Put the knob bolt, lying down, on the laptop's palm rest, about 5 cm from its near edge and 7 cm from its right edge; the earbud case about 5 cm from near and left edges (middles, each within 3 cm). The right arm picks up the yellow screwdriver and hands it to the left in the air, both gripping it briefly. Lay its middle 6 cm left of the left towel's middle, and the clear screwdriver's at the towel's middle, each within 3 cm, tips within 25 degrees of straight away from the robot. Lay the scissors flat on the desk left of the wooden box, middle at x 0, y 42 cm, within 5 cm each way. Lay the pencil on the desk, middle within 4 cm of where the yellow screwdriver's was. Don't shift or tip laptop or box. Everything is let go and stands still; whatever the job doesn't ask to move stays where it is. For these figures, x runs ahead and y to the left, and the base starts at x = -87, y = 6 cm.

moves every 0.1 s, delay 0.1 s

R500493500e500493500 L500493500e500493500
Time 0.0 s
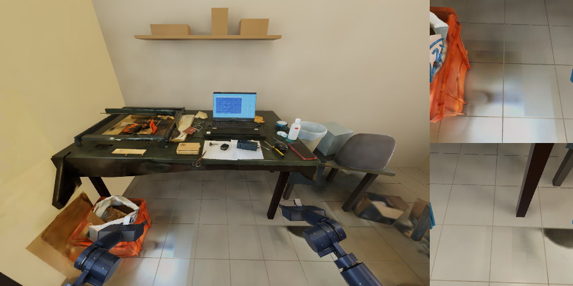C532 R601680375500565576600499501092e608640248 L396694360500566575600499500092e389643233 E500532

R494485501e499486500 L496484501e499486501
R494481501e499482500 L496480501e499482501
R497481501e499482500 L498481501e499482501
R497481500e499482500 L497481501e499481501
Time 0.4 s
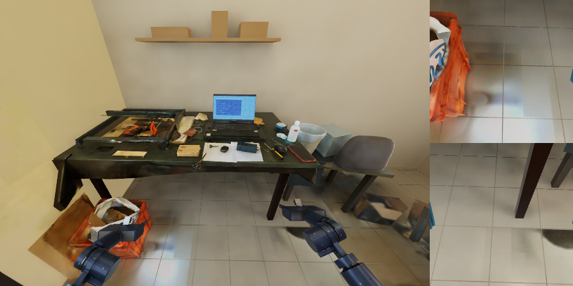C531 R603677374500565576600498501092e609638247 L397691360501566575600499500092e390642233 E500532

R496481500e499482500 L497481501e499481501
R496482501e499482500 L498481501e499482501
R496482501e499482500 L498481501e499482501
R497481500e499482500 L498481501e499482500
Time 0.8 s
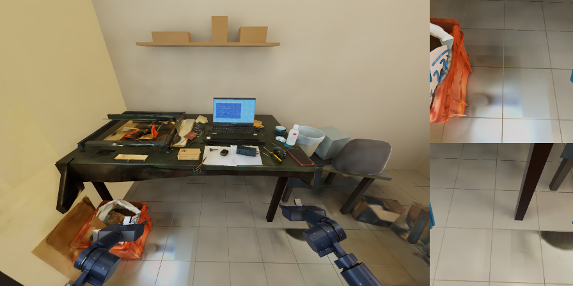C532 R603677377499565576600498502092e611638250 L398690361500566575600499501092e393641233 E500532

R496481500e499482500 L497481501e499481500
R496481501e499482500 L497481501e499481500
R496481501e499482501 L498481501e499482500
R497481501e500482500 L498481501e499482500
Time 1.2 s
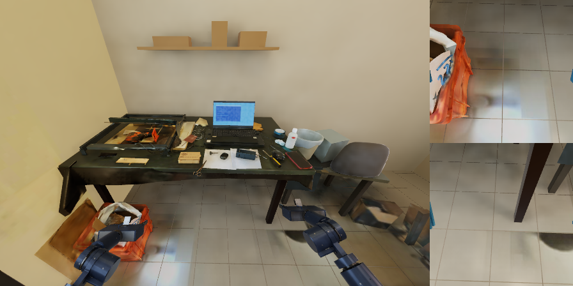C532 R602680373501565576600498501092e608641246 L397694360501566575600499500092e389644232 E500532

R497482500e500482500 L497481500e499481500
R496481500e499482500 L497480500e499481500
R496481500e499482500 L497481501e500482500
R496481501e499482500 L498481501e500482501
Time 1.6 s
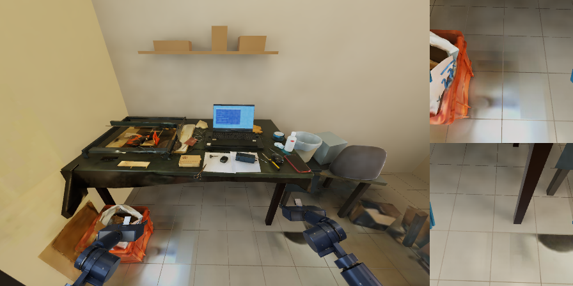C531 R603677378500565576600498502092e611638250 L398691362500566575600499501092e392641234 E500532

R497481501e499481501 L498481501e499481501
R497482501e499482500 L498481501e499481501
R496482500e499482500 L497480501e499482500
R496481500e499482500 L497481501e499482500
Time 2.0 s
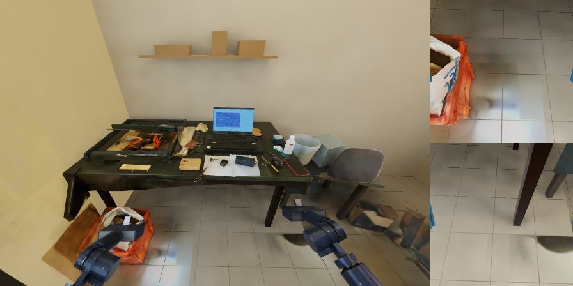C531 R603673376501565576600498501092e609635249 L398687363501566575600499500092e391638235 E500532

R496481500e499482500 L498481501e499482500
R497481501e499482501 L498481500e499482500
R497482501e499482501 L497481500e499482500
R497481501e499481500 L497481501e499481501
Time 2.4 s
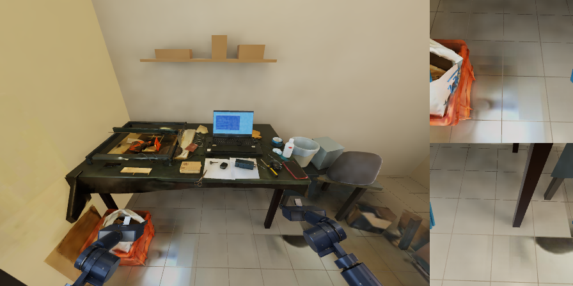C532 R601679379500565576600498502092e609641251 L396693363500566575600499501092e390644235 E500532

R496488500e500488500 L498488501e499488501
R496495500e499496500 L498494501e499496501
R497499501e499500500 L498498501e499499501
R496499501e499500501 L497499501e499500501
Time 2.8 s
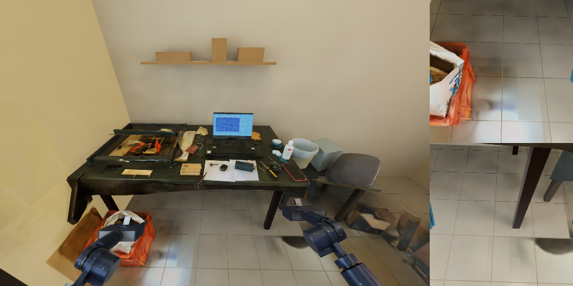C532 R603680376500565576600499501092e610641249 L398694361501566575600499500092e392645234 E500532

R496499500e499500500 L497499501e500500500
R496499500 L498498501
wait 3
R500498496498503502500 L503497498498500499500
R500496493496506504500 L506494496497501499500
R499491484491512510500e501497508 L515487492494502498500
R499488476488518514500e498496512 L522481487490502496500
R499485470485522516500 L529475484486502494500
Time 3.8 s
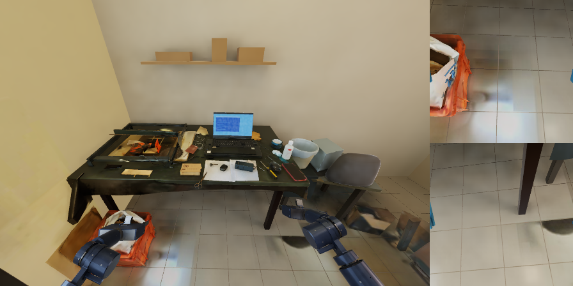C532 R603678369503574567598511482092e607641252 L404690358504573568600495499092e392644238 E500532

R497483466482525519500 L534471481484503494500
R497481466481526520500 L537469481484503494500
R496481466482526520500 L537469480484503494500
R496481466482526520500 L536468480484503493500
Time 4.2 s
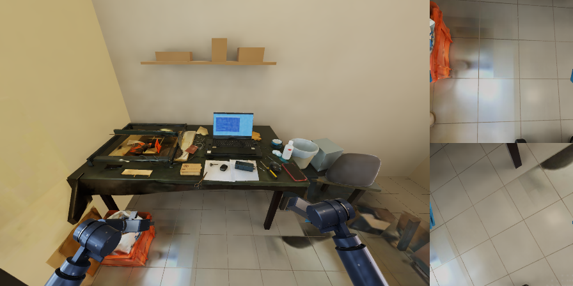C532 R603671354501590543576527441092e600638263 L418678349513587548599487497092e396642252 E500532

R496481466482526520500 L536467481484503493500
R496481466482526520500 L537467481484504493500
R496481466482526520500 L537468481484504493500
R497481466482526520500 L537468480484503494500
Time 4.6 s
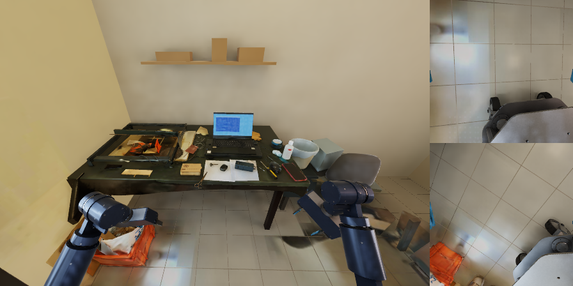C532 R601664338485597520537524410092e596633273 L434665340524594525597476497092e406636268 E500532

R497481466482526520500 L537467480485503494500
R497482470484523518500 L532471484487503494500
R497484474486520516500 L527476486488503495500
R501491477489512511500e561506483 L518484491492502497500e503487515
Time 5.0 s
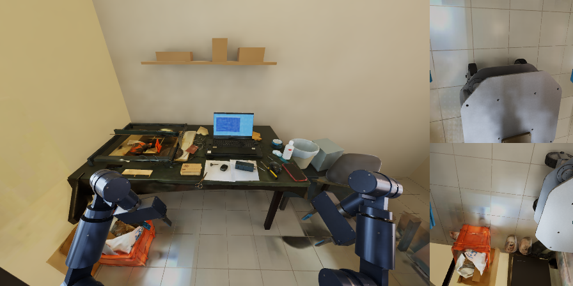C532 R598656327463593506497506400092e602630277 L447653332532595504595468499092e415628279 E500532

R501495485494506506500e530502490 L512489494496501498500e493493510
R500497494498503503500 L504495497
hold
hold
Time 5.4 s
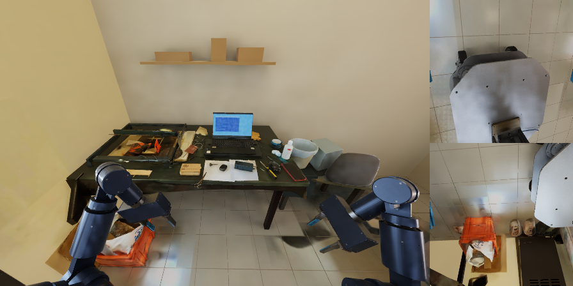C532 R599655322458591504491500400092e614631274 L450651331535594500594465499092e416625283 E500532

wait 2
B505500499
B510500500
B515501500
B518501500
B520501500
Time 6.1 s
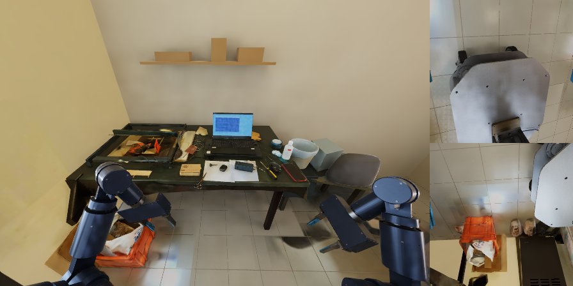C532 R599655324458591504491500400092e614631275 L450651332535594500594465499092e416625284 E500532

B520501500
B520501500
B521502500
B521502500
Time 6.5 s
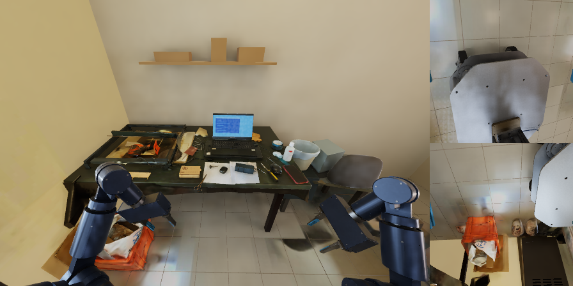C531 R596656325458591503491500400092e611632276 L447652333535594501594465500092e413626284 E500532

B521502500
B521502500
B520502500
B520502500
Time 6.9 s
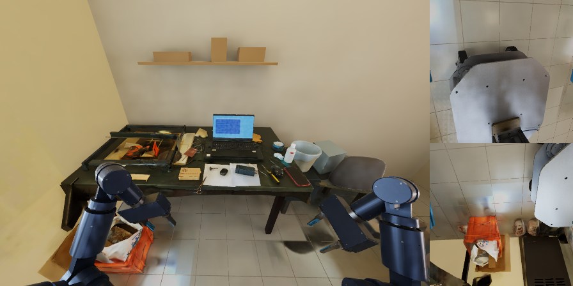C532 R599654324458591504490500400092e614630275 L451650333535594500594465499092e416624285 E500532

B520502500
B520502500
B521502500
B521502500
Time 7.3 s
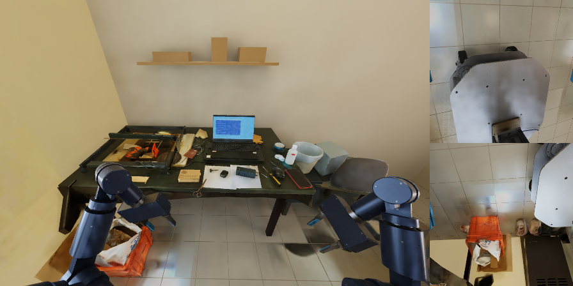C532 R598657324458591503492500400092e613633276 L450653332535594501594465500092e415627284 E500532

B521502500
B521502500
B520502500
B520502500
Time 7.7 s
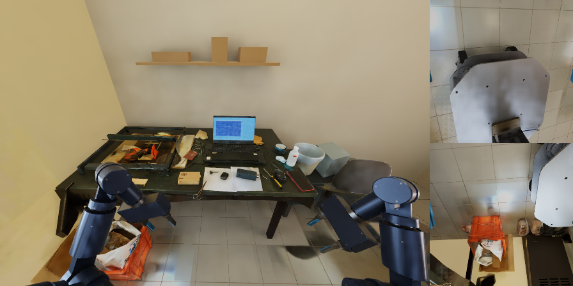C532 R597658321458591503491500400092e613634272 L449653329535594501594465500092e414628280 E500532

B520502500
B520502500
B521502500
B521502500
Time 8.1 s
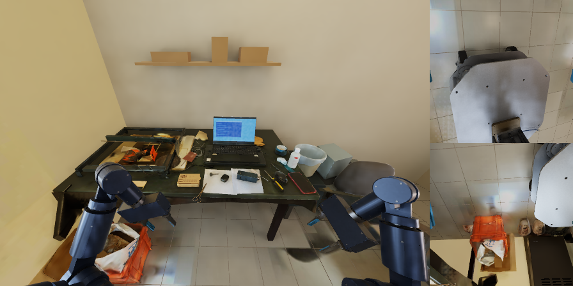C532 R598655323458591504491500400092e613632275 L449651332535594500594465499092e415626284 E500532

B521502500
B521502500
B520502500
B520502500
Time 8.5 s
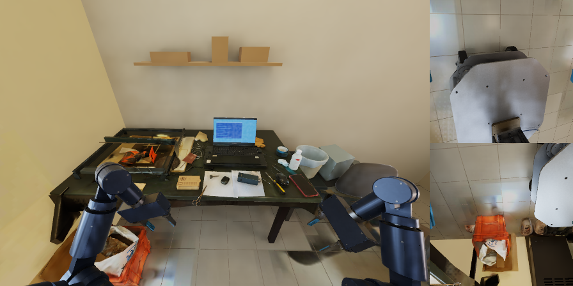C531 R598654325458591503493500400092e614630277 L449649331535594501594465501092e416624282 E500532

B520502500
B520502500
B521502500
B521502500
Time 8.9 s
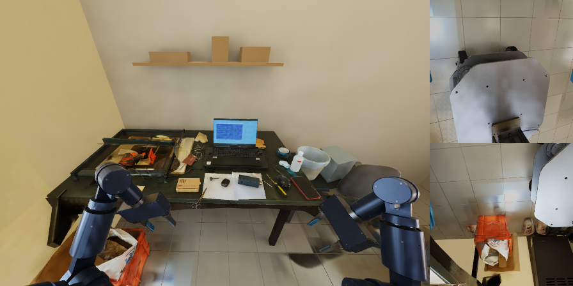C531 R601651323458591503491500400092e616628275 L452647331535594501594465500092e418622283 E500532

B521501500
B520501500
B520502500
B520502500
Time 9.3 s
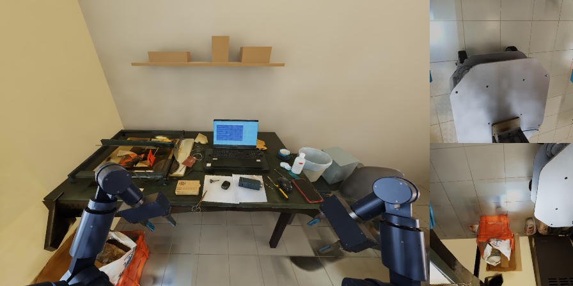C532 R597654325458591503492500400092e613631277 L449650332535594501594465500092e415625283 E500532

B520502500
B521502500
B521502500
B521502500
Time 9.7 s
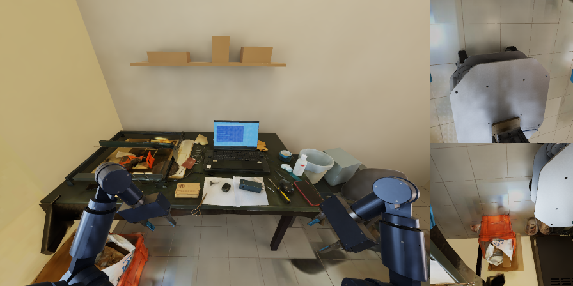C532 R598655324458591504491500400092e613631275 L449651333535594500594465499092e415625284 E500532

B521502500
B520502500
B520502499
B520502500
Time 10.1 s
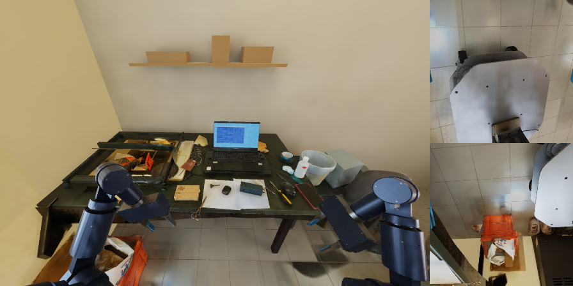C532 R597652323458591504491500400092e612629274 L448648332535594500594465499092e414623284 E500532

B520502500
B521502500
B521502500
B521502500
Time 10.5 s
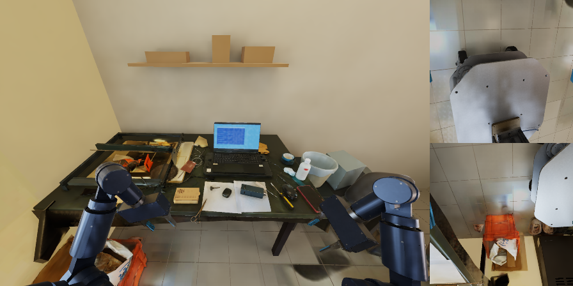C532 R600656326458591504491500400092e615632277 L451651334535594500594465500092e417626286 E500532

B521502500
B520502500
B520502500
B520502500
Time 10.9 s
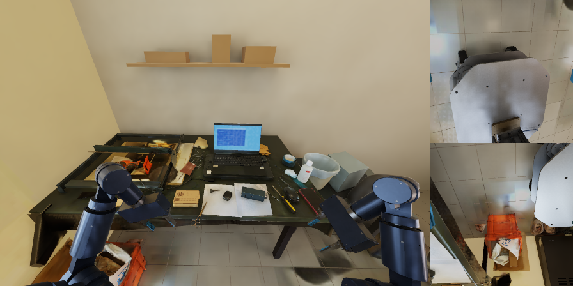C532 R597652321458591503492500400092e612628273 L448647329535594501594465500092e414622280 E500532

B520502500
B521502500
B521502500
B521502500
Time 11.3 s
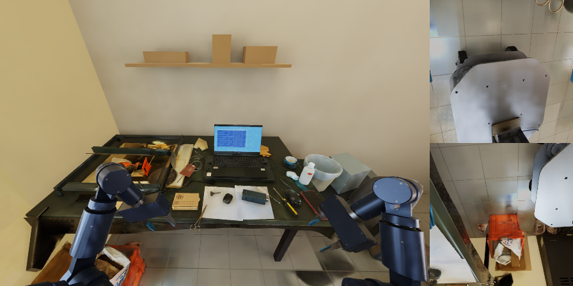C532 R598654324458591504491500400092e612630276 L449650333535594500594465499092e414624285 E500532

B521502500
B520501500
B520501500
B520502500
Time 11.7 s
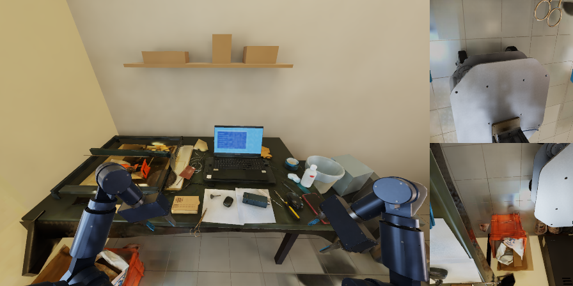C531 R597654325458591504491500400092e611630276 L448650333535594500594465499092e413624285 E500532

B520502500
B521502500
B521502500
B521502500
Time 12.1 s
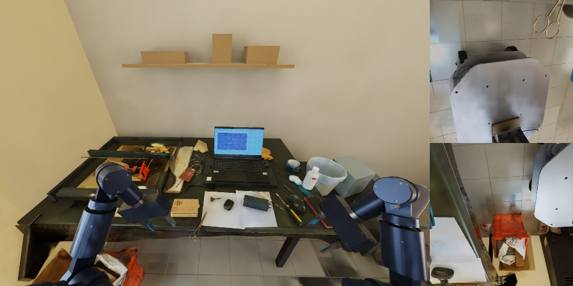C531 R596651325458591504491500400092e611628277 L447647334535594500594465499092e413622285 E500532

B521502500
B520502500
B520502500
B520502500
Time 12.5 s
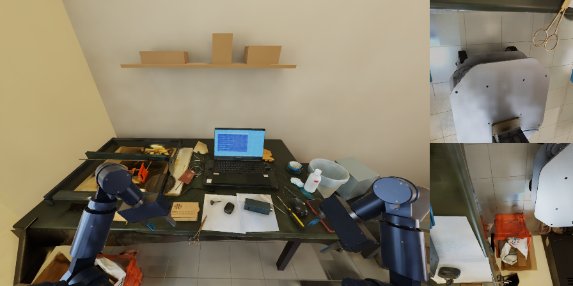C532 R601657326458591503493500400092e617633278 L452652331535594501594465501092e419627282 E500532

B520502500
B521502500
B521502500
B521502500
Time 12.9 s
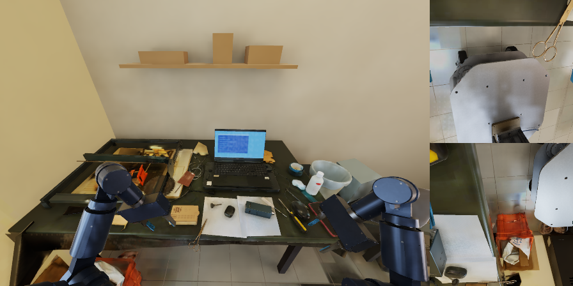C533 R597657321458591504491500400092e612633273 L448652330535594500594465499092e414627281 E500532

B521502500
B520502500
B520502500
B520502500
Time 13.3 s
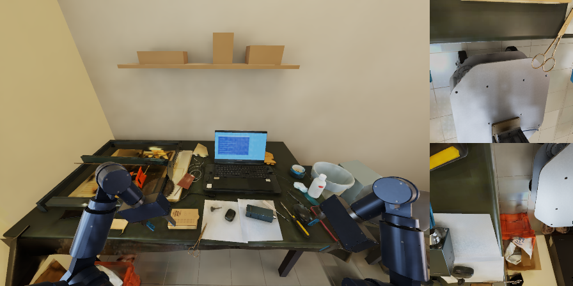C532 R599658323458591504491500400092e614634274 L450653331535594500594465499092e416628283 E500532

B520502499
B521502500
B521502500
B521501500
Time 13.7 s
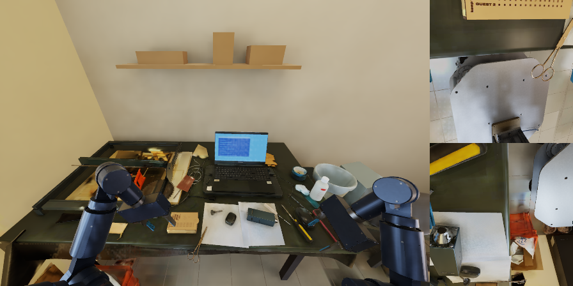C531 R598652326458591503493500400092e613628277 L449648332535594501594465501092e415622283 E500532

B521501500
B520502500
B520502500
B520502500
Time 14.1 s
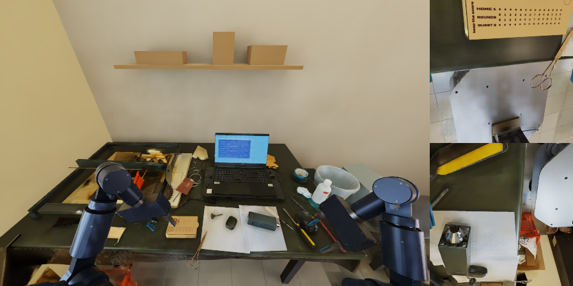C532 R596655323458591504491500400092e611632274 L448651332535594500594465499092e413626284 E500532

B520502500
B521502500
B521502500
B521502500
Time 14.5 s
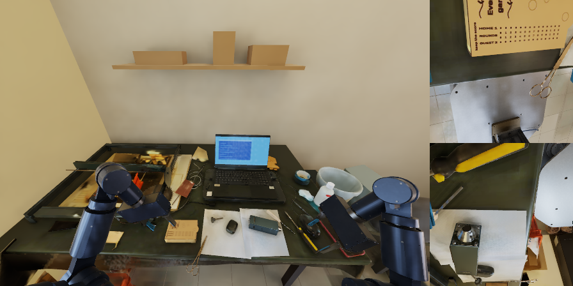C531 R598655326458591503492500400092e614631277 L450650333535594501594465500092e416625284 E500532

B521502500
B520502500
B520502500
B520502500
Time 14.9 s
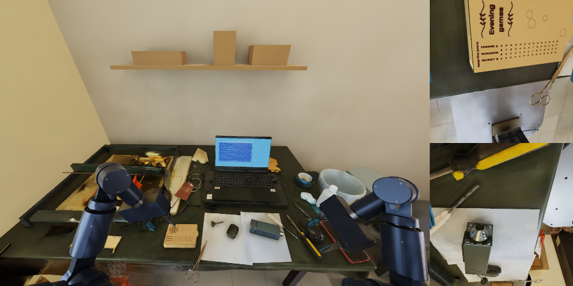C532 R596655325458591503492500400092e612631277 L448650332535594501594465500092e414625284 E500532

B520502500
B521502500
B521502500
B516501500
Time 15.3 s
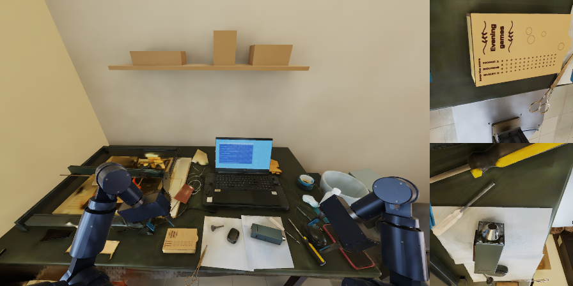C532 R601655323458591504491500400092e616632274 L453651332535594500594465499092e418626284 E500532

B511501500
B506501500
hold
hold
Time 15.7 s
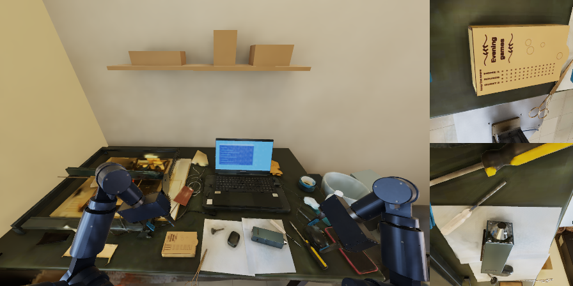C532 R598655325458591503492500400092e613632276 L449651333535594501594465500092e415626284 E500534

hold
hold
E500641
E500641
E500599
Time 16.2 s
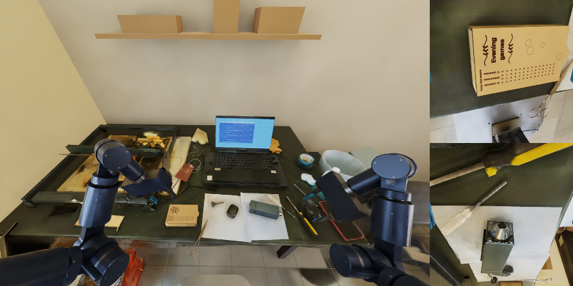C540 R598652320458591504491500400092e613628272 L449647329535594500594465499092e415622281 E500545

E500530
hold
hold
L504501496500502501500
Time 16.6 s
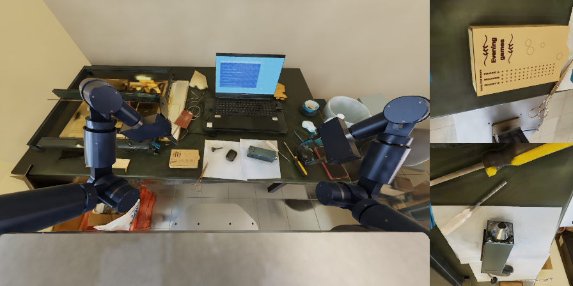C560 R602642323458591503492500400092e617618274 L453638330535594501594465500092e420613281 E500560

L508503492500503502500
L518506482499506506493
L526508472499509509493e503503497
L533510465500512510490e504503497
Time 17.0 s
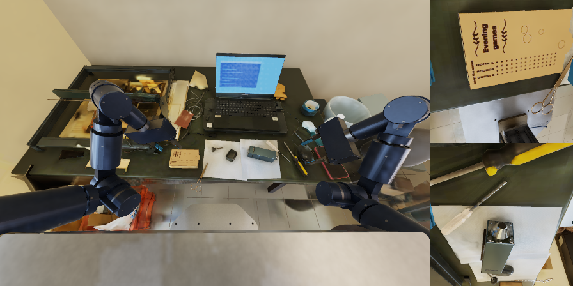C560 R602642323458591503492500400092e617618274 L461640323526596497596473492086e423613280 E500560

L536513461500513511492
L539513460499513512490
L539512459499514512491e522493500
L535510464499512510491e517491503
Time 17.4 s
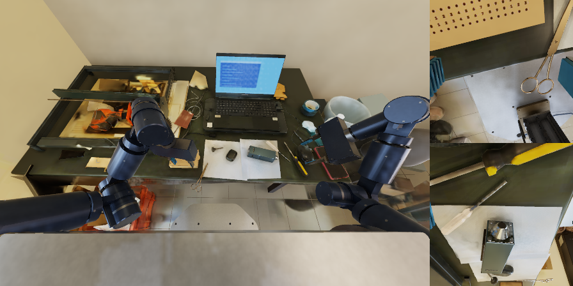C560 R602642323458591503492500400092e617618274 L476646306508599493596490474073e430613278 E500560

L529510469500511509493
L521506479500507506495
L513503487500504504500
L506501494e501494505
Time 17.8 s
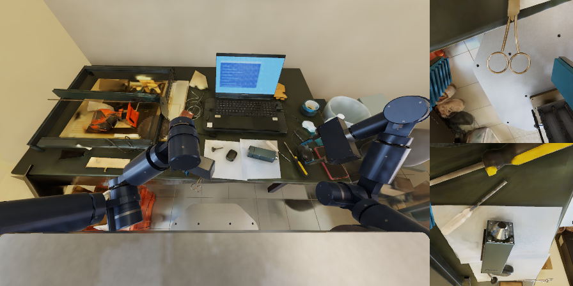C560 R602642323458591503492500400092e617618274 L485649297497600492593499463066e436610278 E500560

L502500498e497496506
hold
hold
hold
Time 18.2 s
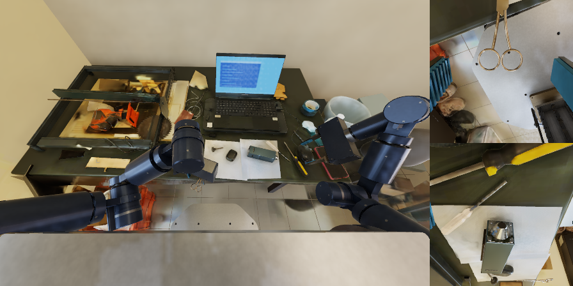C560 R602642323458591503492500400092e617618274 L486649296497600492593499463065e436610279 E500560

L499505497499501500500
L497511494498501501500
L495523490496502502500
L494533487495502502500
L496530492497501501500
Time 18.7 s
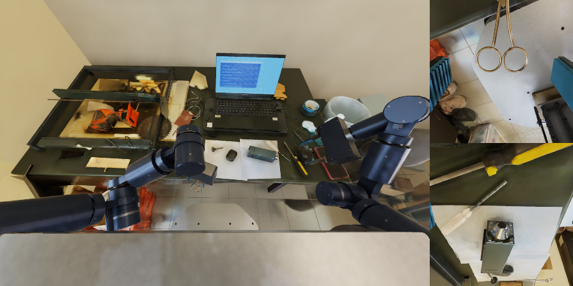C560 R602642323458591503492500400092e617618274 L484657292495599488592499461065e434612277 E500560

L498524497
L499517499
L499512500
L500506500500500500471
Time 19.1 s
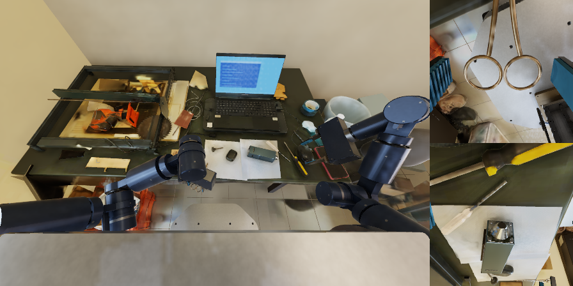C560 R602642323458591503492500400092e617618274 L484665292495599487592499460065e431615275 E500560

L500502500500500500471e503502495
L500500500500500500487e503502495
L500500499500500500488
L500499500500500500488
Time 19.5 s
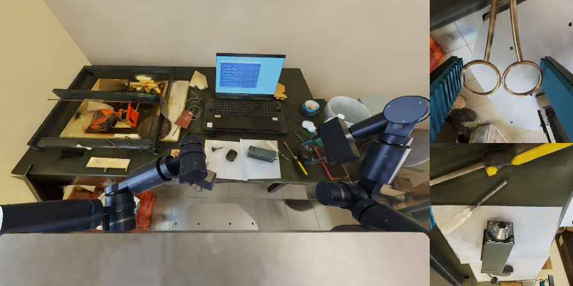C560 R602642323458591503492500400092e617618274 L484666292495599487592499460049e431616274 E500560

L500499500500500500488
L500494500
L500489500
L500478500
L500469500
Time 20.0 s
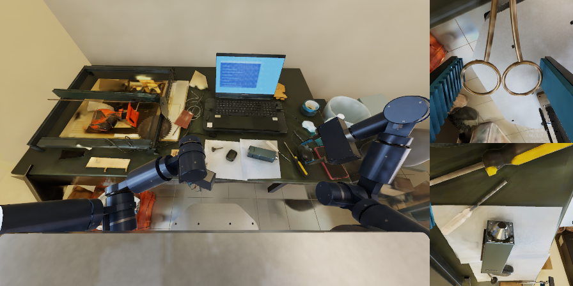C560 R602642323458591503492500400092e617618274 L483662291494599487592500460049e432615275 E500560

L501475500
L501483500
L500492500
L500497501
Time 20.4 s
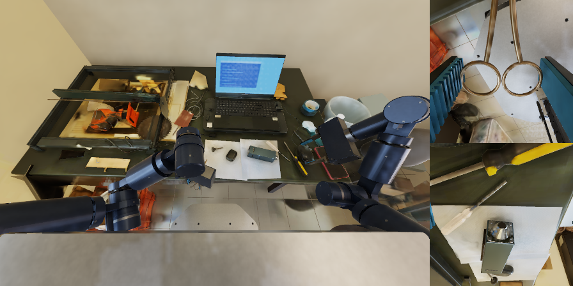C560 R602642323458591503492500400092e617618274 L483655291494599487592500460049e435613276 E500560

hold
hold
L494498502500502500490
L488496504500505500490
L473493508499510501490
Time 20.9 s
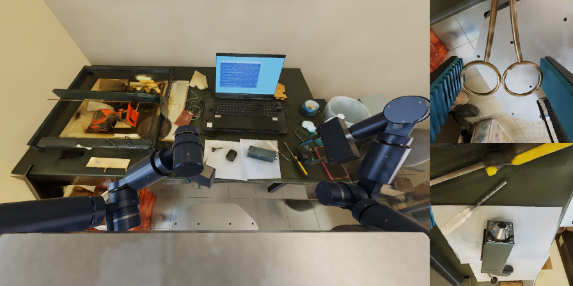C560 R602642323458591503492500400092e617618274 L481653292495599487590499457049e432612278 E500560

L461491512499513501490
L450491515499515501490e460497521
L444492517499516502490e451494523
L442495519500519502490
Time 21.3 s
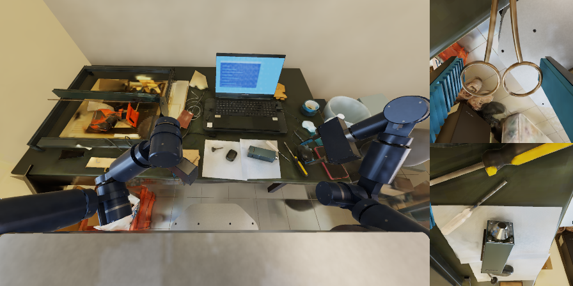C560 R602642323458591503492500400092e617618274 L462650298490599487578500438049e419612283 E500560

L443499518499521502490
L443500517499521502490
L442501518499520502490e441483513
L442502518499519502490e439479510
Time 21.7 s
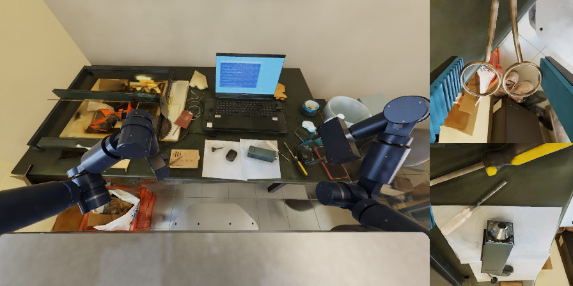C560 R602642323458591503492500400092e617618274 L437650305484598489554500416049e397608288 E500560

L442501518499519502490
L445506516499519502490
L448510516499518502490
L468520510500510501490
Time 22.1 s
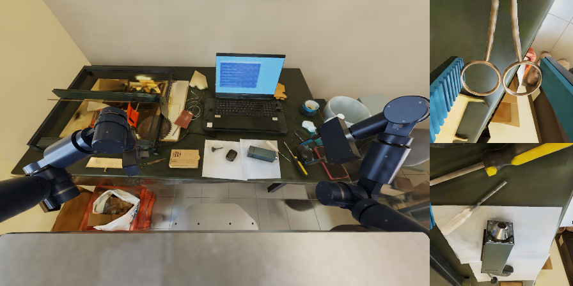C560 R602642323458591503492500400092e617618274 L415653312479598493526498404049e377602288 E500560

L486528504
L496522500
L498513500e507515489
L500506500e508513492
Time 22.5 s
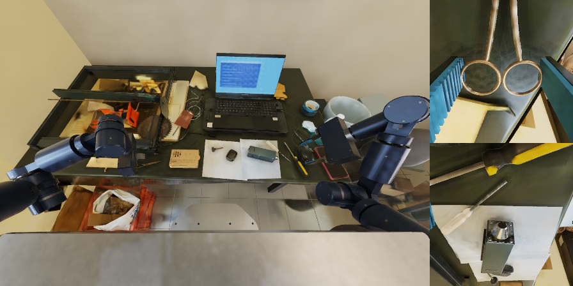C560 R602642323458591503492500400092e617618274 L410662313479598494525500403049e371603284 E500560

L501502498
hold
hold
L500501500
L500502500
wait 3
L500499500
L500498500
L500498499
L500498499
hold
L500498500
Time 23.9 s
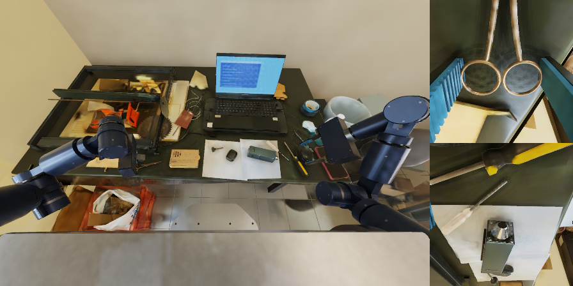C560 R602642323458591503492500400092e617618274 L411662313479598494525500403049e372606283 E500560

L500498500500500500515
L500499500500500500515
L500500500500500500506e503503498
hold
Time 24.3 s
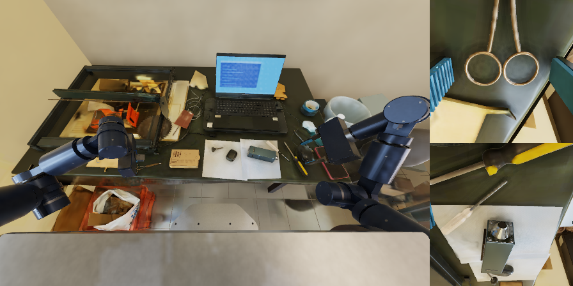C560 R602642323458591503492500400092e617618274 L411662313479598494525499403063e372606282 E500560

hold
hold
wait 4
R494500500501498498500 L500491500
R489500501502495496500 L500483500
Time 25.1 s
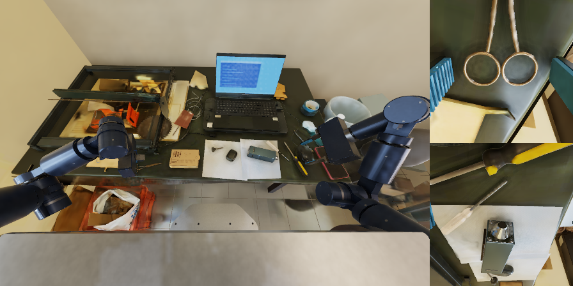C560 R601642323459591503493501400092e617618274 L410661312479597494525499403063e373605283 E500560

R475500501504490491500e500499498 L500465501
R464501501507485488500e498499498 L500450501
R455502501509480485493 L513452507500492497500
R450501502510479483493 L526460512500484494500e515474527
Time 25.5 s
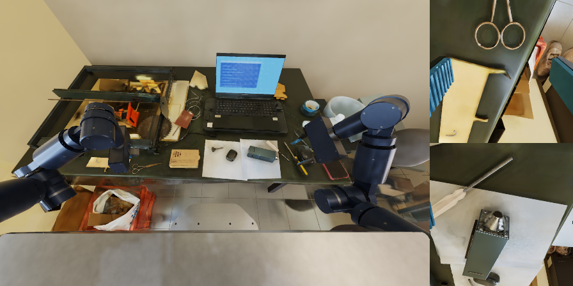C560 R588643323475597505515509401088e613618275 L412644313480598493530499405063e376601288 E500560

R447500502510479483493 L534475516500472490500e510478520
R447500502510479483494e481489513 L536487518499463488500
R448500503510479483493e481486516 L540494518498461487500
R449501503510478483495 L542496519499462487500e507499502
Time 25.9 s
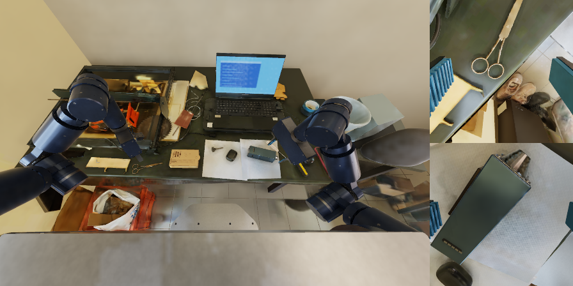C560 R566643324496599515547515413080e602614279 L427637320501599487572490431063e382597294 E500560

R447500503511478483494 L542497520500463487500e503500500
R447499503511479483495 L541497520499464487500
R447499504510479483493 L538497518499466488500
R447499504510479483494 L536498517499469489500
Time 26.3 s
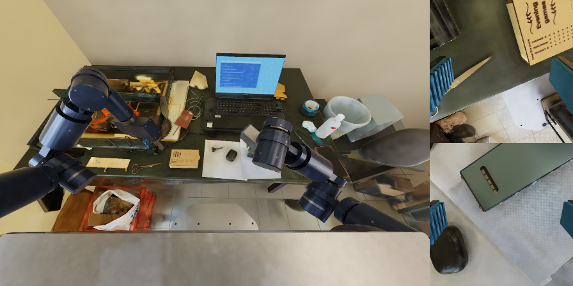C560 R544644326514594532576511436072e588608284 L445636329525597493594474479063e386600293 E500560

R452498503509481485494 L525499512500479492500
R456498502509482487495 L515499507500487495500
R470499502506488491500 L506499503500494498500
R481499501503493494500 L502499500
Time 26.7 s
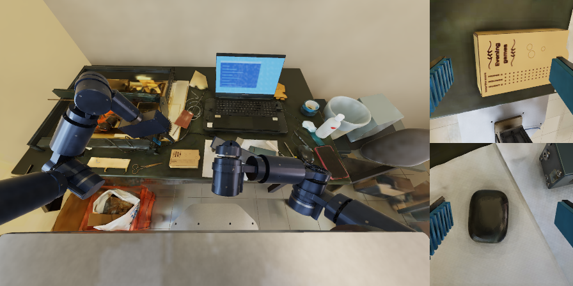C560 R525643326520586547591502458067e574601285 L452636333534594500594466500063e390604291 E500560

R492499500502497497500
R497499500e500496503
Re502496504
hold
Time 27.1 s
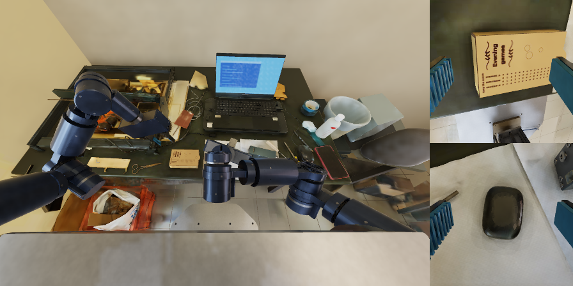C560 R524643327522584549591499459067e571599285 L453636332534594500594466500063e390604291 E500560

hold
hold
R502505503500502500500
R503510505500504500500
R505521509500507500500
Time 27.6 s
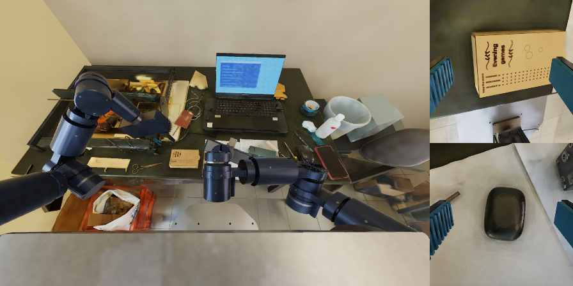C560 R524645328523584548590500457067e571599285 L453636332534594500594466500063e390604291 E500560

R506532512500509500500
R503531507500505500500
R500526501
R500519500
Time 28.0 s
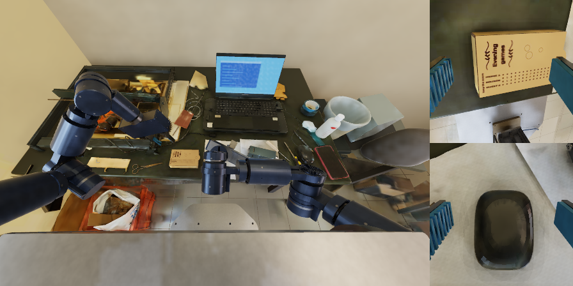C560 R525658331527584546587500450067e571601283 L453636332534594500594466500063e390604291 E500560

R501513500
R500506500500500500465
R500501500500500500465e501497504
R500500500500500500482e501496504
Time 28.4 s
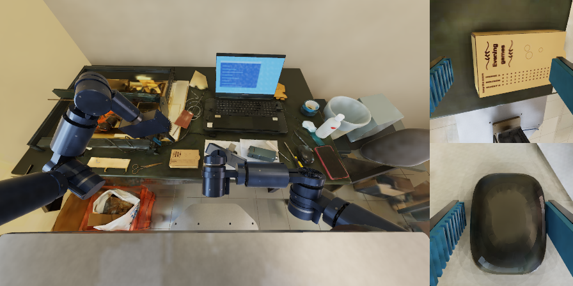C560 R525661331527584547587500450045e572602282 L453636332534594500594466500063e390604291 E500560

R500500500500500500489
R500500500500500500488
R500500500500500500488
R500490500
R500481500
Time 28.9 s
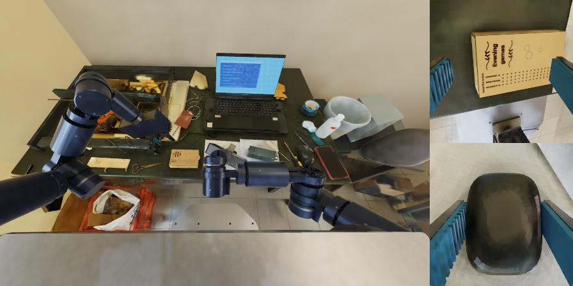C560 R526660331527584547587500450045e572601283 L453636332534594500594466500063e390604291 E500560

R500478500
R501479500
R500487500
R500496500
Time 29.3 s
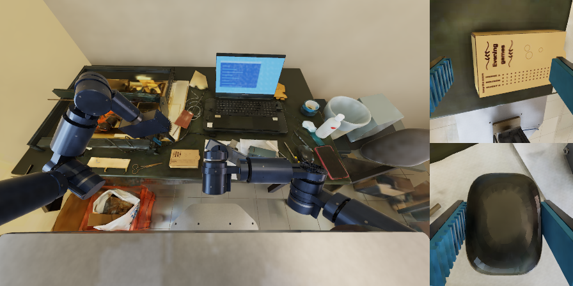C560 R526653331527584547587500450045e572599285 L453636332534594500594466500063e390604291 E500560

hold
hold
R500492501
R500485501
R496480515500494500490
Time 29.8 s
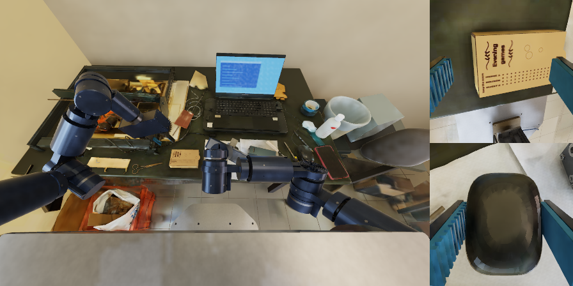C560 R526650331527584546587500450045e572597287 L453636332534594500594466500063e390604291 E500560

R494477530500488500490
R492484545500482501490
R490493554500478501490
R490496557500477500490
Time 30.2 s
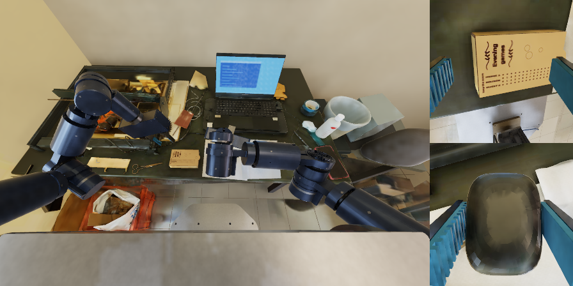C560 R522643348514585551597499475045e576592293 L453636332534594500594466500063e390604291 E500560

R490497557501477500490e513492510
R490497557501477501490e509494507
R489498556500477501490
R491506549500480501490
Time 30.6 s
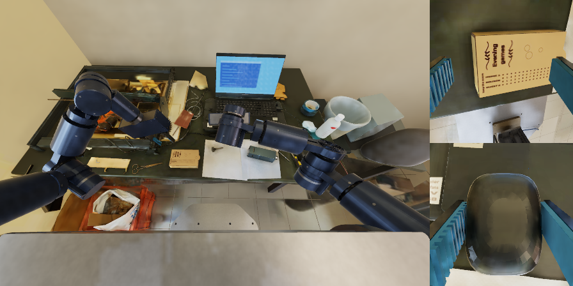C560 R517643372495585553599499512045e580587297 L453636333534594500594466500063e390604291 E500560

R492514542500483501490
R496518522500491501490e488501495
R497518506e490509491
R498516499
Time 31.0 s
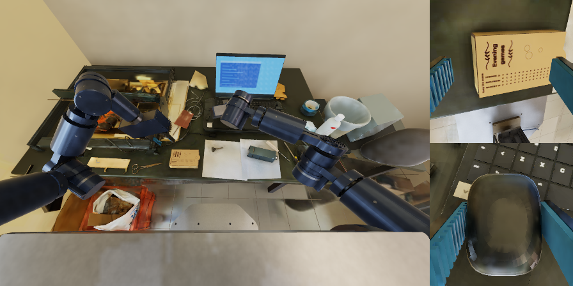C560 R515650383486585551596500526045e578585298 L453636333534594500594466500063e390604291 E500560

R499510499
R500505500500500500517
R500501500500500500517
R500499500500500500506
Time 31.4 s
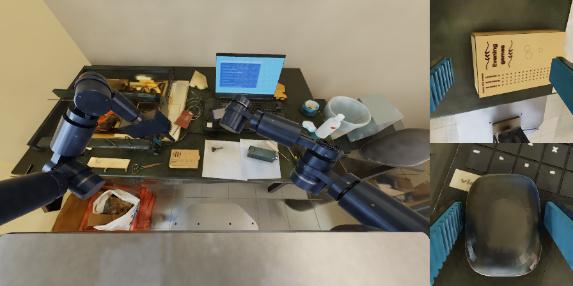C560 R515653383486585551597500526061e577587296 L453636333534594500594466500063e390604291 E500560

hold
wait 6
R500492500
R500485500
R499471492
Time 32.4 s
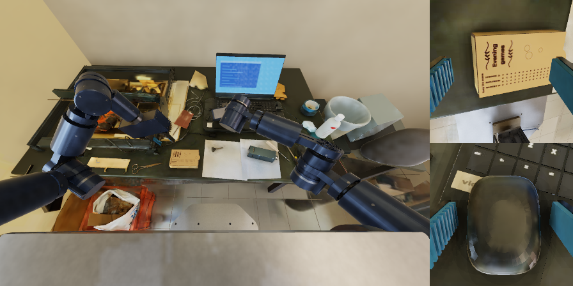C560 R515650383486585552596500527061e577586297 L453636333534594500594466500063e390604291 E500560

R499460484500501500500
R500473479490518505500
R500491476481535510500e464478495
R494498469479538512493e462478492
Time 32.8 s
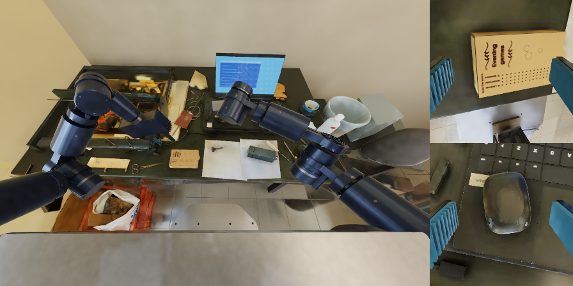C560 R515640375492590542600510499061e575581298 L453636333534594500594466500063e390604291 E500560

R493501465479538512493
R494502464480537511494
R495504463480536510500
R495505462480535511495
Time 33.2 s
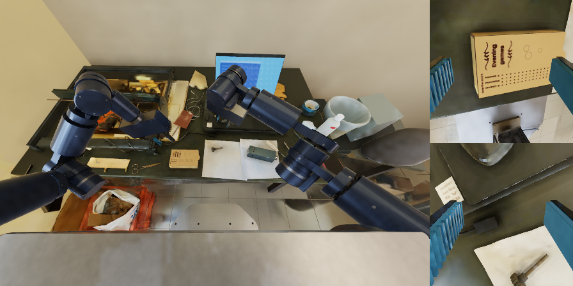C560 R513641359492598517579517441053e566576296 L453636332534594500594466500063e390604291 E500560

R496504463480536511500
R496504467482533510500
R497504470483529509500
R498503479488520507500
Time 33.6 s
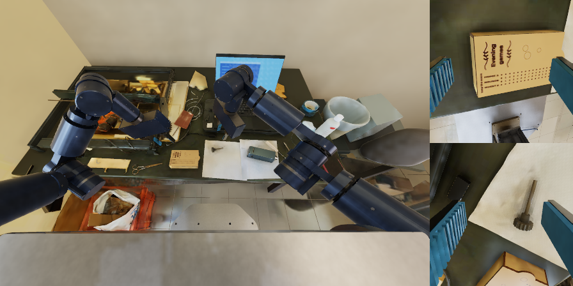C560 R512647343481598496538504408050e569584294 L454640330534594500594466501063e392608288 E500560

R500502487493512504500
R500500494497505501500
hold
Re504502502
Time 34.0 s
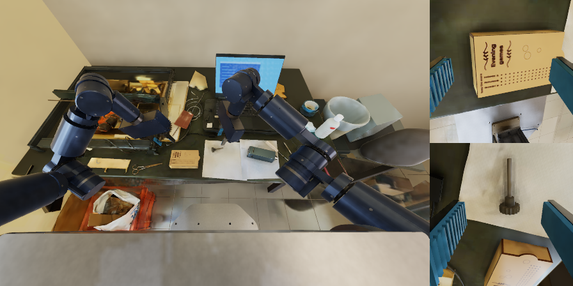C560 R512648340477597493529500404050e572588293 L454640330534594500594466501063e392608288 E500560

Re504502502
R501502500
hold
hold
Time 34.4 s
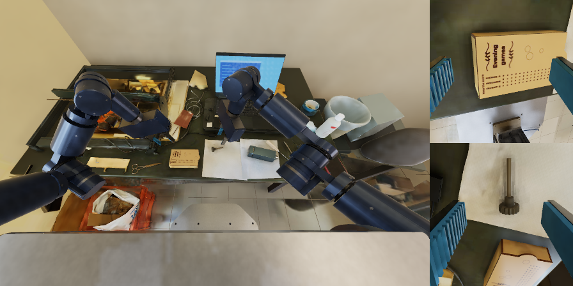C560 R511643342477597493528499404050e571584296 L452636333534594500594466500063e390604291 E500560

hold
hold
hold
hold
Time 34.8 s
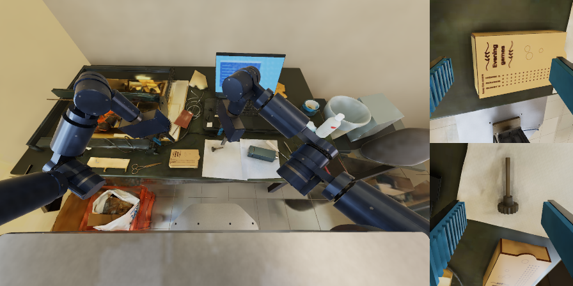C560 R511643341477597492528499404050e571584296 L452635332534594500594466500063e390604291 E500560

hold
R494505498499500503500
R489509495499500505500
R479519490497499510500
R470528486496498515500
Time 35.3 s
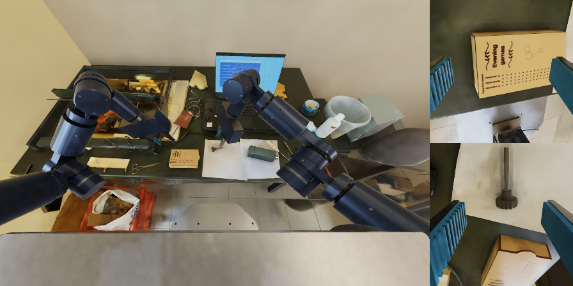C560 R506646339469595491530500404050e571587294 L452635333534594500594466500063e390604291 E500560

R481532490497499509500
R493533495
R498524498
R499516499e503500501
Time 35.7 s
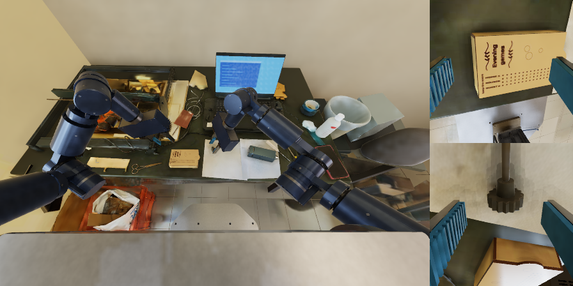C560 R501659337462592487530499405050e572592292 L452635333534594500594466500063e390604291 E500560

R500508500500500500463e504498503
R501503500500500500463
R500501500500500500480
R500501500500500500489
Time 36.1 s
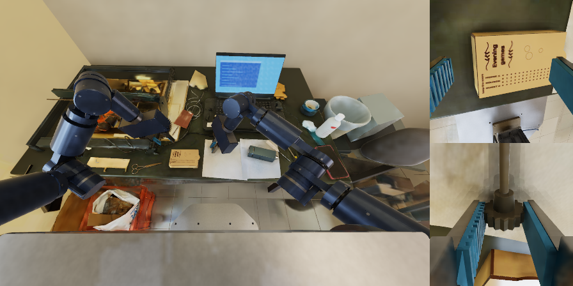C560 R501660337462592488531500405024e572592292 L452635333534594500594466500063e390604291 E500560

R500500500500500500489
R500500500500500500489
R500493500
R500485500
R500483500
R500483500
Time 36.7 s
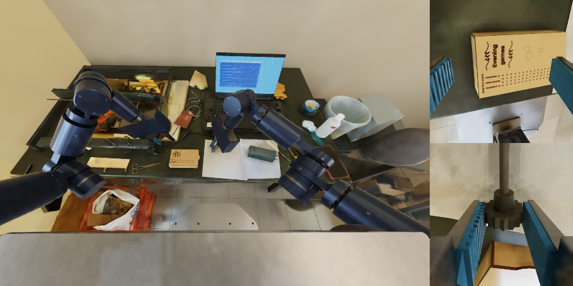C560 R501656336462592488530500405024e573591292 L452635333534594500594466500063e390604291 E500560

R500491501
hold
hold
hold
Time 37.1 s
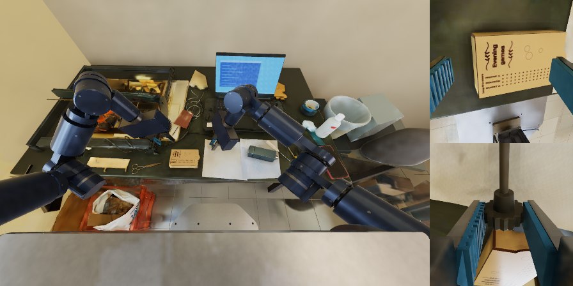C560 R501653337462592488530500405024e573590293 L452635333534594500594466500063e390604291 E500560

hold
R500493500
R500485500
R512478508500504500490
R524474516500508500490
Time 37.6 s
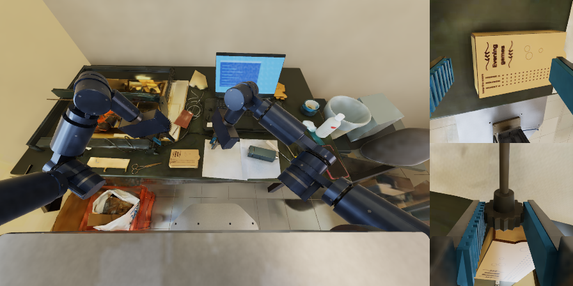C560 R502647338462592488528499404024e576590294 L452635332534594500594466500063e390604291 E500560

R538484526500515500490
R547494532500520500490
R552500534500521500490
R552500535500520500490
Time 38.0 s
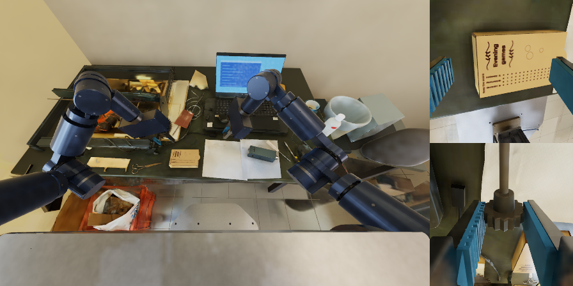C560 R520642350459591499502500400024e587592297 L452635333534594500594466500063e391604291 E500560

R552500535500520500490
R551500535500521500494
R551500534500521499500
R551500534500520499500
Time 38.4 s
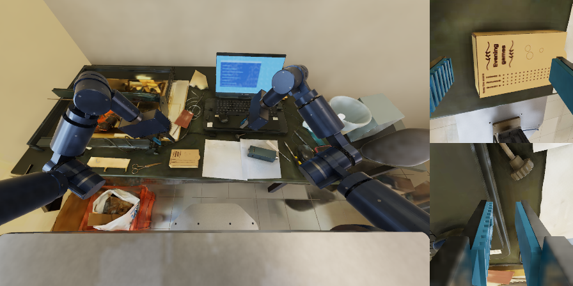C560 R542643364462592510472499404015e597594298 L453635333534594500594466500063e391604291 E500560

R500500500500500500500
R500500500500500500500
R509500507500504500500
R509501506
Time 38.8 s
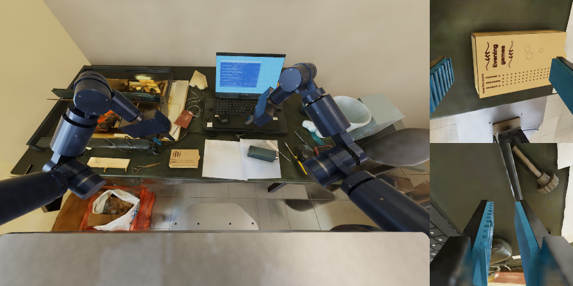C560 R548642369463592513464499407015e600594298 L452635332534594500594466500063e390604291 E500560

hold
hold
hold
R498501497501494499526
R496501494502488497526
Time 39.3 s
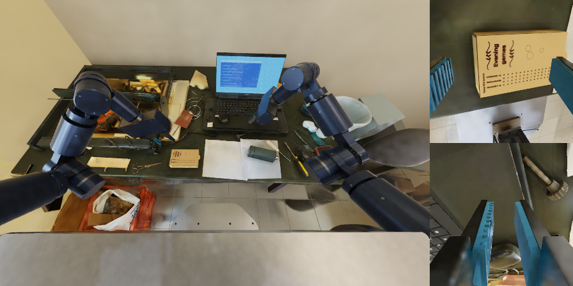C560 R547642368463592513468501405029e600593299 L453635333534594500594466500063e391604291 E500560

R491502488505474494511
R487502482507462491500
R486502481508459490500
R486502481508459490500
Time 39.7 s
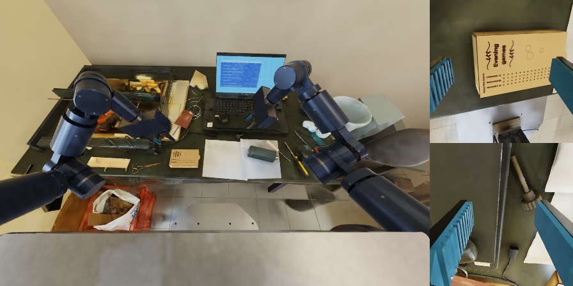C560 R543643362469595505518511402041e597590300 L453635333534594500594466500063e391604291 E500560

R490502486505471493500
R494501492503483496500e488501498
R498501497502492498500e492503498
R498501498
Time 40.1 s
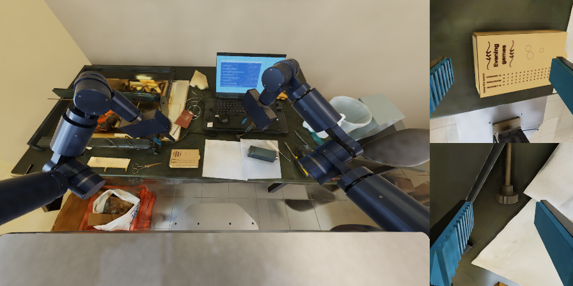C560 R539643358475597502549515414041e593588301 L453635333534594500594466500063e391604291 E500560

hold
hold
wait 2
R498509499
R495517497
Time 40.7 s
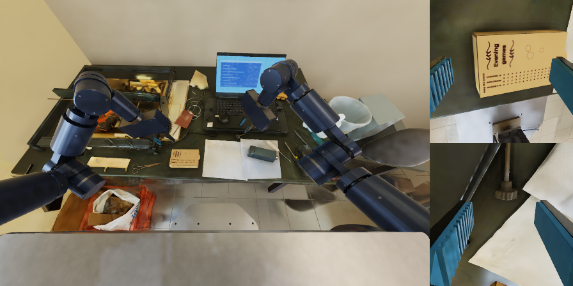C560 R539644357476597502548514414041e592590300 L453635333534594500594466500063e391604291 E500560

R491528496
R489536496
R492530497
R495521499
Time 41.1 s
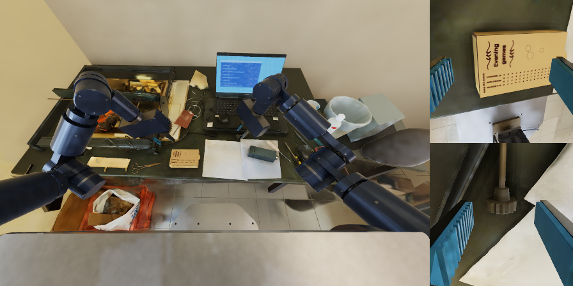C560 R536656356476597502548514413041e590593297 L453635333534594500594466500063e391604291 E500560

R496515500
R497512500
R498506500500500500470
R499502500500500500470
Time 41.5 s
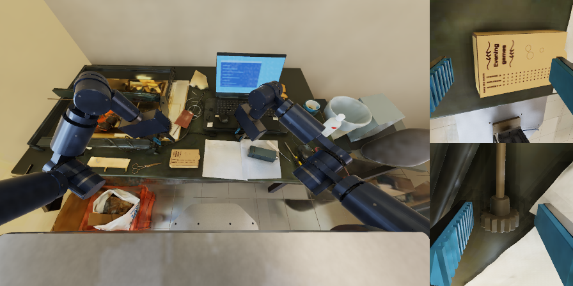C560 R535661356476597502548514414025e589594296 L453635333534594500594466500063e391604291 E500560

R500501500500500500486
R500501500500500500487
R500501500500500500487
R500501500500500500487
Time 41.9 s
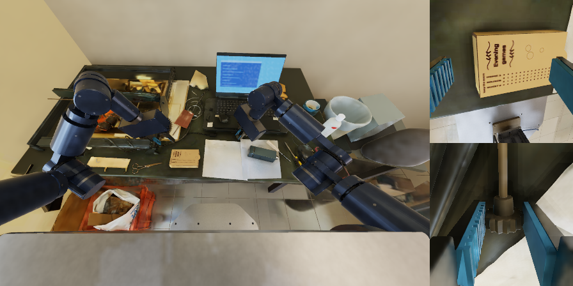C560 R535661356476597502548514414024e589594296 L453635333534594500594466500063e391604291 E500560

R500491497
R500482494
R500479496
R501478498
R500487500
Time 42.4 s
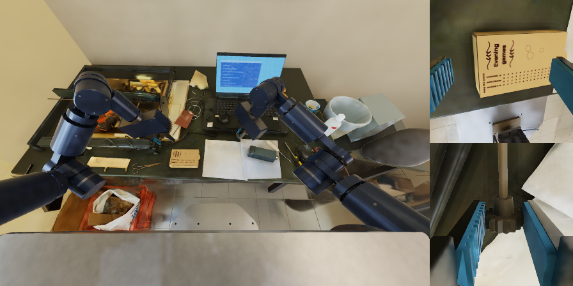C560 R534653354476597502548514414024e589594296 L453635333534594500594466500063e391604291 E500560

R500497500e496502499
Re495503498
hold
hold
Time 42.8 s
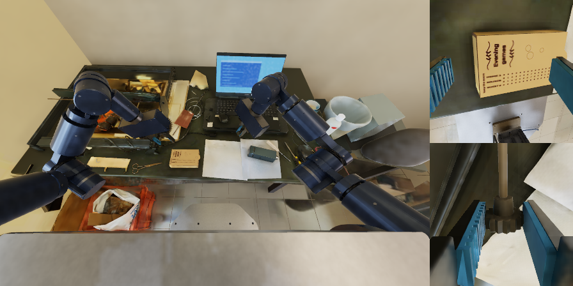C560 R534651355475597503548515414024e589593297 L453635333534594500594466500063e391604291 E500560

hold
R500493500
R501485501
R514482510500508500490
R525480519501515500490
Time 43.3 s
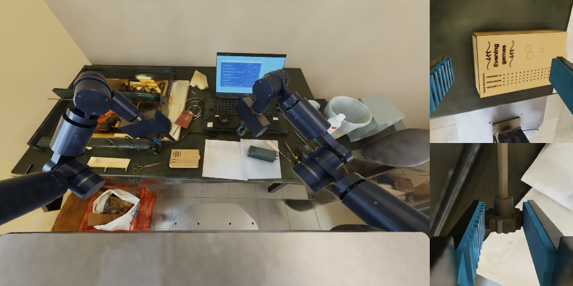C560 R536647356475597503544514411024e590592298 L452635332534594500594466500063e391604291 E500560

R537487528502522500490
R543494533502527501490
R546498535502528501490
R546499535503527500490
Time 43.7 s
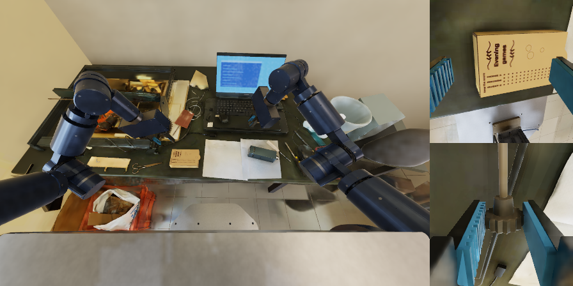C560 R553643369478597514509516402024e597592299 L453635333534594500594466500063e391604291 E500560

R542506531502524500490e508502500
R536514527502522500490e504503499
R519520514501512500490
R506522504
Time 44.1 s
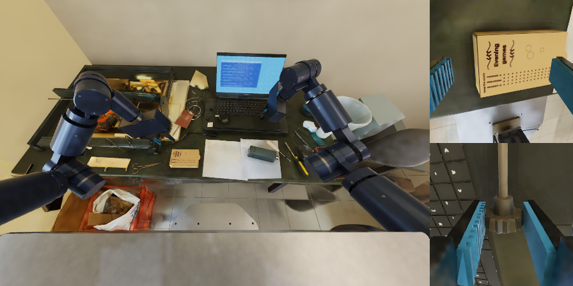C560 R567647380483596523480519404024e600592300 L453635333534594500594466500063e391604291 E500560

R501518500
R501512500
R501506500500500500518
R500502500500500500517
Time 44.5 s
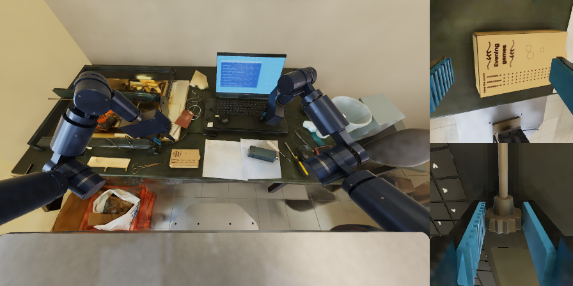C560 R567652380483596523480519404033e600594299 L453635333534594500594466500063e391604291 E500560

R500501500500500500507
hold
hold
hold
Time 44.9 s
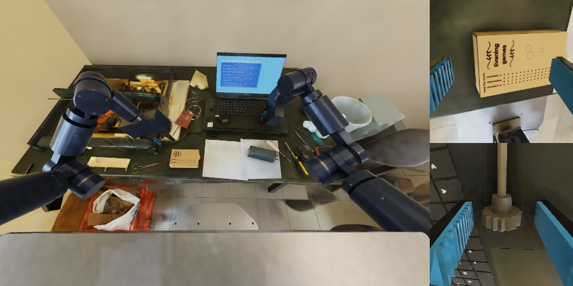C560 R567652380483596523480519404041e600594299 L453635333534594500594466500063e391604291 E500560

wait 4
R500492500
R500484500
R503472491499502499500
R506462481498503499500
R512477467494516498500
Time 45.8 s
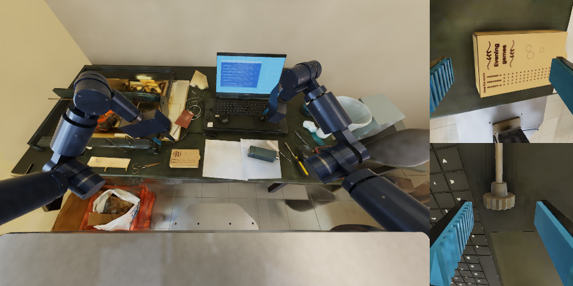C560 R568641376485597521478518404041e601594298 L453635333534594500594466500063e391604291 E500560

R516496455489528497500
R518507448488529497500
R518510446489527497500
R517511449490524497500e491524481
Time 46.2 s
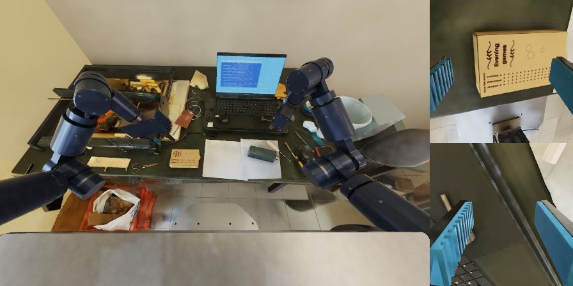C560 R576641355496599510440505420041e600600294 L453635333534594500594466500063e391604291 E500560

R515510453491522497500e490521482
R509507467493516498500
R506505480496509499500
R503503491498504500500
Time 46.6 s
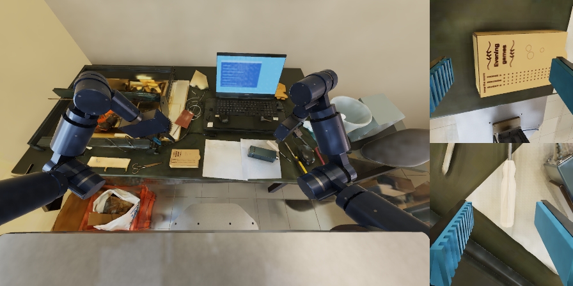C560 R581644341500600501423501437041e598606289 L453635333534594500594466500063e391604291 E500560

R501502497
hold
hold
R498505502
R496510503
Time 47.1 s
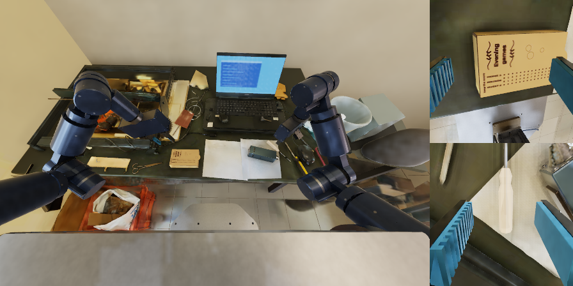C560 R581645340500600500422500438041e598607288 L453635333534594500594466500063e391604291 E500560

R492522505
R490532507
R494531503
R499526500
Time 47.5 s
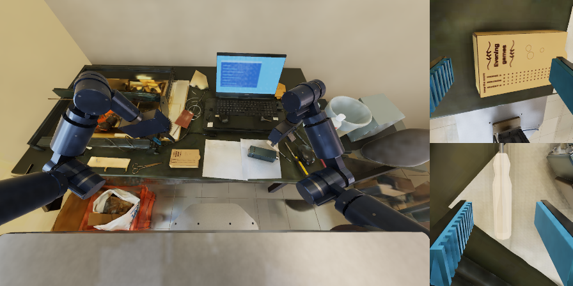C560 R578655342500600499422500438041e597609286 L453635333534594500594466500063e391604291 E500560

R501519500
R500512500
R500506500
R500502500
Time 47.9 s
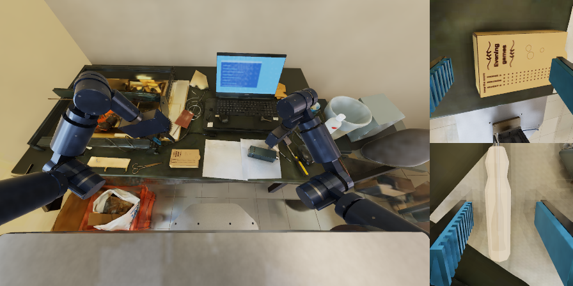C560 R577661342500600500422500437041e597611284 L453635333534594500594466500063e391604291 E500560

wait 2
R500502500
R500503500
R500503500
R500502500
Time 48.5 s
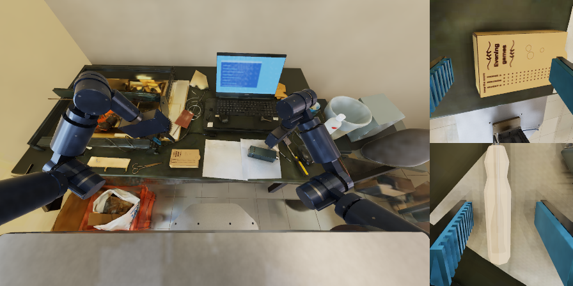C560 R577661343500600500422500437041e597611283 L453635333534594500594466500063e391604291 E500560

R500502500
R500503500
R500503500
R500502500
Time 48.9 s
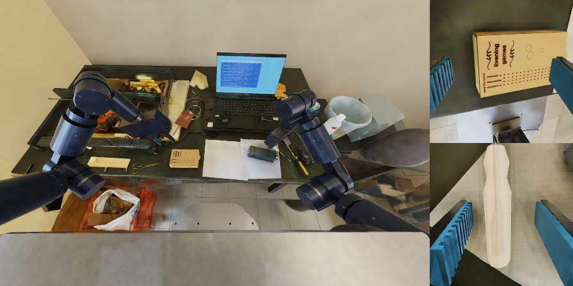C560 R577662343500600500422500437041e598612283 L453635333534594500594466500063e391604291 E500560

R500503500
R501503500
R500503500
R500503500
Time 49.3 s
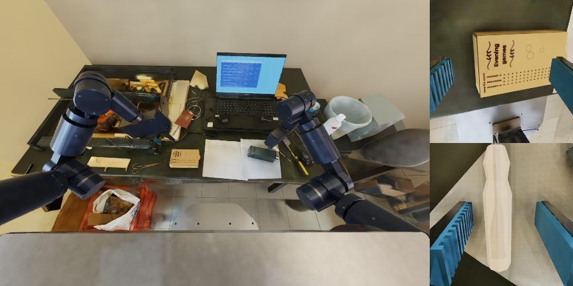C560 R577663343500600500422500437041e598612283 L453635333534594500594466500063e391604291 E500560

R500500500
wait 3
R500499500
hold
R500500500500500500466
R500500500500500500466
R500500500500500500483
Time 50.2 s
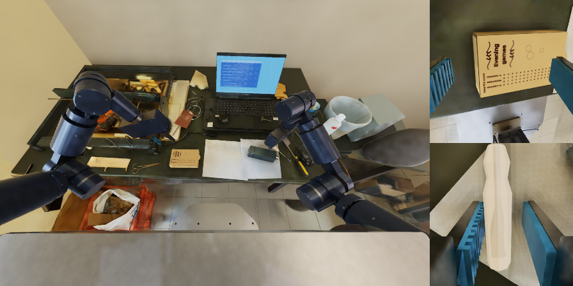C560 R577662343500600500422500437015e598612283 L453635333534594500594466500063e391604291 E500560

R500501500500500500493
R500501500500500500493
R500500500500500500493
R500497500
R500494500
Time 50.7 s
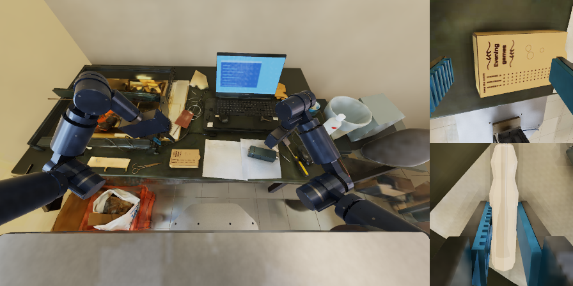C560 R577662343500600500422500437015e598611283 L453635333534594500594466500063e391604291 E500560

R500489500
R500486500
R500476500
R500466500
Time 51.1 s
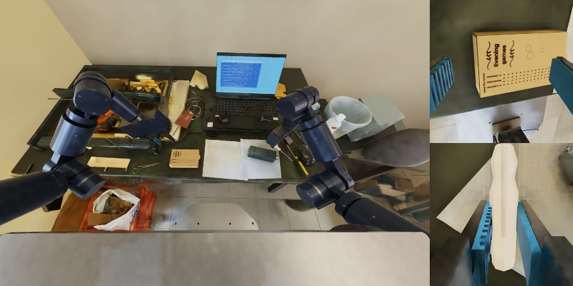C560 R578655342501600499422500438015e597610285 L453635333534594500594466500063e391604291 E500560

R500478501
R500494500
R500501500
hold
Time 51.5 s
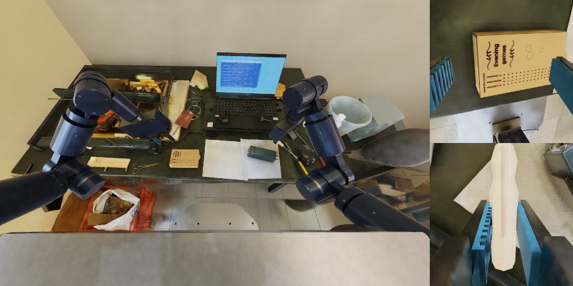C560 R578649343501600500422500437015e596607288 L453635333534594500594466500063e391604291 E500560

R497494499
R495488498
R486488495500488500490
R478490492500476500490
R470495489500467500490
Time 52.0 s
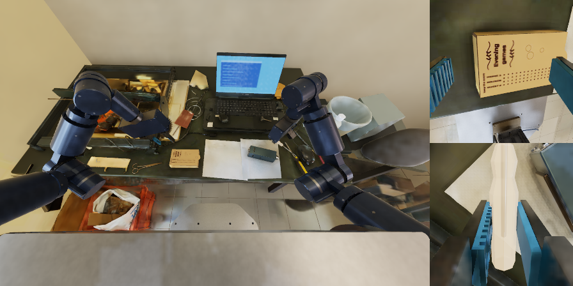C560 R573645340500600499434500425015e594606289 L453635333534594500594466500063e391604291 E500560

R466499487500461500490
R464501486500460500490
R463501486500461500490
R462501485500461500490
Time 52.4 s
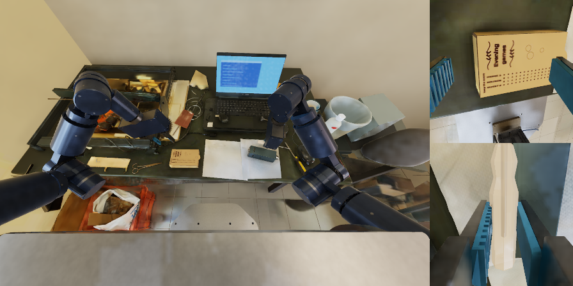C560 R558644335501600499488500401015e590604289 L453635333534594500594466500063e391604291 E500560

R462502485500461500490
R463502486500461500490
R463501486500461500490e492490506
R462501486500462500490e491489506
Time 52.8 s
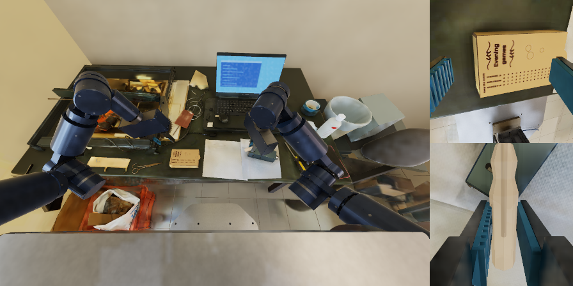C560 R542645328501600500546500411015e585602289 L453635333534594500594466500063e391604291 E500560

R463501486500461500490
R462501486500461500490
R462501486500462500490
R465504487500460500490
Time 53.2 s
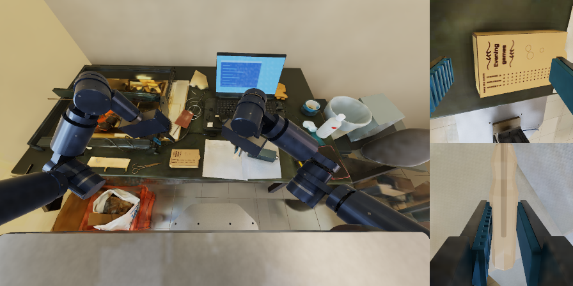C560 R526645322501600500588499453015e579597291 L453635333534594500594466500063e391604291 E500560

R469506488500458500490
R477522491500475500490
R483538494500492500490
R492535496
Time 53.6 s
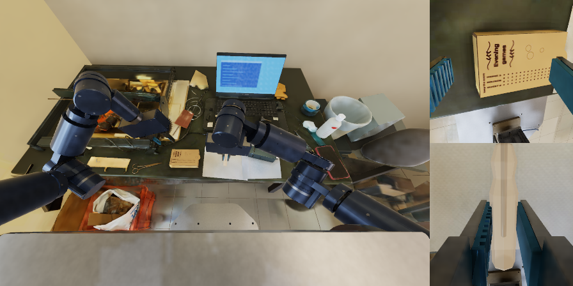C560 R516654319500600500599500490015e574595290 L453635332534594500594466500063e391604291 E500560

R499525499
R501516500
R500511500
R500506500500500500517
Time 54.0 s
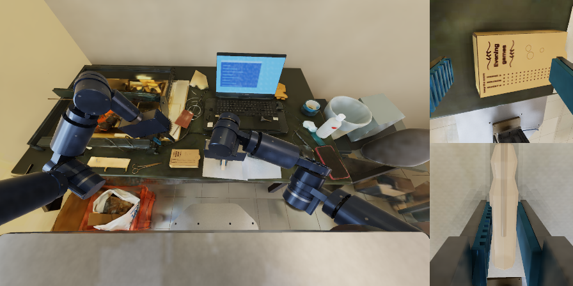C560 R515661318500600500600500490015e574597288 L453635332534594500594466500063e391604291 E500560

R500502500500500500517e503499503
R500500500500500500508
R501500501
hold
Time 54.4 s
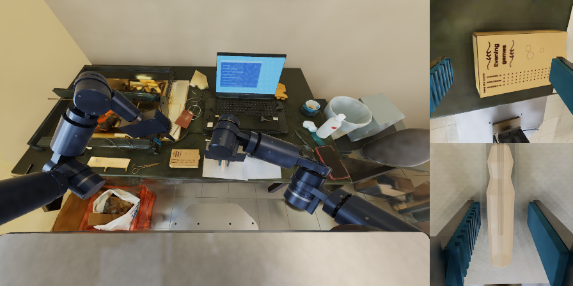C560 R515662318501600500600499490032e574597288 L453635332534594500594466500063e391604291 E500560

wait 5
R500493500
R500485500
R508470499500501501500
R516458497500502501500
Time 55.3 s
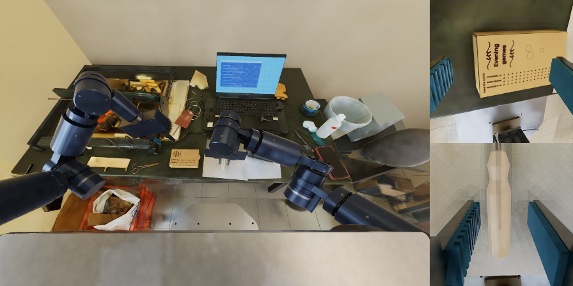C560 R516655318500600500599500490032e576597289 L453635332534594500594466500063e390604291 E500560

R528470496500521502500
R534486495500539503500
R542496494499541504500
R545499493499539504500
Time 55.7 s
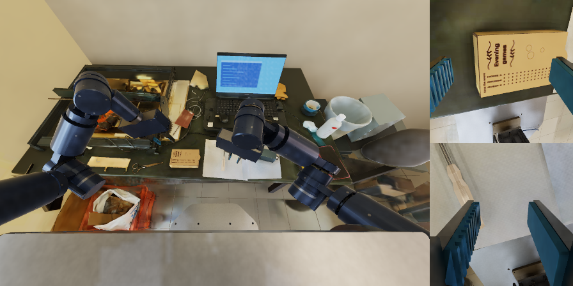C560 R529645316495600501585504447032e585602288 L453635333534594500594466500063e391604291 E500560

R547501492500539503500
R546501492500538503500
R547500492499538504505e529522481
R547500492499539504505e529519481
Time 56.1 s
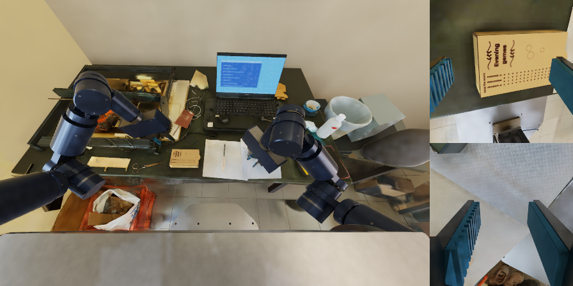C560 R549645313491600504540507408035e595613279 L453635333534594500594466500063e391604291 E500560

R547500492500538503500
R546500492500538503500
R547500492500538504500
R547501492499539504500e525512480
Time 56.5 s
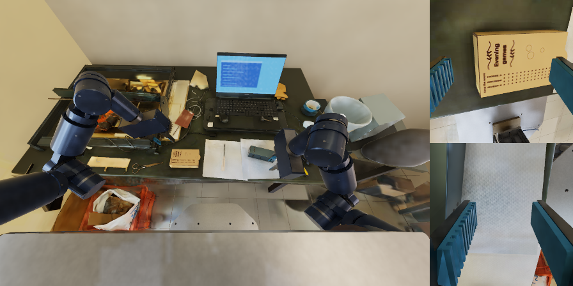C560 R569644310490599510482508402036e605620271 L453635333534594500594466500063e391604291 E500560

R547501492499539504500e528509483
R548500492500538503500
R547500492500538503505
R547500492499538504505e537501483
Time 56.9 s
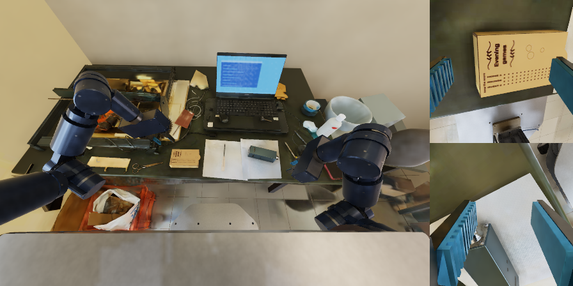C560 R588644307491598515430505429039e616623263 L453635333534594500594466500063e391604291 E500560

R544499492499536503500e534499484
R541499493500532502500
R528500496500522502500
R517501497500514501500e518497492
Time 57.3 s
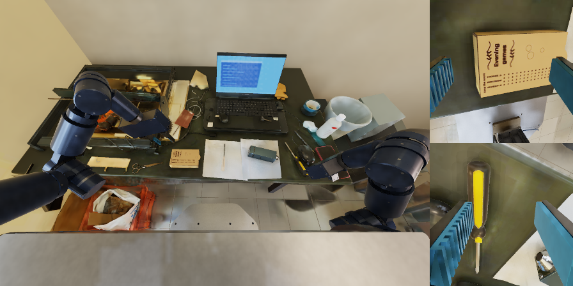C560 R604644304495598518405501468041e627623257 L453635333534594500594466500063e391604291 E500560

R508501498500506500500e515497496
R503501499
hold
hold
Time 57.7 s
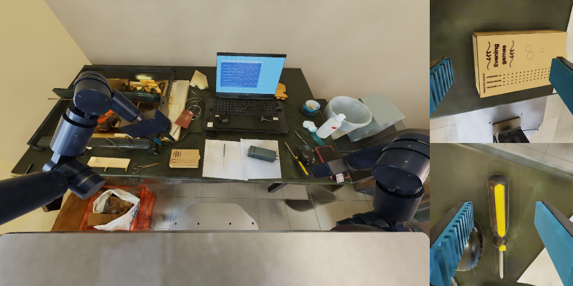C560 R607644304496598518404501473041e631623254 L453635333534594500594466500063e391604291 E500560

R499505505502500501500
R498509511504500502500
R496520520507499502500e520499474
R495530527510499503500e519501464
R498533516506499501500
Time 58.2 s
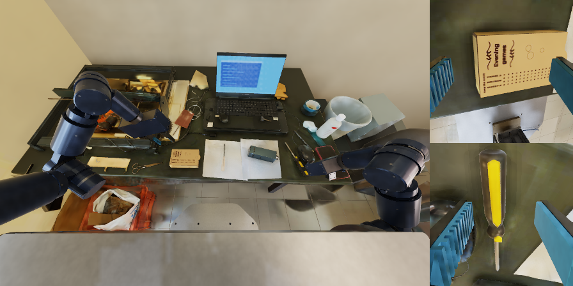C560 R605651312492596528404501471041e634623247 L453635333534594500594466500063e391604291 E500560

R500531504
R500523500
R500515499
R500508500500500500471
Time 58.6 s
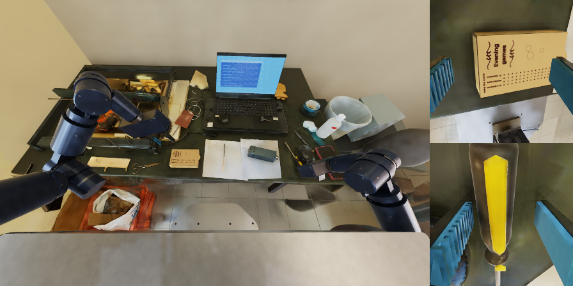C560 R604660313492595529404501471041e636624239 L453635333534594500594466500063e391604291 E500560

R500503500500500500471
R500501500500500500486
R501500500500500500490
R501500500500500500490
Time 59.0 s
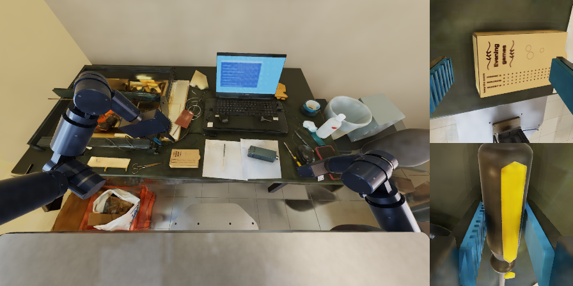C560 R604661314492595530404501471023e636624239 L453635333534594500594466500063e391604291 E500560

R500501500500500500490
R500496500
R500491500
R500482500
R500475500
R500480501e492502515
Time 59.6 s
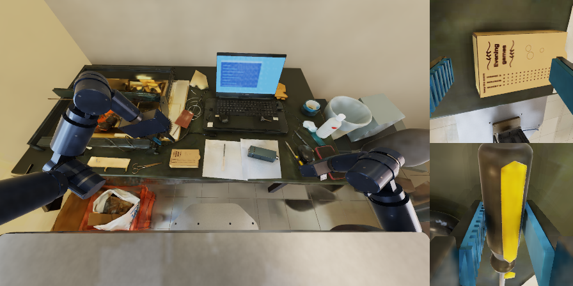C560 R605655313492595529404501471023e636623242 L453635333534594500594466500063e391604291 E500560

R500487501e493502511
R499494500
hold
hold
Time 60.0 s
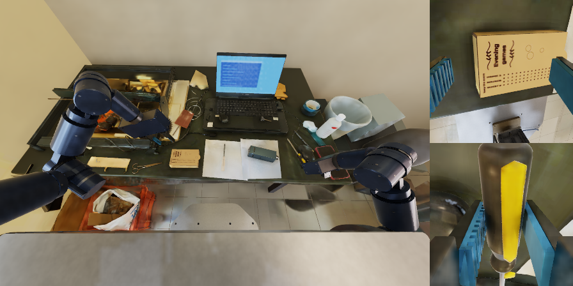C560 R605651313492595529404501471023e634624246 L453635333534594500594466500063e391604291 E500560

hold
R499493500 L502501500499499500500
R498487500 L505500500499498500500
R480482501500497500490 L510499500499495500500
R463480502500495500490 L515499499499493500500
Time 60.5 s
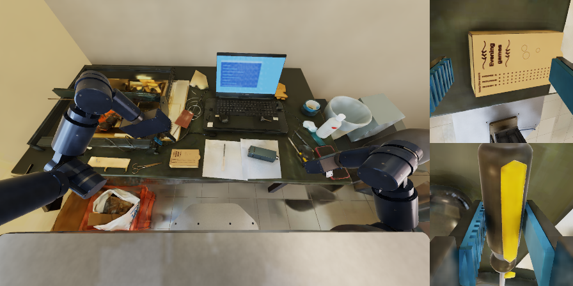C560 R602647313492596529404501470023e631623251 L455635333535594500594466504063e393604292 E500560

R448487502501492501490 L521499498498490499492
R440495502501490500490e471498526 L526499497497488499492
R437498502500490500490e469497525 L531498497496487499491
R437498502500490500490 L533498497496485499493
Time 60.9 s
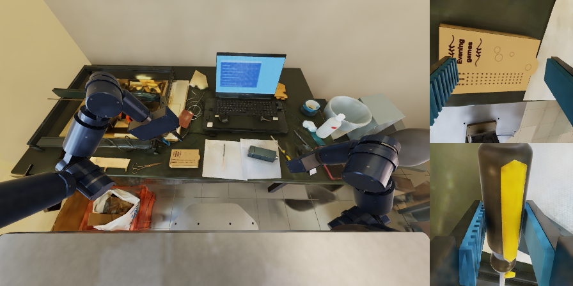C560 R578643314488595528409501458023e618622263 L466633332535594503591465522053e401604292 E500560

R437499501500490500490 L534498497497485500491
R437499501500490500490 L535498497497485500493
R436499501500490500490 L534497497496485499491
R436498501501490501490 L534497497496485499493
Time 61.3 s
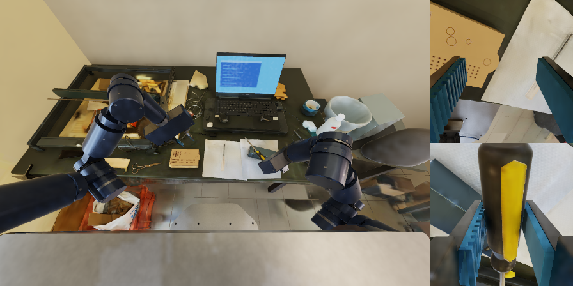C560 R551643314484596525416501445023e603620271 L480632331535594505583467545041e414604292 E500560

R436498501501490501490 L532498497497486499493
R437499501500491500490 L529498497497487499494
R443499501500491500490 L523499498497490500494
R449498501500492500490 L519499498498492500500
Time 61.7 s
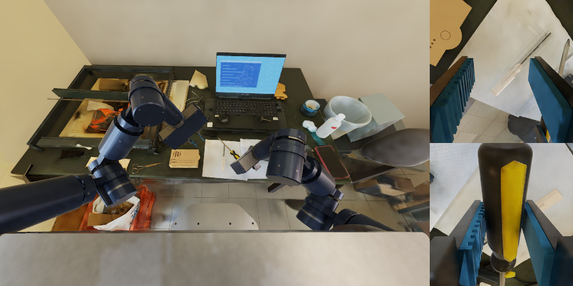C560 R525642314480595523424500435023e588615275 L491632330534594507572469562033e424603290 E500560

R464499500500495500490 L512499499499495499500
R478499500500497500490 L507499499500497500500
R491500500 L503501499e497498504
R497500500 Le495498504
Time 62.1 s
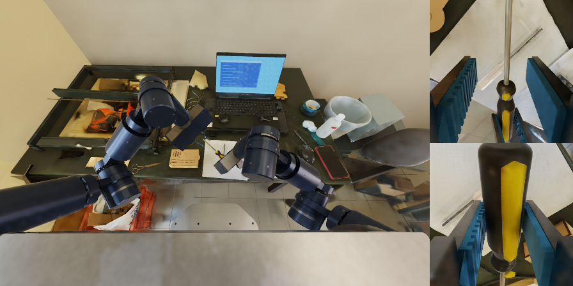C560 R515642315480595522428500431023e581611277 L496631329534594508569469566032e427602290 E500560

hold
hold
hold
L504506500
L508512500
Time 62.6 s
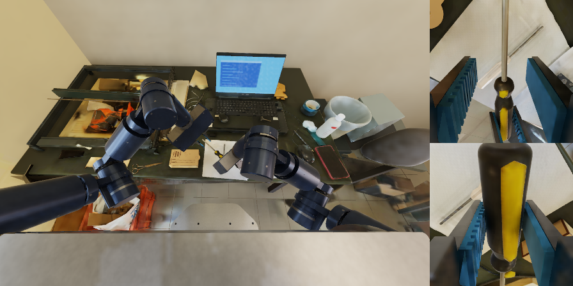C560 R515642315479595522428500431023e581611277 L496632330534594509568469566032e427603290 E500560

L511519500
L512524499
L510520499
L507516500
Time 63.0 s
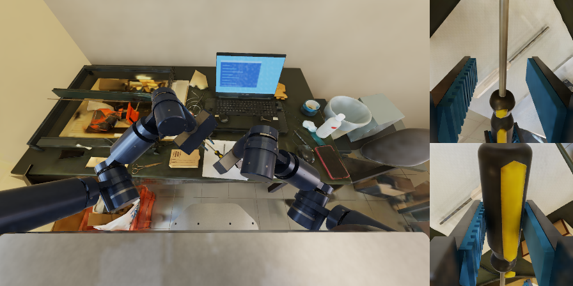C560 R515642315479595522428500431023e581611277 L500640330533594509568470566032e427604289 E500560

L503509501500500499468e496501501
L501503500500500499468e496500502
L499501500500500500485
hold
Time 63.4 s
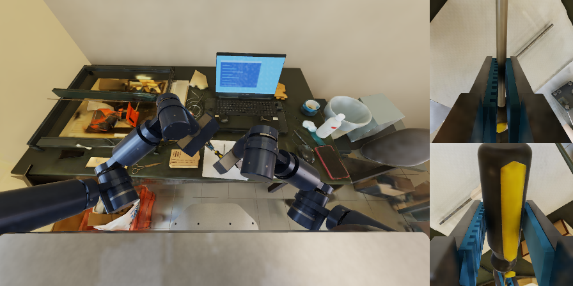C560 R515642315479595522428500431023e581611277 L502642329534594509568469566005e427605288 E500560

hold
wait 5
R500500500500500500521
R500500500500500500521
R500500500500500500509
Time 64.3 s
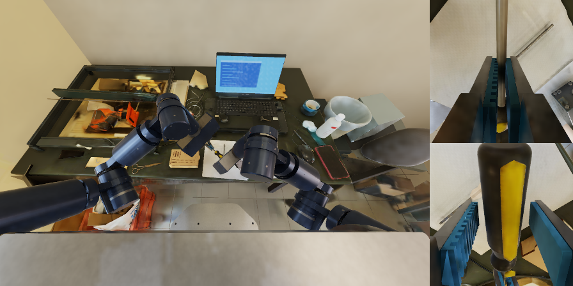C560 R515642315479595522428500431043e580611277 L502642329534594509568469566005e427605288 E500560

hold
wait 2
R502494499
R503487497
R514477494 L498506500
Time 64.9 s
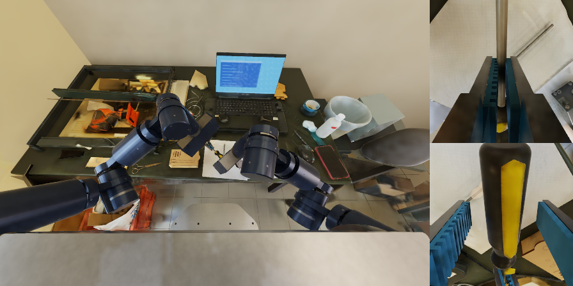C560 R515640314480595522428501431043e581610278 L502642329534594509568469566005e426605288 E500560

R525470493 L495512500
R543480497e525501510 L497513502500509500496
R558492501e541508508 L499512503500517500496
R564502511498503498500 L502508506500531500496
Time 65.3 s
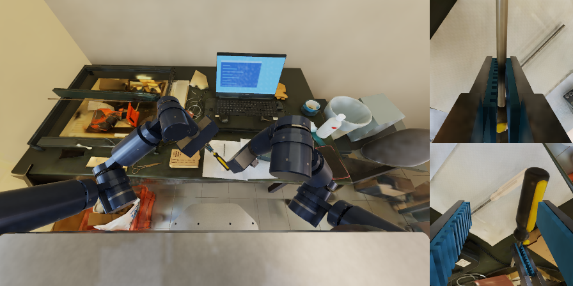C560 R531630313479595522428500430043e587610281 L500647330535594504576469556005e425603290 E500560

R562507518496506497500 L504507507500544500496
R560510521495507497495 L505511508499541500496
R559511523495507497495 L505517507499536500496
R559511523495507496495e546494506 L504520504500519500496
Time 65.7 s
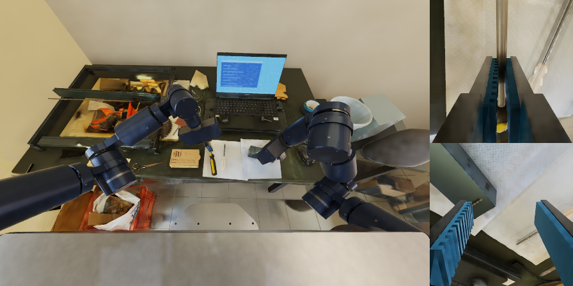C560 R557634321484597517423499437040e605611283 L501654332530594483595470501005e426592298 E500560

R559510523495507496500e548491506 L502521502500503500496
R560510523495507497500 L501518501
R560510523495508497500 L500512500
R560510523495508496495 L500505500
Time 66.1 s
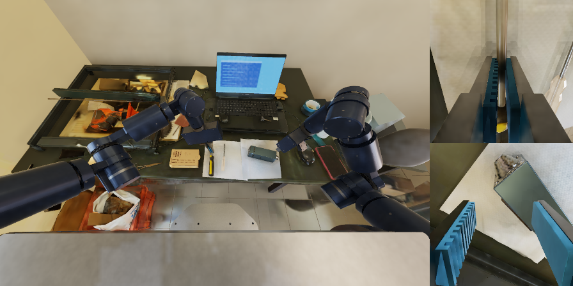C560 R582638330491599511416499445037e622607284 L502660333530594482595469499005e429589299 E500560

R559510523495507496495
R559510523495507497495e533483501
R559509523496507497500e530482502
R554508520496507497500
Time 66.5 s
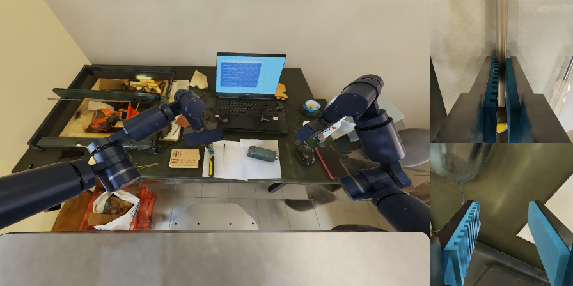C560 R607643340497600504411500454031e633602285 L502660333530594482595469499005e430589298 E500560

R548508518496506497500
R533505513497504498500
R520503508499503499500
R509501504 L500501500500500500516
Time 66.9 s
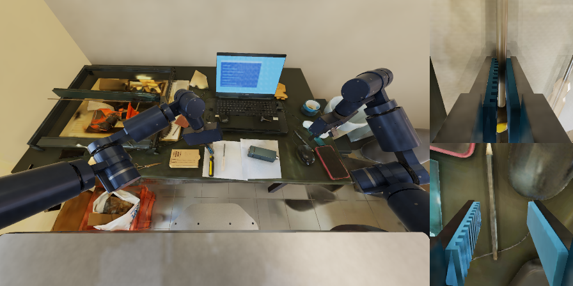C560 R621645346500600500409500459031e639597286 L502660333530594482595469499005e430589299 E500560

R502500501 L501501500500500500516e497497503
L501500500500500500507e497497503
hold
hold
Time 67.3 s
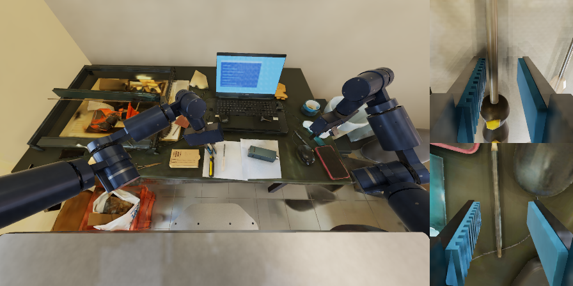C560 R622645346500600500409500459031e639596287 L503660333530594482595469498021e430588299 E500560

hold
hold
hold
hold
hold
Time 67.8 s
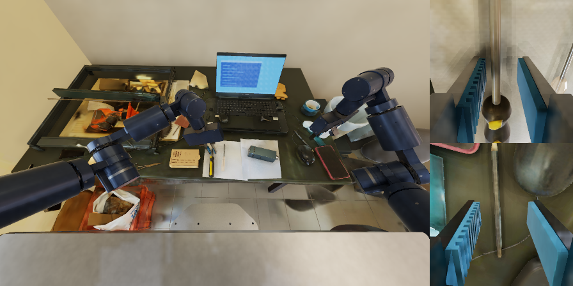C560 R622645346500600500409500459031e639596287 L503660333530594482595469498021e429588299 E500560

L500494500
L500487500
L496472500
L492460500
L470466501
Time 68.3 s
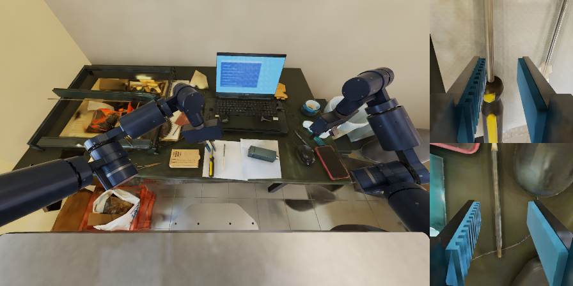C560 R622645346500600500409500459031e639596287 L501649333530594482595469498021e425588301 E500560

L449476500
L445488500
L450495500
L465499500
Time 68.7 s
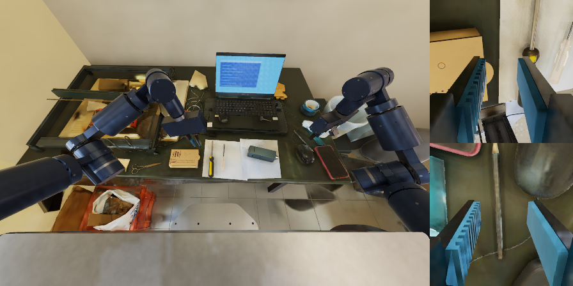C560 R622645346500600500409500459031e639596287 L480642333530594482595469498021e412590302 E500560

L478500500
L490500500
hold
hold
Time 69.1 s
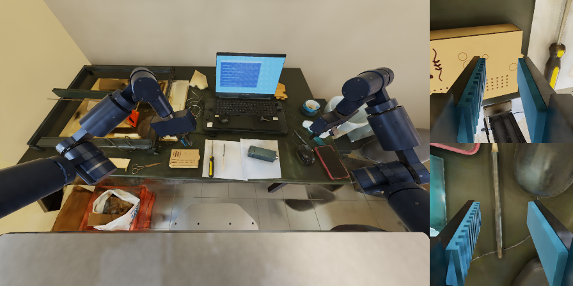C560 R622645346500600500409500459031e639596287 L475642333530594482595469498021e406592301 E500560

hold
R500506503
R499510507
R498521512500498500500
R497532515
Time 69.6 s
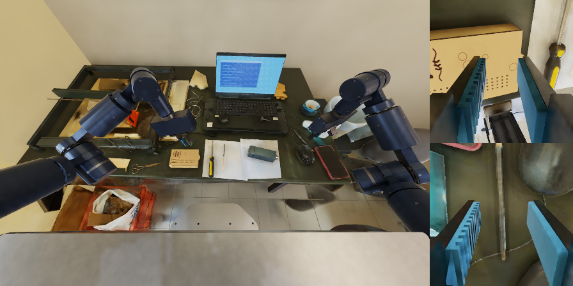C560 R622649349500600500409500458031e638597287 L475642333530594482595469498021e406592301 E500560

R498531510
R499527503
R500520500
R500513499
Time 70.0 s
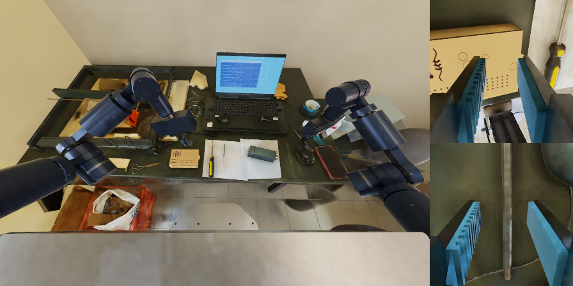C560 R621660352500600500409500458031e636599287 L475642333530594482595469498021e406592301 E500560

R500506499
Re495503500
Re495503501
hold
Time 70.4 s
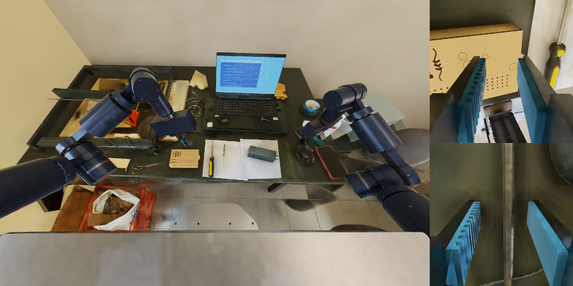C560 R621662352500600501409501458031e635600286 L475642333530594482595469498021e406592301 E500560

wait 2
R500501500
R500502500
R500503500
R500503500
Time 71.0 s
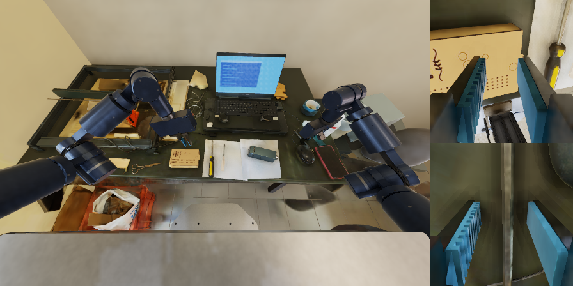C560 R621662352500600500409500458031e635600286 L475642333530594482595469498021e406592301 E500560

R500503500
R500503500
R500503500
R500502501
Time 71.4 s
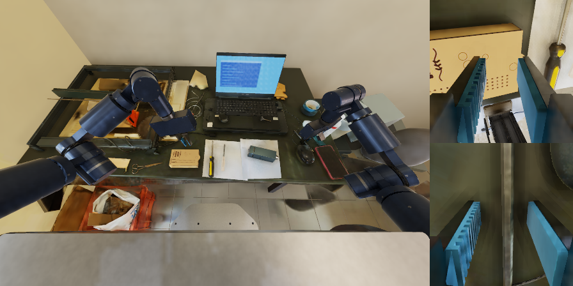C560 R622663352500600500409500458031e634601286 L475642333530594482595469498021e406592301 E500560

R500500500
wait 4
R500500500
R500500500500500500470
R500500500500500500470
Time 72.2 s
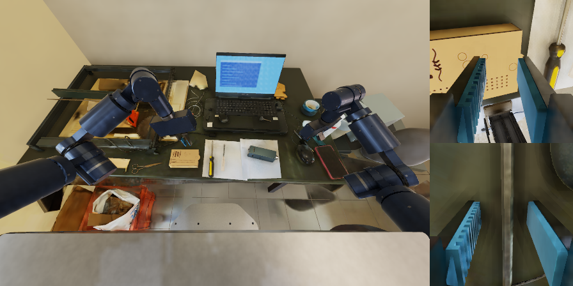C560 R621663352500600500409500458014e634601286 L475642333530594482595469498021e406592301 E500560

R500500500500500500487
R500500500500500500495
R500500501500500500495
R500501500500500500495
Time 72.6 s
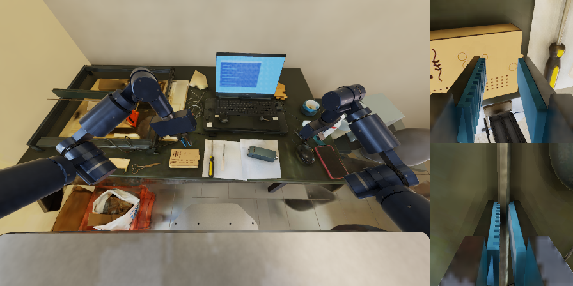C560 R621663352500600500409500458006e634600286 L475642333530594482595469498021e406592301 E500560

R500497500
R500493500
R500490500
R500486501
R500481500
R500478500
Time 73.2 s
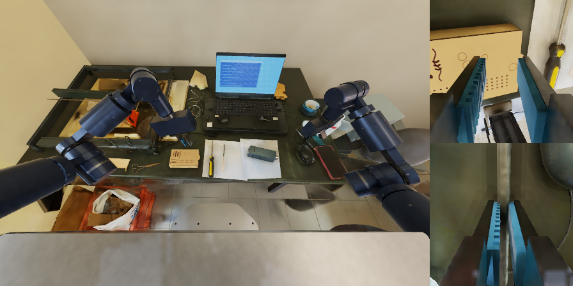C560 R621657352500600500409500458006e635599287 L475642333530594482595469498021e406592301 E500560

R500487500
R500497500
hold
hold
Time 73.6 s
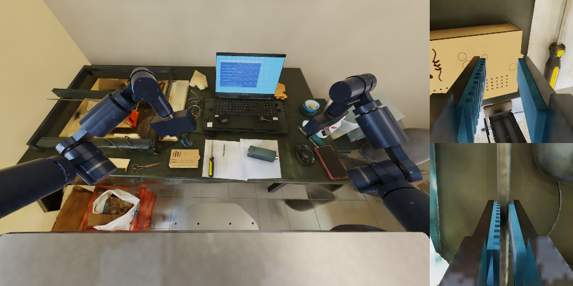C560 R621653352500600500409501458006e635598288 L475642333530594482595469498021e405592301 E500560

R497493498
R495486496
R483488481500507500495
R472491468500514500495
R464499458499516500495
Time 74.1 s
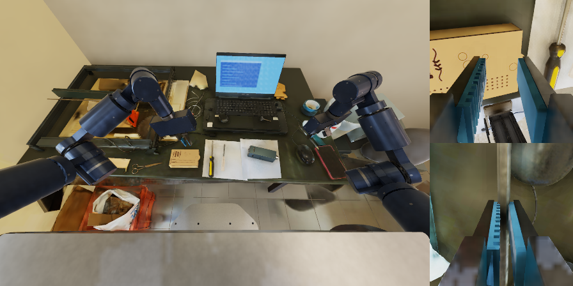C560 R615648344500600500405501469006e633601285 L475642333530594482595469498021e406592301 E500560

R459504454500517500495
R464517460500513500495
R471529468499510500495
R485530482499506500495
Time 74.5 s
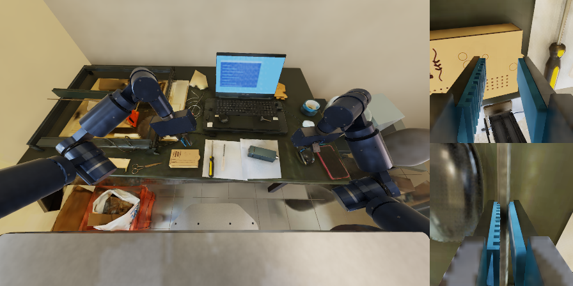C560 R601654328501600499400501490006e628611278 L475642333530594482595469498021e405592301 E500560

R495526495
R500518500
R500513499
R500506499500500500517e506500497
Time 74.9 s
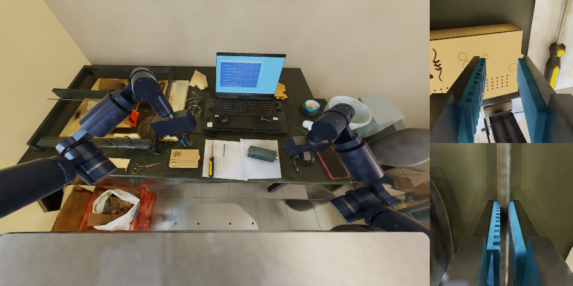C560 R599661327500600500400500491006e626615273 L475642333530594482595469498021e405592301 E500560

R500502500500500500517e505499500
R501501500500500500508
hold
hold
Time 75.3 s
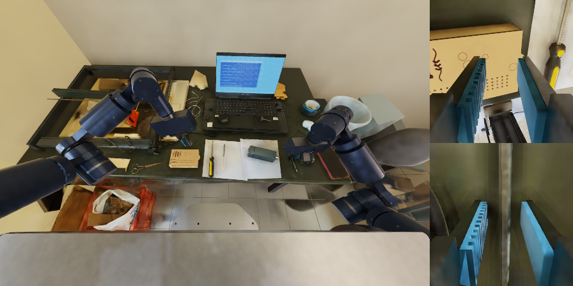C560 R599662326501600499400501491022e627615273 L475642333530594482595469498021e405592301 E500560

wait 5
R499494500
R500488500
R503473500
R505460500
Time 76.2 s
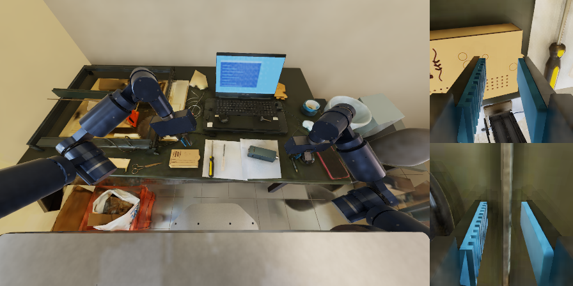C560 R600657326501600499400501492022e628613275 L475642333530594482595469498021e405592301 E500560

R514461501
R523465501
R522479501e526483506
R517492501e528486500
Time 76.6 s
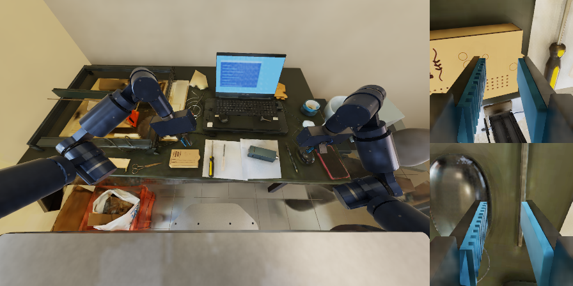C560 R607643326500600499400500492022e631608280 L475642333530594482595469498021e405592301 E500560

R510498500
R502500500
hold
hold
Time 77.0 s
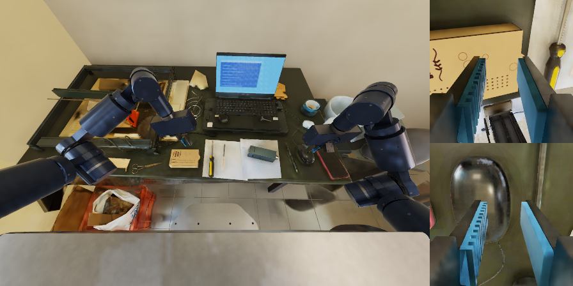C560 R610642326501600499400501492022e636606280 L475642333530594482595469498021e405592301 E500560

hold
hold
hold
hold
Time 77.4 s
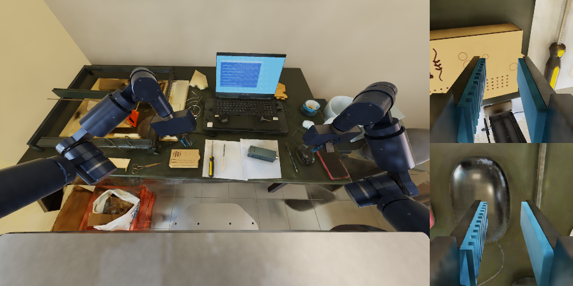C560 R610642326501600499400501492022e636606280 L475642333530594482595469498021e405592301 E500560

hold
hold
hold
hold
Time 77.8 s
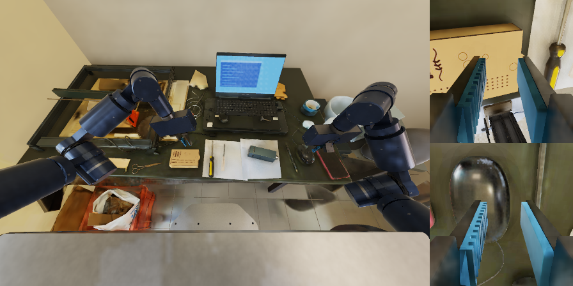C560 R610642326501600499400501492022e636606280 L475642333530594482595469498021e405592301 E500560

hold
hold
hold
hold
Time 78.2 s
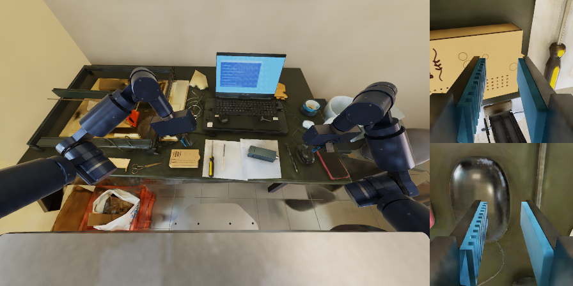C560 R609642326501600499400501492022e636606280 L475642333530594482595469498021e405592301 E500560

done
